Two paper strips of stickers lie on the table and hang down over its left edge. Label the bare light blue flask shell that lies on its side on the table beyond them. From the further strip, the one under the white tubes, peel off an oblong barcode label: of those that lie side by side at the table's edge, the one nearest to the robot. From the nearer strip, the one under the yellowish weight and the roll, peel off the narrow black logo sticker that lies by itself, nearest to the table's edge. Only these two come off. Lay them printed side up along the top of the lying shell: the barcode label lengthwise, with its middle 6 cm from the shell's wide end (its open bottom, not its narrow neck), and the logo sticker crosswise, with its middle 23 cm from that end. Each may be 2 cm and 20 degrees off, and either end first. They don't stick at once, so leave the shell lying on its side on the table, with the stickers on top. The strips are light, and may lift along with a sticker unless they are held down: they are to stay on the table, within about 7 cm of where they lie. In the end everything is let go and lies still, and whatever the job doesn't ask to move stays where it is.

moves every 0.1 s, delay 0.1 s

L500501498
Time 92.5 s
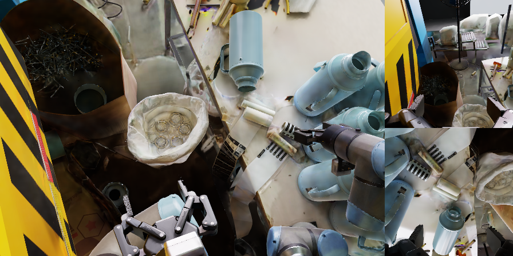C574 R601700305491587548401499483088 L490625257467554578594512532087

L501503494497500501500
L503507487493501502500
L506510482489501504500
L511511479488502504500
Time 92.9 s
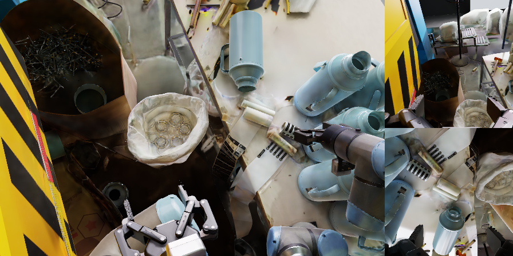C574 R601700305491587548401499483088 L491627253467559574594516530087

L517511480488502503500
L524510483488503502500
L528509490489503501500
L532506499491504500500
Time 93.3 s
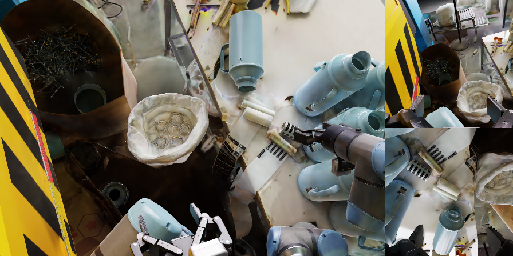C574 R601700305491587548401499483088 L498631247467568566594523525087

L532503509493504499500
L531499518495503500500
L527496525497502500500
L521494528
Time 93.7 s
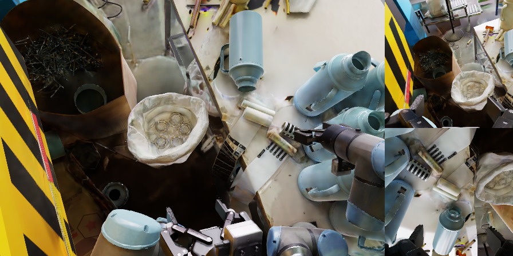C574 R601700305491587548401499483088 L509632250470573561595524518087

L515494528501501500500
L510494524
L506496516
L502498507
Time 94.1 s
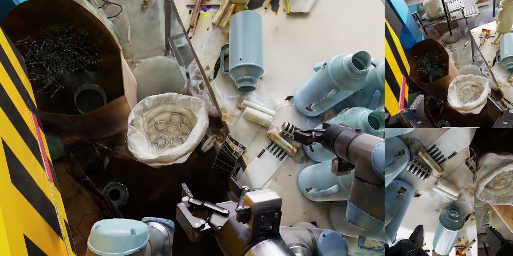C574 R601700305491587548401499483088 L514630260470573562596524517087

hold
hold
hold
hold
L500500500493517514460
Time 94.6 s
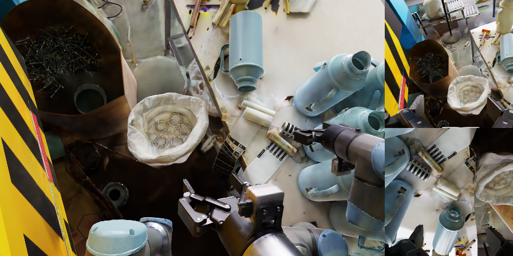C574 R601700305491587548401499483088 L515629261470573562596524517087

L500500500487534529460
L501500500489529525460
L500500500495512510460
L500500500500500500460
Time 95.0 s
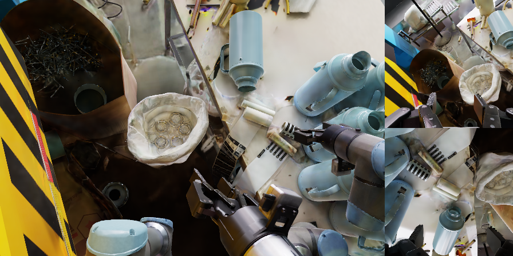C574 R601700305491587548401499483088 L515629261470572562587548486047

L500500500500500500460
L500500500500500500464
L500500500500500500478
L500500500500500500493
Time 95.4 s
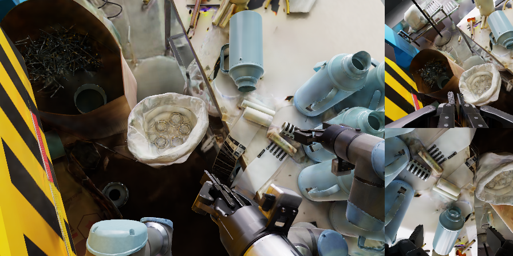C574 R601700305491587548401499483088 L515629261470573562587548486004

hold
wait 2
L502501500
L505504499498500501500
L510509498495500501500
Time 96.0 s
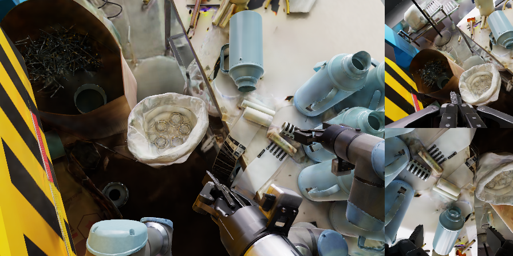C574 R601700305491587548401499483088 L515630261470573562587548485000

L516515497492501502500
L522520497490501503500
L527525498488502503500
L532529501486503503500
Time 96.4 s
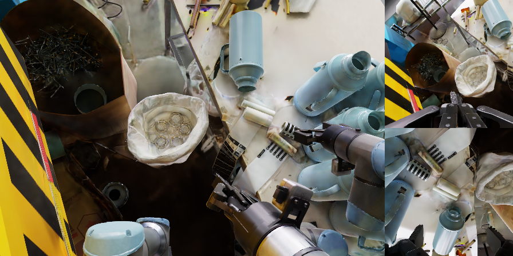C574 R601700305491587548401499483088 L523636260469579553585548479000

L535533505485504502500
L538537509484505501500
L540541514483506499500
L541543520483508498500
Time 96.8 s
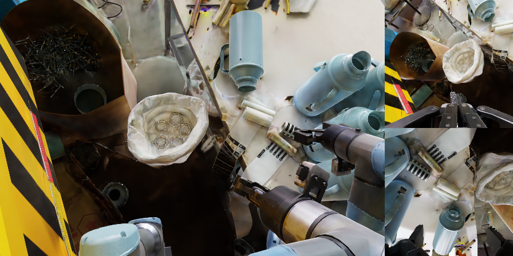C574 R601700305491587548401499483088 L535648262470587540583545466000

L540545526484509496500
L538546531486510495500
L535547537487511493500
L532546541489512492500
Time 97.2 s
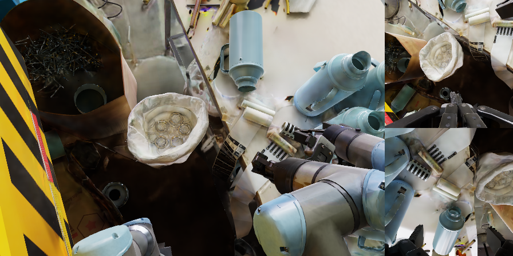C574 R601700305491587548401499483088 L551667273480595524579530447000

L527545544490512491500
L521544545492512491500
L515542547494512491500
L511538545496512491500
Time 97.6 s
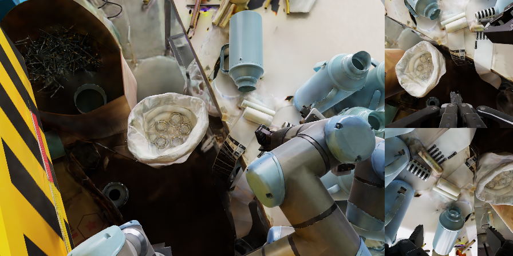C574 R601700305491587548401499483088 L559681288493599516573516434000

L507534543498511491500
L503531538499510492500
L500527533500509493500
L499521527500508495500
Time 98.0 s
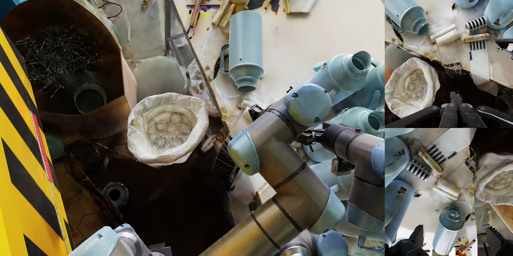C574 R601700305491587548401499483088 L562693303506599513565506424000

L498515520500506496500
L499509512500503498500
L499505505
L500502501
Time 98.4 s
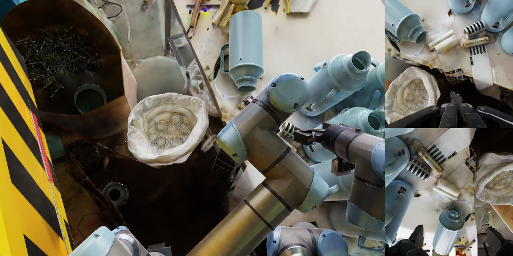C574 R601700305491587548401499483088 L561698310511598513560504420000

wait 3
L502503501
L506512504498503499500
L511525507496507498500
L516539511493511497500
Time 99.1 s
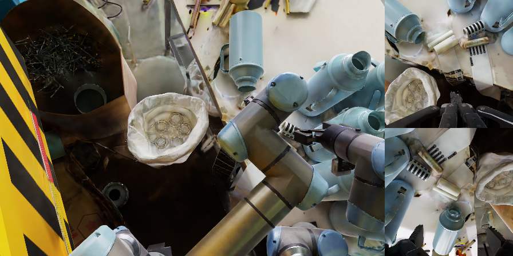C574 R601700305491587548401499483088 L563701311512599511558502418000

L520549513491514496500
L522559516490516494500
L522568517490518491500
L521574518490520488500
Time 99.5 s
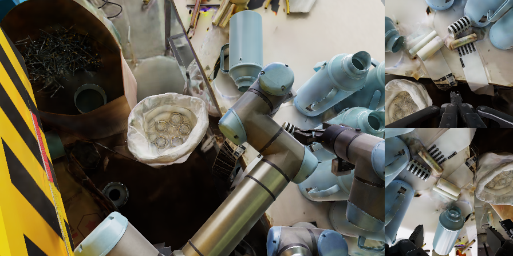C574 R601700305491587548401499483088 L570719316519598497542489410000

L519578518490521486500
L516580517490521484500
L511581515492520482500
L507579513493518480500
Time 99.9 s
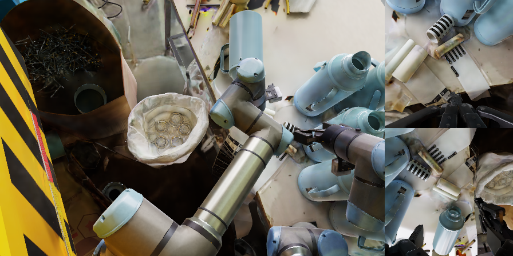C574 R601700305491587548401499483088 L577748322534592478513473405000

L502575511495517478500
L499570509497515477500
L495565506499513477500
L493558504500511479500
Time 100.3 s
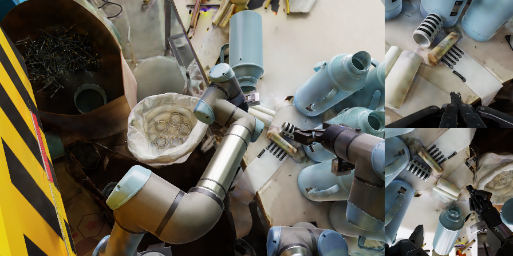C574 R601700305491587548401499483088 L578775326552578464484468407000

L491550502501509480500
L491542501502506482500
L491533500502504485500
L493524500502503489500
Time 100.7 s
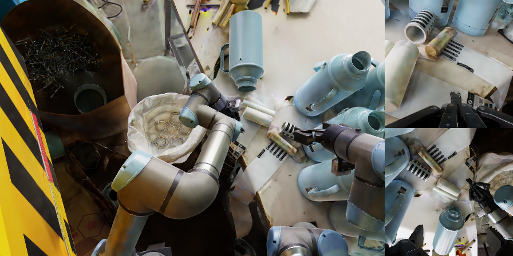C574 R601700305491587548401499483088 L575793327565564459467475409000

L495515500501502494500
L498507500
L499502500
hold
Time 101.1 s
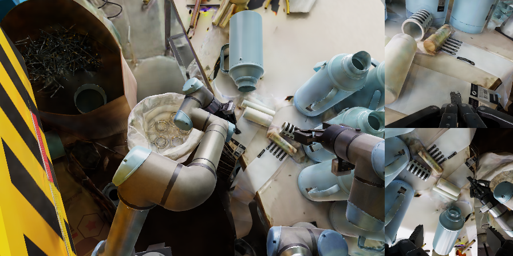C574 R601700305491587548401499483088 L573798327569559458463479409000

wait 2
R500503502
R499511508498503501500
R496524517497506501500
R493537525495509502500
R490550530494512502500
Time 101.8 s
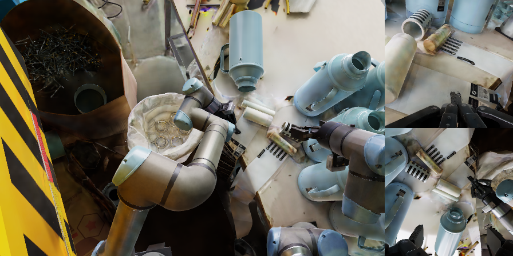C574 R600705309493588547401498488088 L573798326569559458463479409000

R487562531493514502500
R482572530494516501500
R478580525494517501500
R475586519495519500500
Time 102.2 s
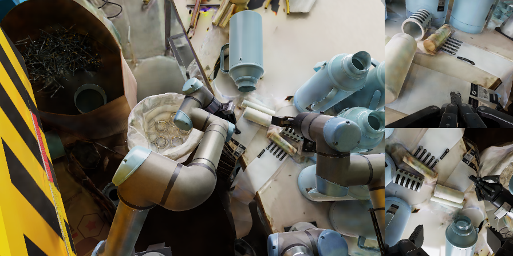C574 R595728321499591540400496507088 L573798326569559458463479409000

R474590511495519500500
R474591502497519499500
R475589494498519498500
R477584486499518497500
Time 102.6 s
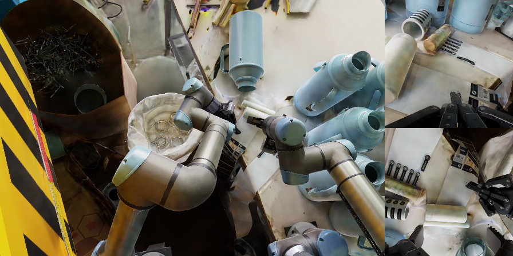C574 R586761324508593535405497531088 L573798326569559458463479409000

R481577481500517497500
R486568477502514497500
R490558477503513498500
R493546479503510498500
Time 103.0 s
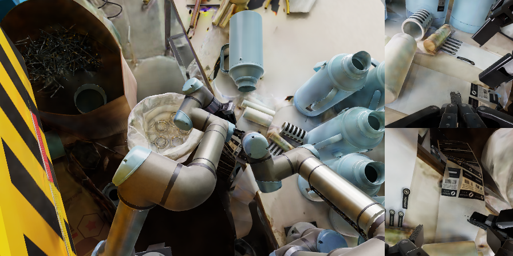C574 R579789317519593533413500550088 L573798326569559458463479409000

R496534483502508499500
R498520489501504499500
R499508495
R499502499
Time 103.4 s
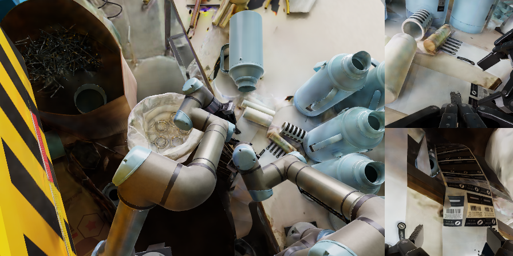C574 R578800312523591533418500557088 L573798327569559458463479409000

hold
hold
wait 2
R501501499500500500460 L501501500
R501501499500501500460 L501501499
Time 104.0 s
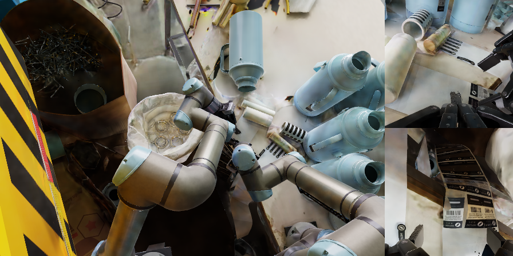C574 R578800312523591533418500557087 L573798327569559458463479409000

R502501499500501500460 L502502499
R502501499500501500468 L502502498500501500500
R501501499500500500485 L502502498
R501502500500500500490 L501502498
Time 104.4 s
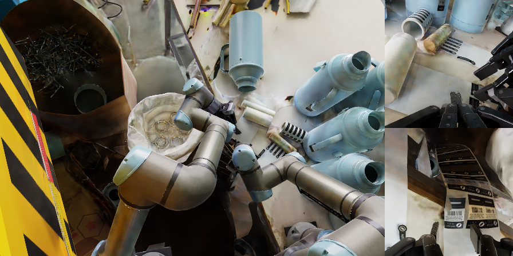C574 R578801311523591533419500558042 L573798326569559458463479410000

R500502500 L501503499
R501503500 L500503499
R500502499 L500503499
L500503499
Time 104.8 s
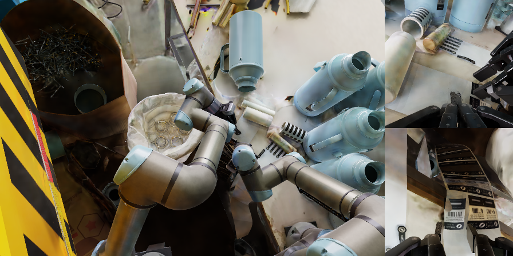C574 R578801312523591533419500558037 L573799326569559458463479410000

L500503499
L500503499
L500503499
L500503499
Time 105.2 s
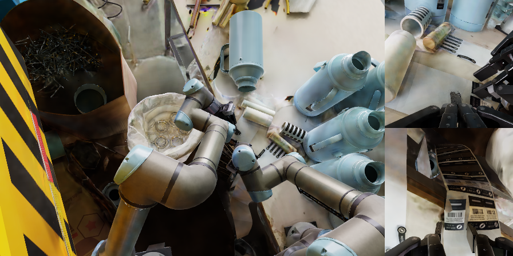C574 R578801311523591533419500558037 L573800326569559458463479410000

L500503499
L500503499
L500503499
L500503499
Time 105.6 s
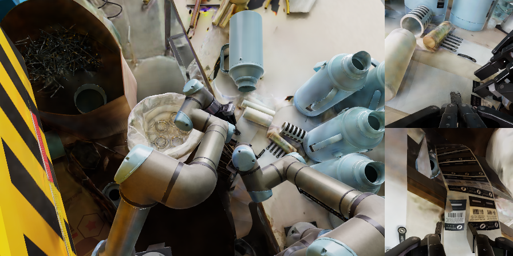C574 R578801311523591533419500558037 L573801326569559458463479410000

L500503499
L500503499
L500503499
L500503499
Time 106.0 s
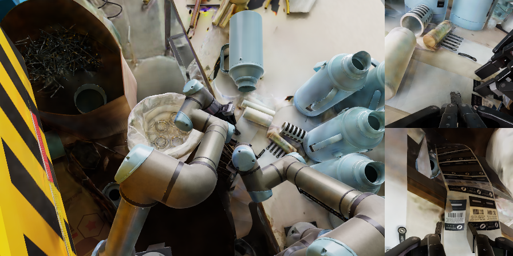C574 R578801311523591533419500558037 L573801326569559458463479410000

L500500500
hold
hold
hold
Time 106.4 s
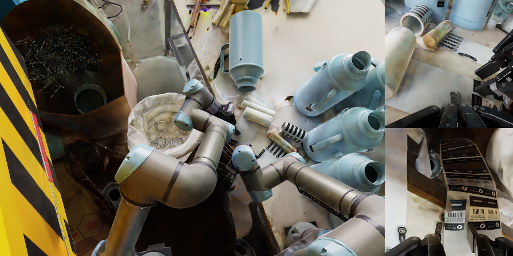C574 R578801311523591533419500558037 L574801326569559458463479410000

hold
R500501500
hold
R500502500
hold
R500502500
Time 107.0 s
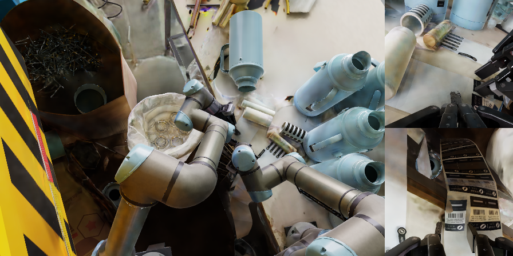C574 R578802311523591533419500558037 L573801326569559458463479410000

hold
R500502500
hold
R500502500
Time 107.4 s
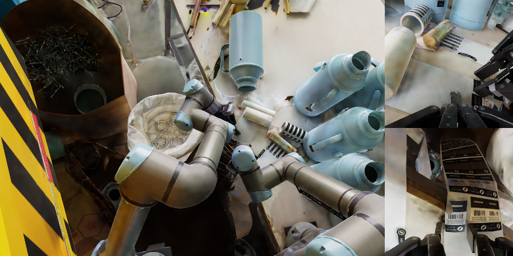C574 R578802311523591533419500558037 L573801326569559458463479410000

hold
R500502500
hold
R500502500
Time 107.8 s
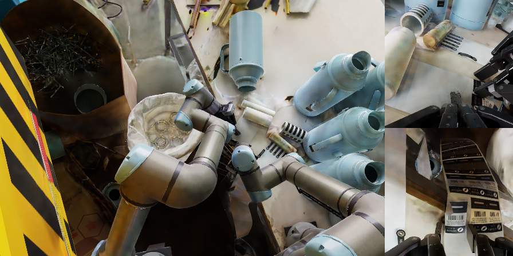C574 R578803311523591533419500558037 L573801326569559458463479410000

hold
R500502500
hold
R500502500
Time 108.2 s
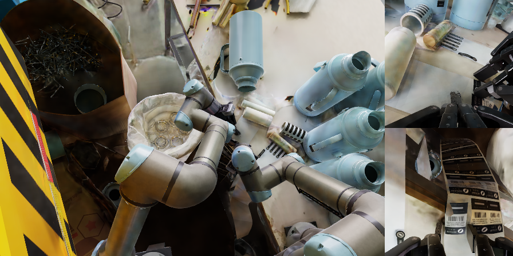C574 R578803311523591533419500558037 L573801326569559458463479410000

R500500500
hold
R500499499
R500498500
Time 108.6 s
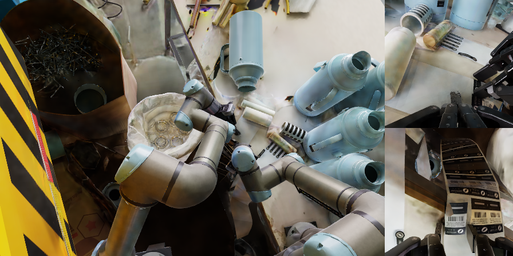C574 R578803311523591533419500558037 L573801326569559458463479410000

R499497500
R499498501
R499498501
hold
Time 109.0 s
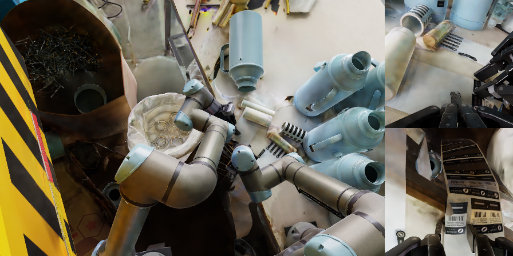C574 R578803311524591533419500558037 L573801326569559458463479410000

R500500501
R500501501
hold
hold
hold
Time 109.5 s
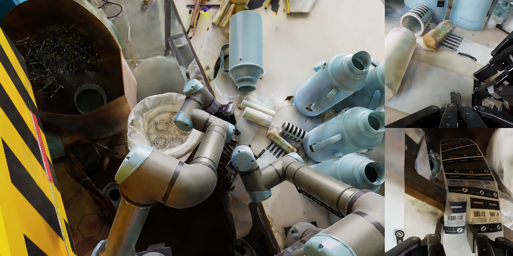C574 R578803311523591533419500558037 L573801326569559458463479410000

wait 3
R501500500500500500463
R500500500500500500463 L500501500
R500500500500500500464
R500501500499500499472
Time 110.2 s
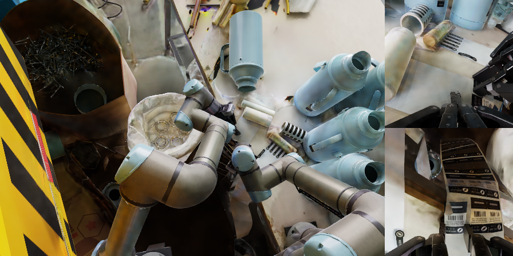C574 R578803312523591533419500558028 L574801326569559458463479410000

R500500500500500500472
R500500500500500500472
hold
R500498500
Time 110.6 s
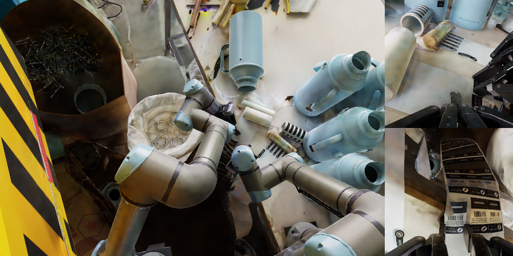C574 R578803312523591533419500558028 L574801326569559458463479410000

R500496500
R500490500
R500485501
R502474501
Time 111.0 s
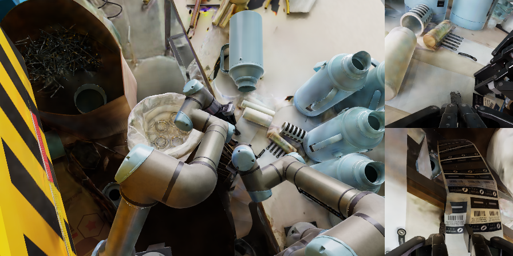C574 R578802311524591533419500558028 L574801326569559458463479410000

R504465501
R512452503500498500490
R518445505500495500490
R525440510501493500490
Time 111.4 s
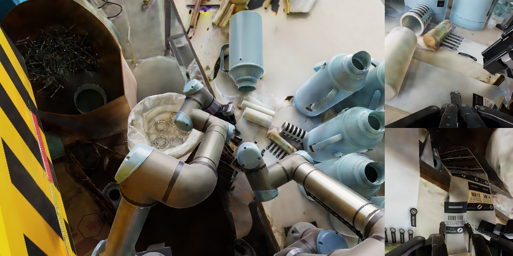C574 R581788312523592533418501557028 L574802326569559458463479410000

R527441514501493500490
R523445525501493500490
R517449534500493500490
R508469525500495500490
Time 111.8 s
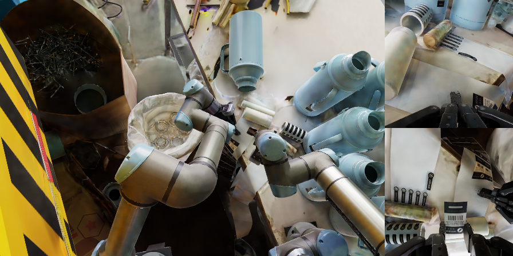C574 R590768318520591535413500549028 L574802326569559458463479410000

R504486511
hold
hold
hold
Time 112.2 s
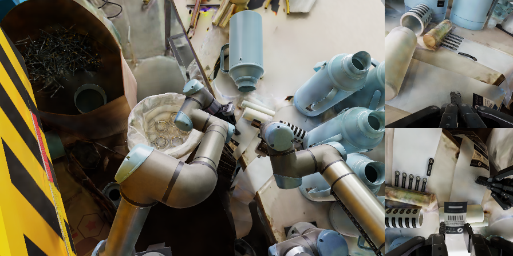C574 R592762322519591536411501546028 L573802326569559458463479410000

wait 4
R499499503
R497496510
R494492521500498500490
R492489533499497500490
R490486545499496500490
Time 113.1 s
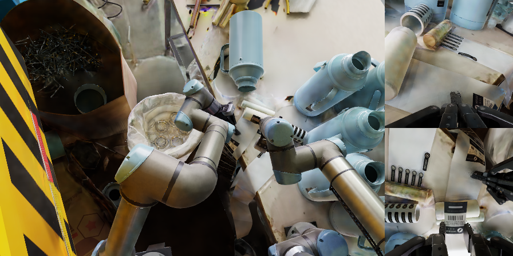C574 R590760328519591536411500545028 L573802326569559458463479410000

R489484554499496500490
R488483563499496500490
R487484570499495501490
R487485577499495501490
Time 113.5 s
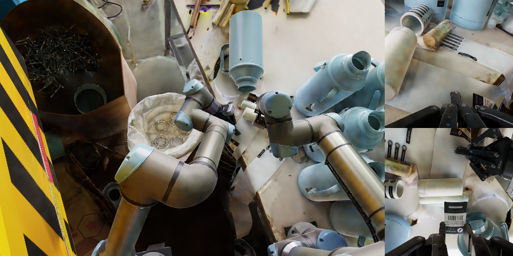C574 R586753348516592537409500541028 L573802326569559458463479410000

R488488581499494500490
R490490584499494500490
R491494585499493500490
R493497586499493500490
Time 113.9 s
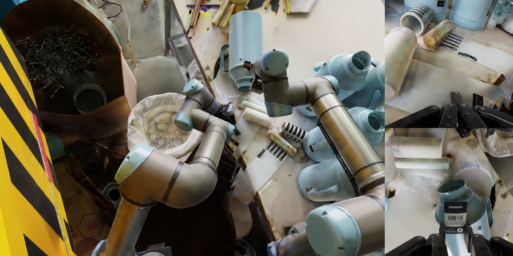C574 R582748379513592537406500533028 L573802326569559458463479410000

R495502584499493500490
R498506581499493500490
R500511578500493500490
R502514573500493500490
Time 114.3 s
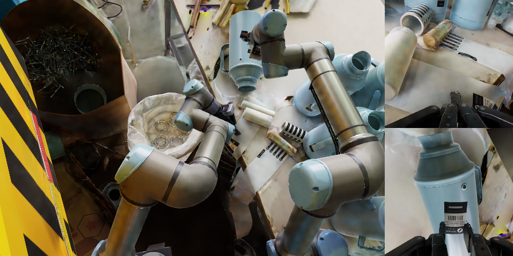C574 R581747410509592538403500525028 L573802326569559458463479410000

R504518567500493500490
R506519561499493500490
R507522554500493499490
R507522547500494499490
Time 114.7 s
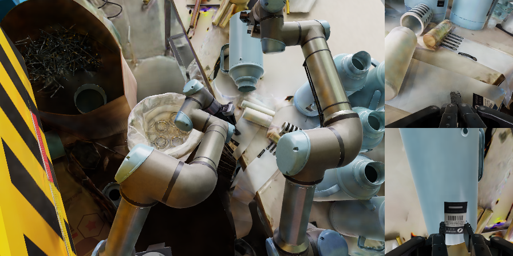C574 R582752434506592539401499516028 L573802326569559458463479410000

R507523539500495499490
R508521533500496500490
R507520526500496500490
R506517520500497500490
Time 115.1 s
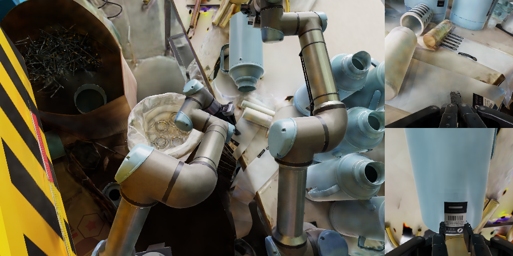C574 R585759449504591541400500509028 L573802326569559458463479410000

R504514513
R503510508499499500490
R501507503
R501505501
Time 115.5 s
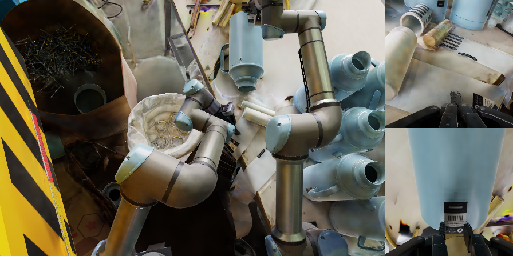C574 R587762454503591541400500507028 L573802326569559458463479410000

R500504499
R500503500
R500503499
hold
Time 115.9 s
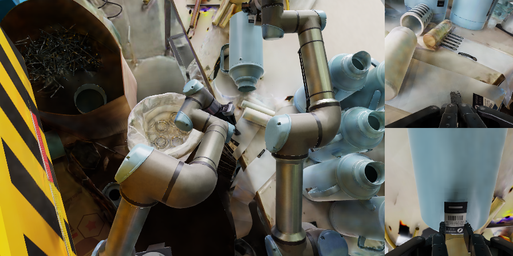C574 R587763454503591540400500507028 L573802326569559458463479410000

hold
R500497501
R500497500
hold
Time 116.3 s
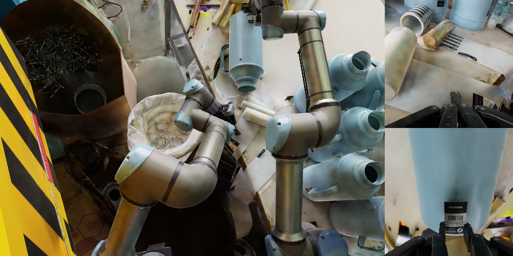C574 R587763454503591540400500507028 L573802326569559458463479410000

R500503499
R500498501
R500498501
hold
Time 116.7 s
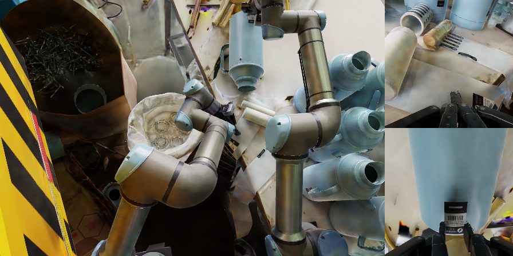C574 R587763454503591540400500507028 L573802326569559458463479410000

R500502499
R500502500
hold
hold
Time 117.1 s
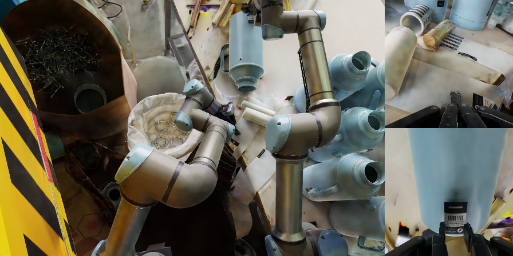C574 R587763454503592540400500507028 L573802326569559458463479410000

R500503499
R500503499
hold
R500497501
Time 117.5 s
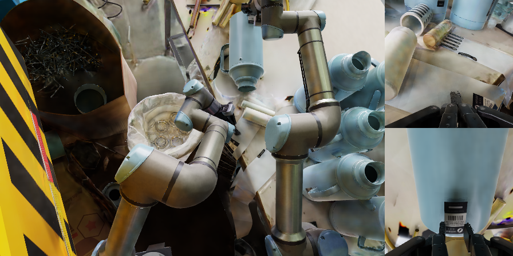C574 R587764454503592540400500507028 L573802326569559458463479410000

R500497500
hold
hold
R500498501
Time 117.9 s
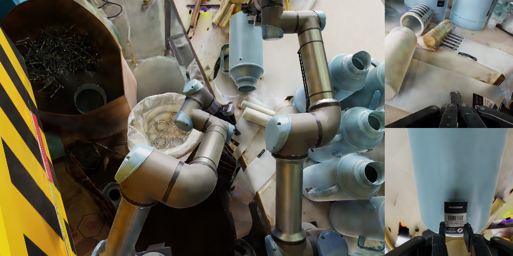C574 R587764453503592540400500507028 L573802326569559458463479410000

R500498501
hold
R500502499
R500502500
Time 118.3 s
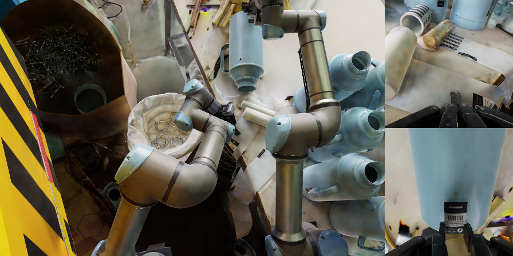C574 R587763454503591540400500507028 L573802326569559458463479410000

hold
hold
R500503499
R500502499
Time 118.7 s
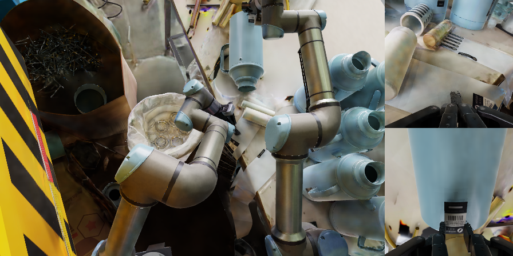C574 R587763454503592540400500507028 L573802326569559458463479410000

hold
R500497501
hold
hold
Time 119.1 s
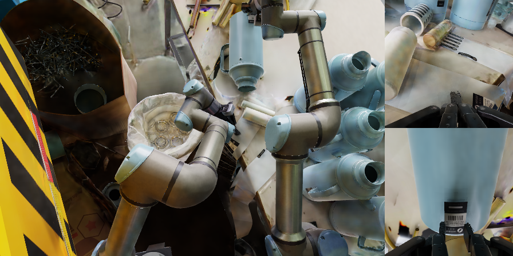C574 R587763454503592540400500507028 L573802326569559458463479410000

hold
hold
R499501499
R498502499
R498501499
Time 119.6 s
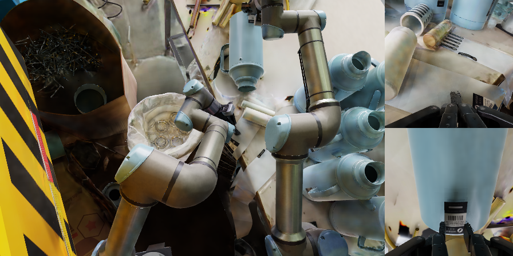C574 R587764454503592540400500507028 L573802326569559458463479410000

R498498499
R499499499
R498498499
R498499500
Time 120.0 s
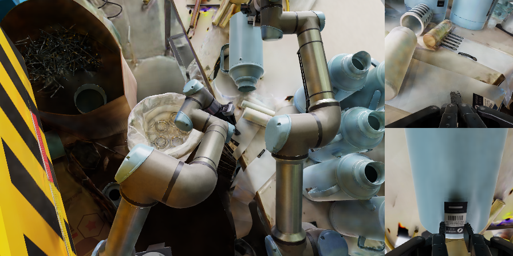C574 R586765453503592540400500507028 L573802326569559458463479410000

R498499499
R499499500
R499500500
R499499500
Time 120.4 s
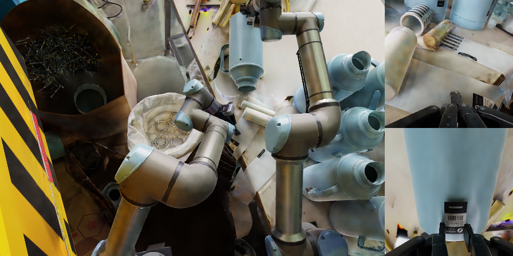C574 R586765453503592540400500507028 L573802326569559458463479410000

R500500500
hold
R500500500
hold
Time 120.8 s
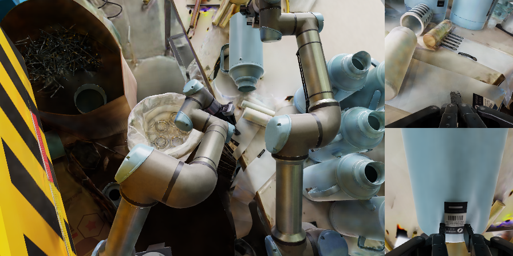C574 R586766453503592540400500507028 L573802326569559458463479410000

R500499499
R500498499
R500497499
R500497500
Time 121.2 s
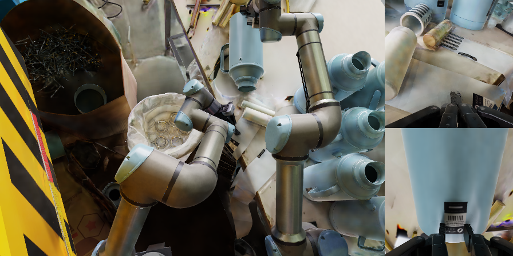C574 R586766453503592540400500507028 L573802326569559458463479410000

R500497500500500500528
R500497500500500500528
R500498500500500500528
R500498501500500500520
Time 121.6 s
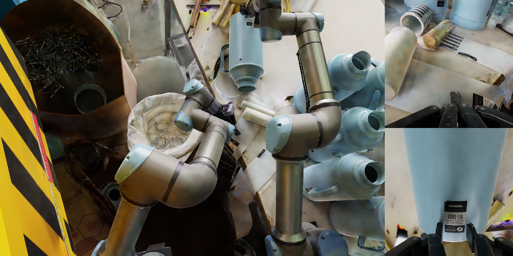C574 R586765452503592540400500507043 L573802326569559458463479410000

R500489499500500500506
R500482496
R499465484
R498449474
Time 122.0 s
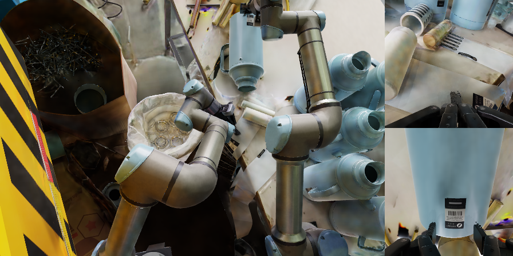C574 R586762451503592539400500507056 L573802326569559458463479410000

R497442464
R498444462
R497448457
R497452453
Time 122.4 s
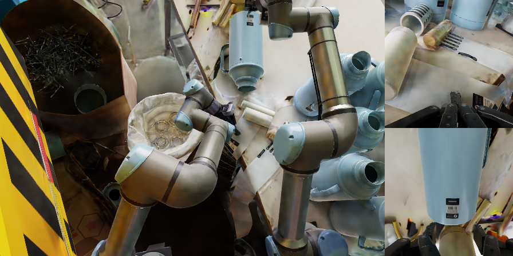C574 R585740437503592540400500507056 L573802326569559458463479410000

R497469464
R499482478
R499493489
R500493490
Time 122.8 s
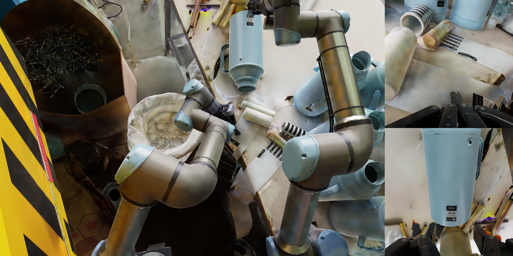C574 R584733427503592539400500507056 L573802326569559458463479410000

R499494491
R500494492
R499494493
R499494493
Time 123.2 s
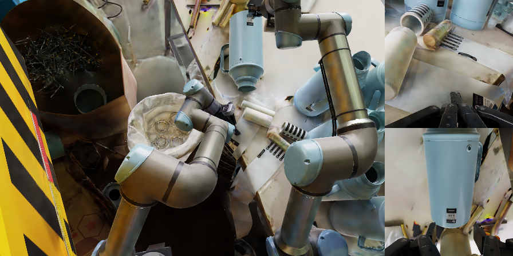C574 R584731424503592540400500507056 L573802326569559458463479410000

R499495494
R500495494
R500496495
R500496495
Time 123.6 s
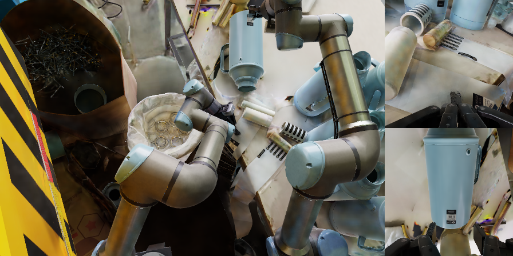C574 R584730422503592540400500507056 L573802326569559458463479410000

R499496496
R499496496
R499497497
R500497497
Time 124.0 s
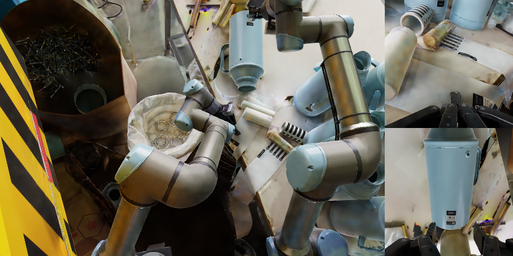C574 R584729421503592540400500507056 L573802326569559458463479410000

R500496497
R500496497
R500496497
R500497497
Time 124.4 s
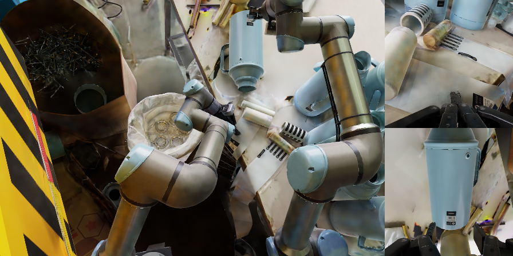C574 R584729420503592540400500507056 L573802326569559458463479410000

R500497497
R499497497
R499497497
R499496497
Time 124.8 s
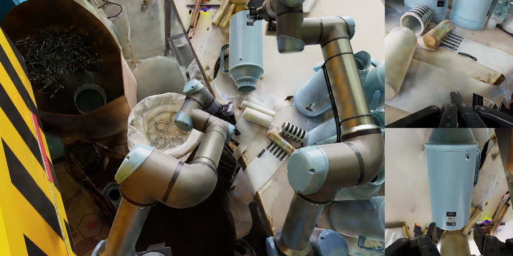C574 R584729419503592540400500507056 L573802326569559458463479410000

R500496497
R500497498
R500498499
hold
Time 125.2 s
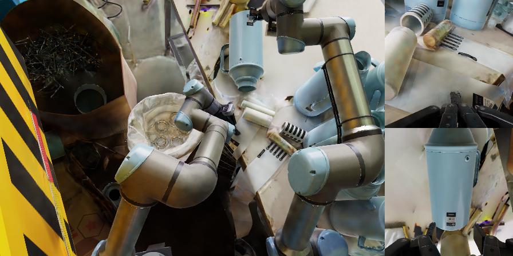C574 R583728418503592540400500507056 L573802326569559458463479410000

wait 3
L501492498500491500500
L501485495500483500500
L503471488500477500500
L504464483500478499500
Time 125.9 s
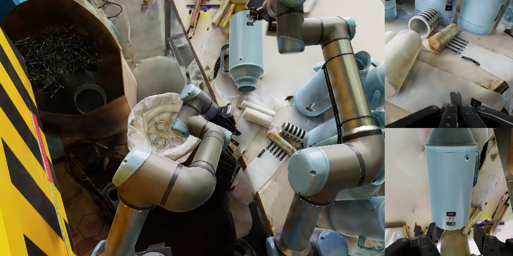C574 R583728418503592540400500507056 L574797325575559470479479405000

L505458477500478500500
L505457474500478500500
L506457472500477500500
L506459471500477500500
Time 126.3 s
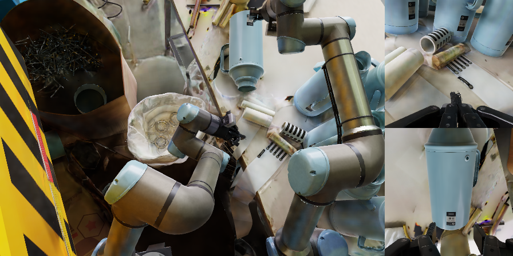C574 R583728418503592540400500507056 L575784317580559490503479402000

L506461471500477500500
L506462471500477500500
L503476482500486500500
L501489492500494500500
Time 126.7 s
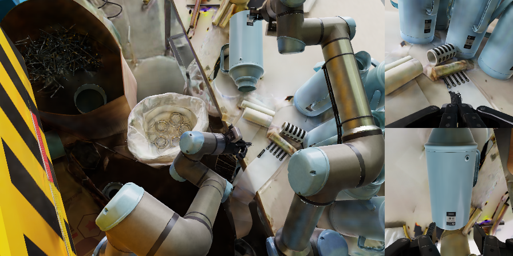C574 R583728418503592540400500507056 L577770306580559513531479407000

hold
hold
L503502500
L509509499499497501500
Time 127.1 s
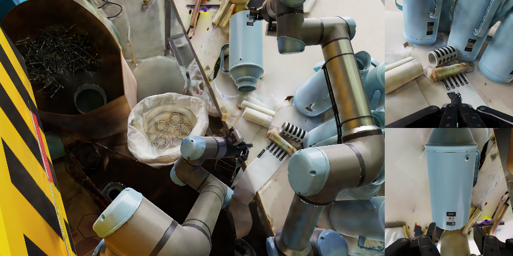C574 R583728418503592540400500507056 L577769306579559515533479408000

L517519498497493503500
L525529496496489505500
L531535494495486506500
L535538492496483505500
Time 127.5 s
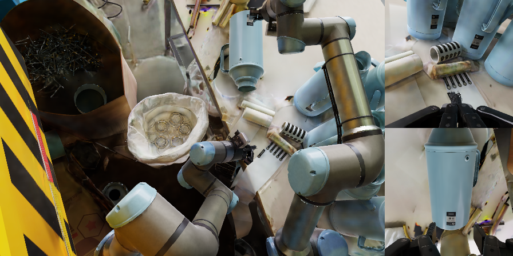C574 R583728418503592540400500507056 L584776305575563520543477412000

L537537489496481504500
L536535486497479502500
L534531483498479500500
L531526481500479498500
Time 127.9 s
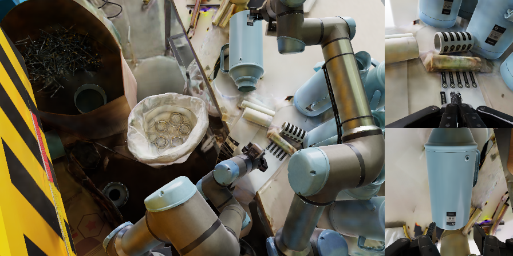C574 R583728418503592540400500507056 L597790300565567535564476427000

L527521480501481497500
L522515480501483495500
L517511482501486495500
L512507486501489495500
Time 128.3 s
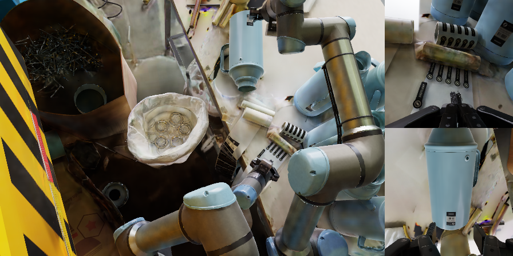C574 R583728418503592540400500507056 L607797293558564550578473443000

L507504491501493497500
L503502496500497498500
hold
hold
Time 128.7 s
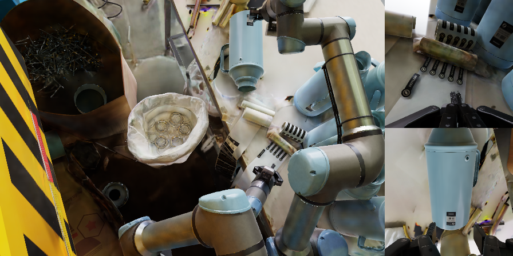C574 R583728418503592540400500507056 L610798290556562555581470450000

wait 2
R500503497499499499500
R501513489497497498500
R501527477494494496500
R502540464491491494500
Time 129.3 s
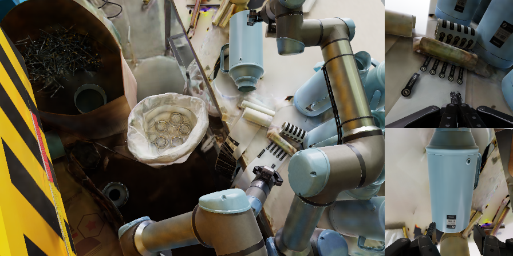C574 R584730416503593538400502505056 L610798290556562555581470450000

R503550452488488492500
R506558439486485491500
R508565427484483491500
R510568415482481491500
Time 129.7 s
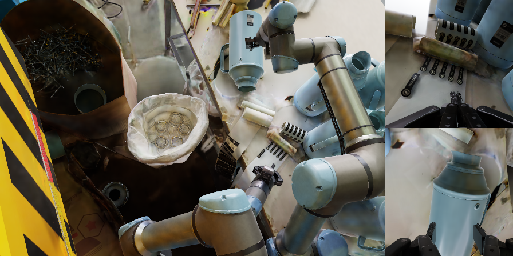C574 R585749397508597523401511488056 L610798290556562555581470450000

R512569406481480491500
R514567399480479491500
R516563393480479492500
R518558392480480494500
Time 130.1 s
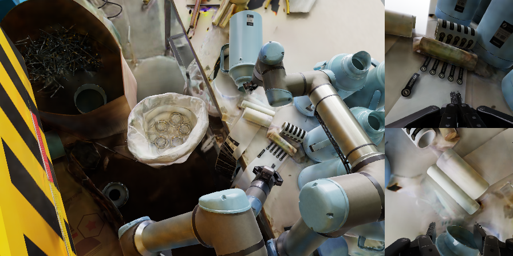C574 R589774362516599502410515459056 L610798290557562555581470450000

R519552394481481495500
R520545400482482496500
R518537410484484497500
R516528424486487498500
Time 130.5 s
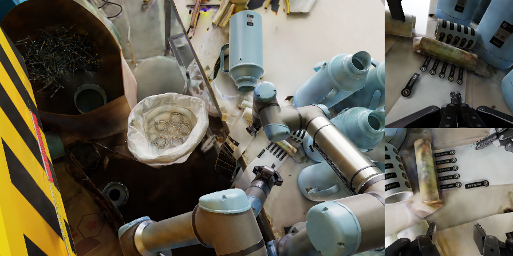C574 R597794319524595481425506434056 L610798290557562555581470450000

R512520443490490499500
R508512464494494499500
R504506485497498500500
R501502496
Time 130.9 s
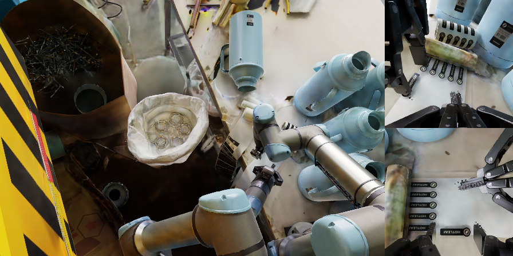C574 R600800304527593475431500427056 L610798290557562555581470450000

hold
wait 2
R500502499
R500503499 L500501500
R501504499 L500502500
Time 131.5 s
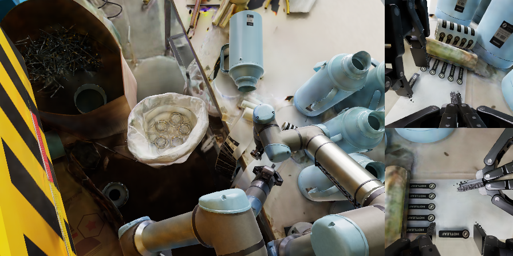C574 R600800303527593474431500428056 L610798290557562555581470450000

R501503500 L500502500
R501503500 L500502500
R500503500 L501502500
R501503500 L501503499
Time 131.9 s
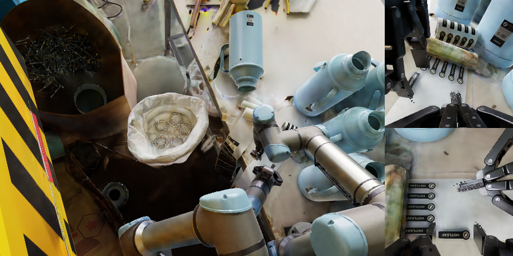C574 R600801303527593474431500428056 L610799290557562555581470450000

R501503500 L501502499
R501503500 L500503499
R500502500
R500502500 L500502500
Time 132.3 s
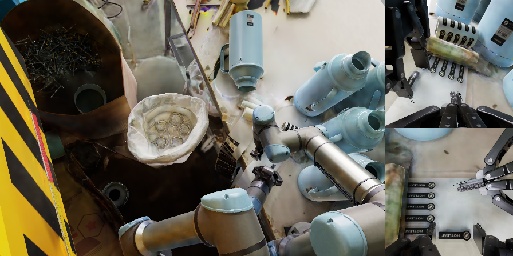C574 R600802303527593474431500428056 L610800290557562555581470450000

R500502500 L500502500
R500503500 L500503500
R500502500 L500502499
R500502500 L501501500
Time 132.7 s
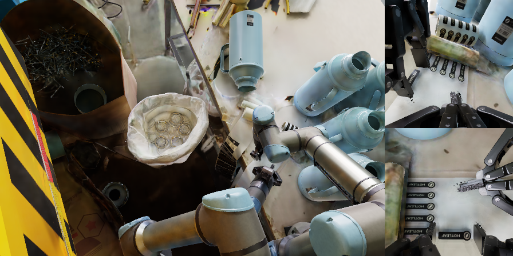C574 R600803303527593474431500428056 L610801290557562555581470450000

L501501500
L500502500
L500502499
L500502499
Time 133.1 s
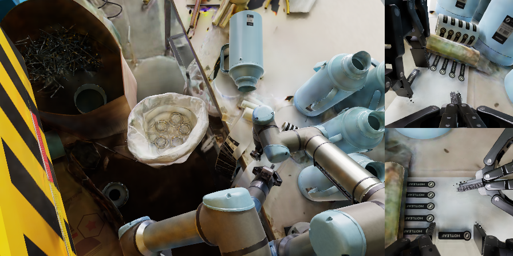C574 R600803303527593474431500428056 L610801290557562555581470450000

L500502500
L500502500
L500502500
L500503500
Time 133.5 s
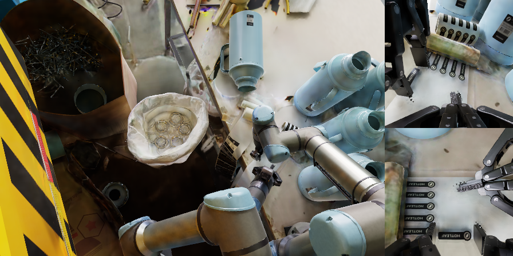C574 R600803303527593474431500428056 L610802290557561555581470450000

L500500500
hold
L499499500
hold
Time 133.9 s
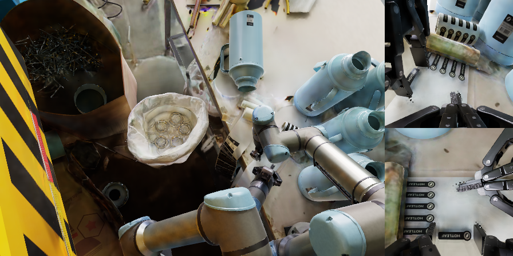C574 R600803303527593474431500428056 L610802290557561555581470450000

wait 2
R500501500
hold
R500502500
hold
R500502500
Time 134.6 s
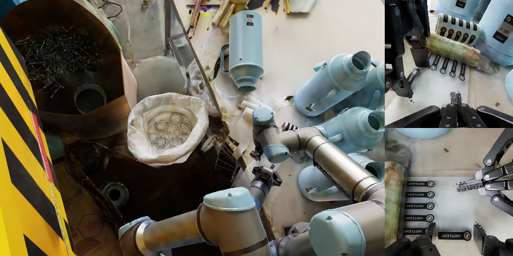C574 R600803303527593474431500428056 L610802290556562555581470450000

hold
R500502500
hold
R500502500
R500502500
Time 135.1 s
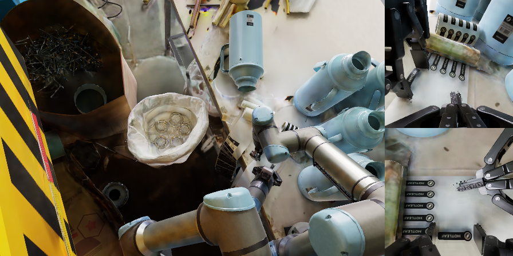C574 R600804303527593474431500428056 L610802290557562555581470450000

R500502500
R500500500
hold
R500499500
R500498500
R500497499
R499497500
R499497501
R499498501
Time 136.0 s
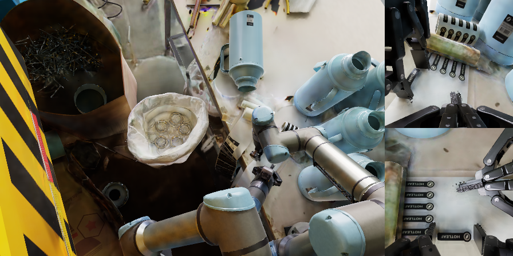C574 R600804303527592473431500428056 L610802290557562555581470450000

R500499501
R501501501
hold
hold
hold
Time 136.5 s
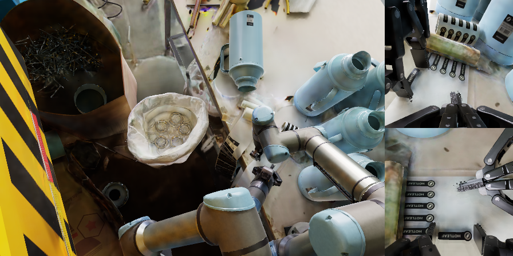C574 R600804303527593474431500428056 L610802290557562555581470450000

hold
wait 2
R500500500500500500460 L500501500
R500500500500500500460 L500502500
R500500500500500500460 L500503500
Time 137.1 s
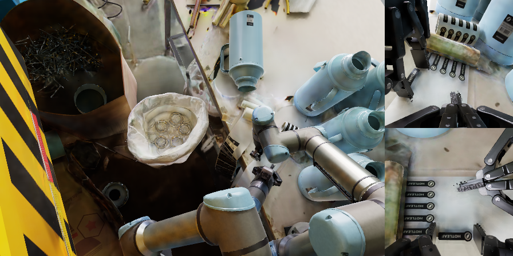C574 R600804303527593474431500428051 L610802290557562555581470450000

R500500500500500500460 L500503500
R500500500500500500460 L500502500
R500500500500500500460
hold
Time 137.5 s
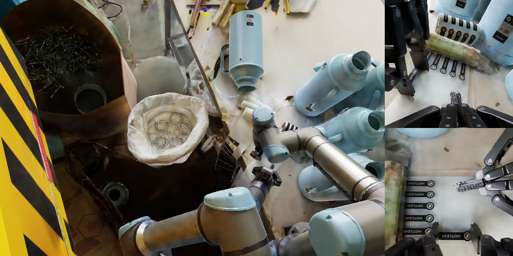C574 R600804303527593474431500428047 L610802290557561555581470450000

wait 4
R500498500
R500496500
R500490500
R500486500
R500473500
R500463501
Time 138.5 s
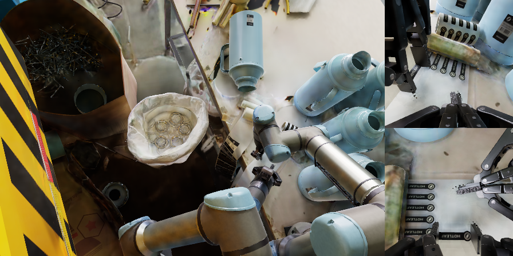C574 R600800303527592473431499428047 L610802290557561555581470450000

R499447505501492500490
R499440507501484500490
R497435515501478500490
R497437521500478500490
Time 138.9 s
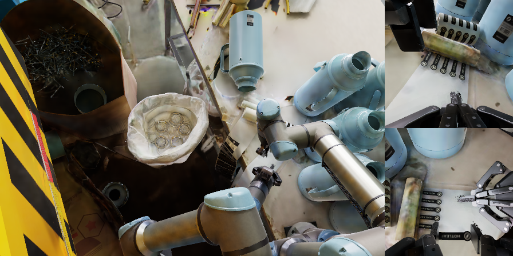C574 R600782305530593477441500420047 L610802290557561555581470450000

R495441532500478500490
R494445537500478500490
R495466525501486500490
R498487510500495500490
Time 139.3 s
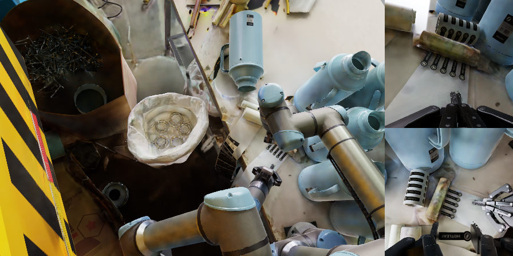C574 R599761316535593486465500406047 L610802290557561555581470450000

hold
hold
hold
hold
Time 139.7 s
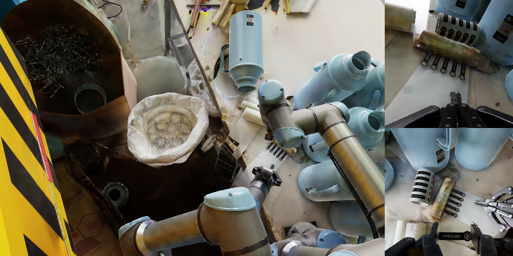C574 R598759317536593487466500406047 L610802290557561555581470450000

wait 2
R499500501500499500490
R498500504500497501490
R497500509500495502490
R496501515499492503490
R495501520499490504490
R493502524499487504490
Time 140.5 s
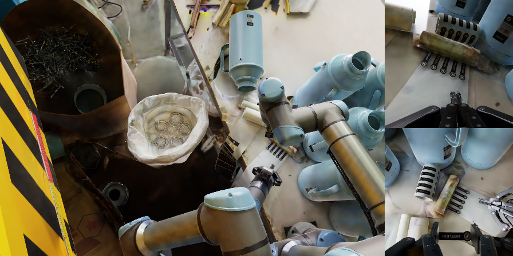C574 R597760321534593489473498404047 L610802290557561555581470450000

R492502528499485505490
R491502532499482505490
R491502535499480506490
R490502538499478505490
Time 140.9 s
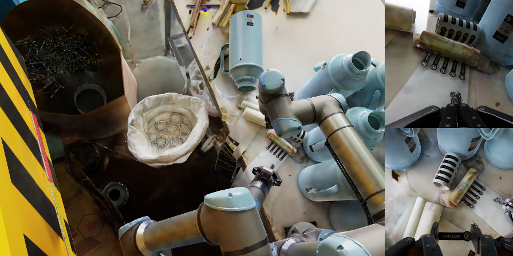C574 R594760331530595494494496400047 L610802290557561555581470450000

R490503540499477505490
R490502543500476505490
R491503544501474505490
R491502546501473504490
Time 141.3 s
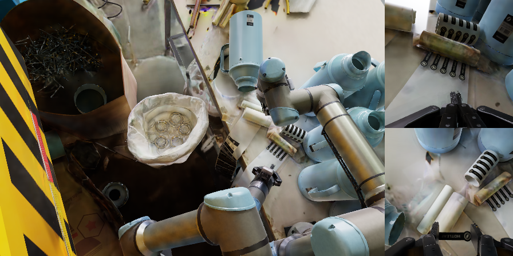C574 R591761346524597502524496403047 L610802290557561555581470450000

R491503546502473503490
R491502547502473502490
R492503546503472502490
R492502546503472501490
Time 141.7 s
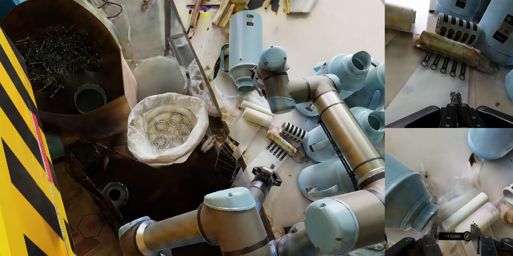C574 R587761363517598512556500417047 L610802290557561555581470450000

R493503545504472501490
R494502545504473500490
R495503542504474499490
R495502541505475498490
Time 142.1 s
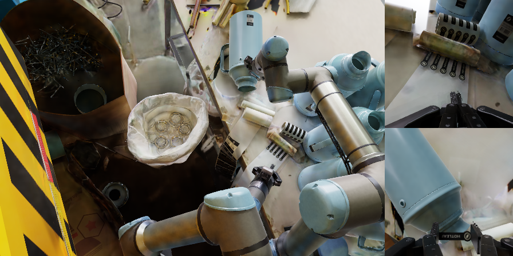C574 R585762380511597521581504442047 L610802290557561555581470450000

R496502538505476497490
R497501535505478497490
R498502532504480497490
R498502528504482497490
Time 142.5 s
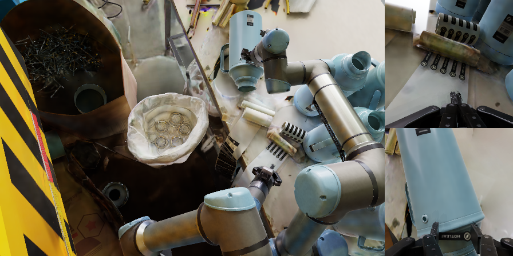C574 R584763394506595530595503469047 L610802290557561555581470450000

R498502525504484497490
R498501521504486497490
R499501517503489498490
R500501512502492499490
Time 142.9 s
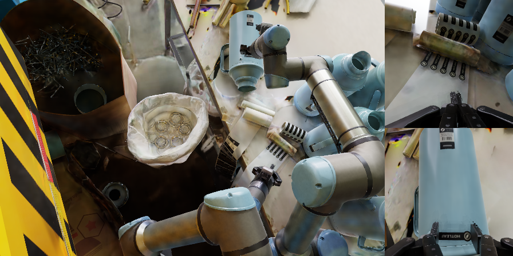C574 R583763403503593536599501489047 L610802290557561555581470450000

R500501507501495499490
R500501503
hold
hold
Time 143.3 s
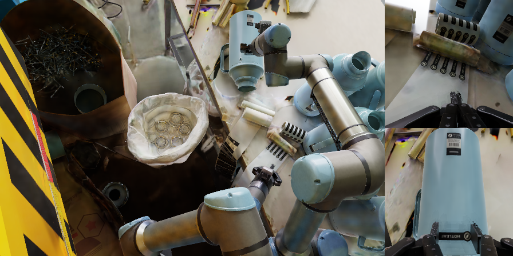C574 R583763405502593537600500495047 L610802290557561555581470450000

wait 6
R501501500
R501501500
R501502500
R501503501
R502503500
R502503500
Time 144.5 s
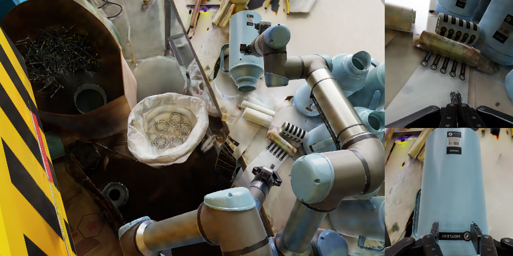C574 R583764405502593537600500495047 L610802290557561555581470450000

hold
R500500501
R500502500
R500502500
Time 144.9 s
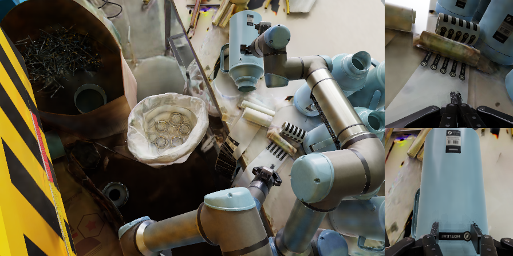C574 R583765405502593537600500495047 L610802290557561555581470450000

hold
R500501500
R500502500
R500503500
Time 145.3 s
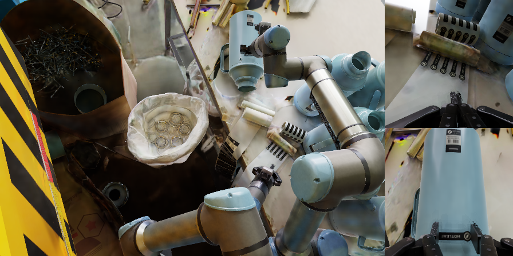C574 R583765405502593537600500495047 L610802290557561555581470450000

R500502500
R500502500
R500502500
R500502500
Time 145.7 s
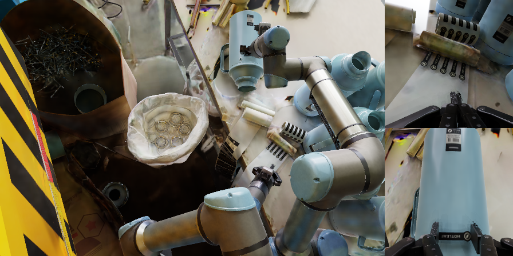C574 R583766405502593537600500495047 L610802290557561555581470450000

R500502500
R500502500
R500503500
R500500500
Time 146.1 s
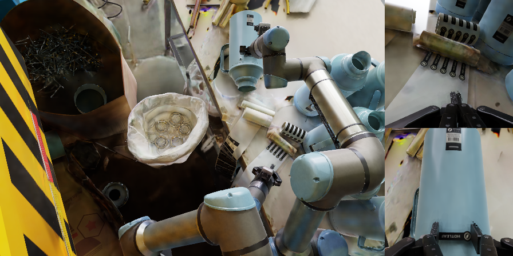C574 R583767405502593537600500495047 L610802290557561555581470450000

hold
R500499500
R500498500
hold
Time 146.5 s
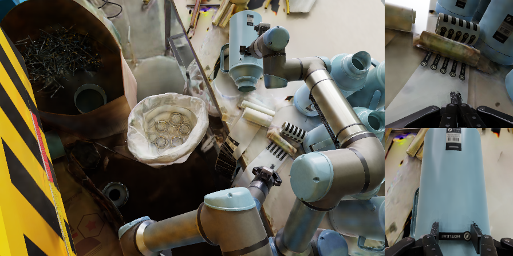C574 R583767405502593537600500495047 L610802290557561555581470450000

hold
R500498501500500500517
R500498501500500500517
R500498500500500500517
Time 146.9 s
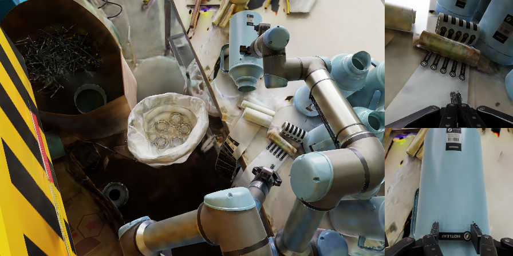C574 R583766405502593537600500495050 L610802290557561555581470450000

R500499500500500500513
R500490498
R500480496
R499462485
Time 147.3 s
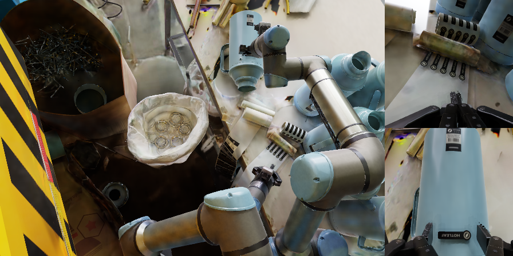C574 R583765405502593537600500495064 L610802290557561555581470450000

R499450475
R499463479
R500484491
hold
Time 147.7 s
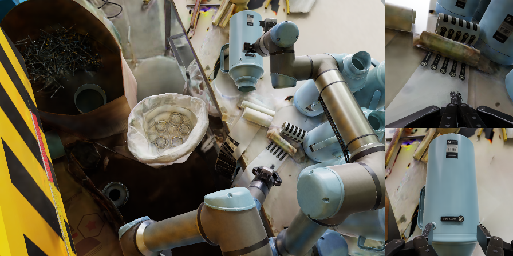C574 R583751398502593537600500495064 L610802290557561555581470450000

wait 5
L497495499
L494488499
L485474497
L479467496
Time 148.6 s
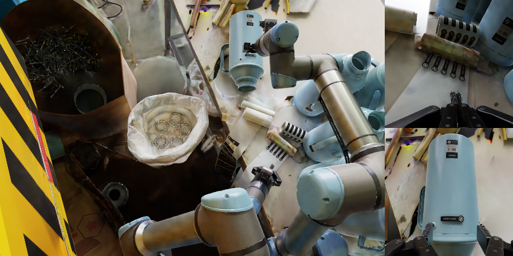C574 R583751398502593537600500495064 L608798290556562555581470450000

L472461495
L470462495
L480476497
L492490498
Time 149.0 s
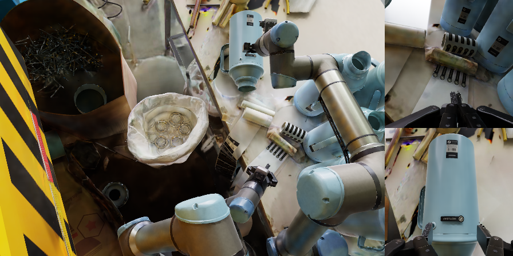C574 R583751398502593537600500495064 L599786288556562555581470450000

hold
hold
hold
hold
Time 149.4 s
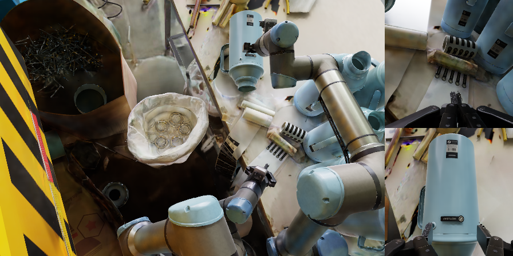C574 R583751398502593537600500495064 L598785288557562555581470450000

hold
hold
hold
hold
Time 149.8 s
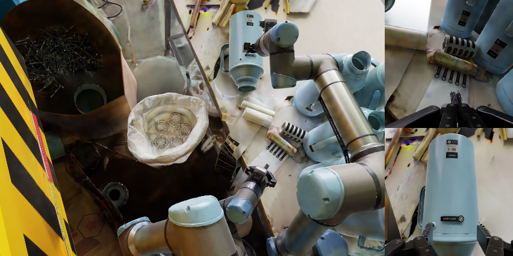C574 R583751398502593537600500495064 L598785288557562555581470450000

hold
hold
hold
hold
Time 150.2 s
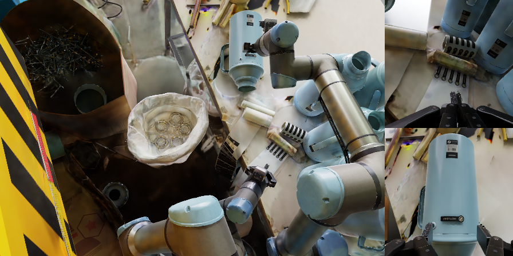C574 R583751398502593537600500495064 L598785288557562555581470450000

done
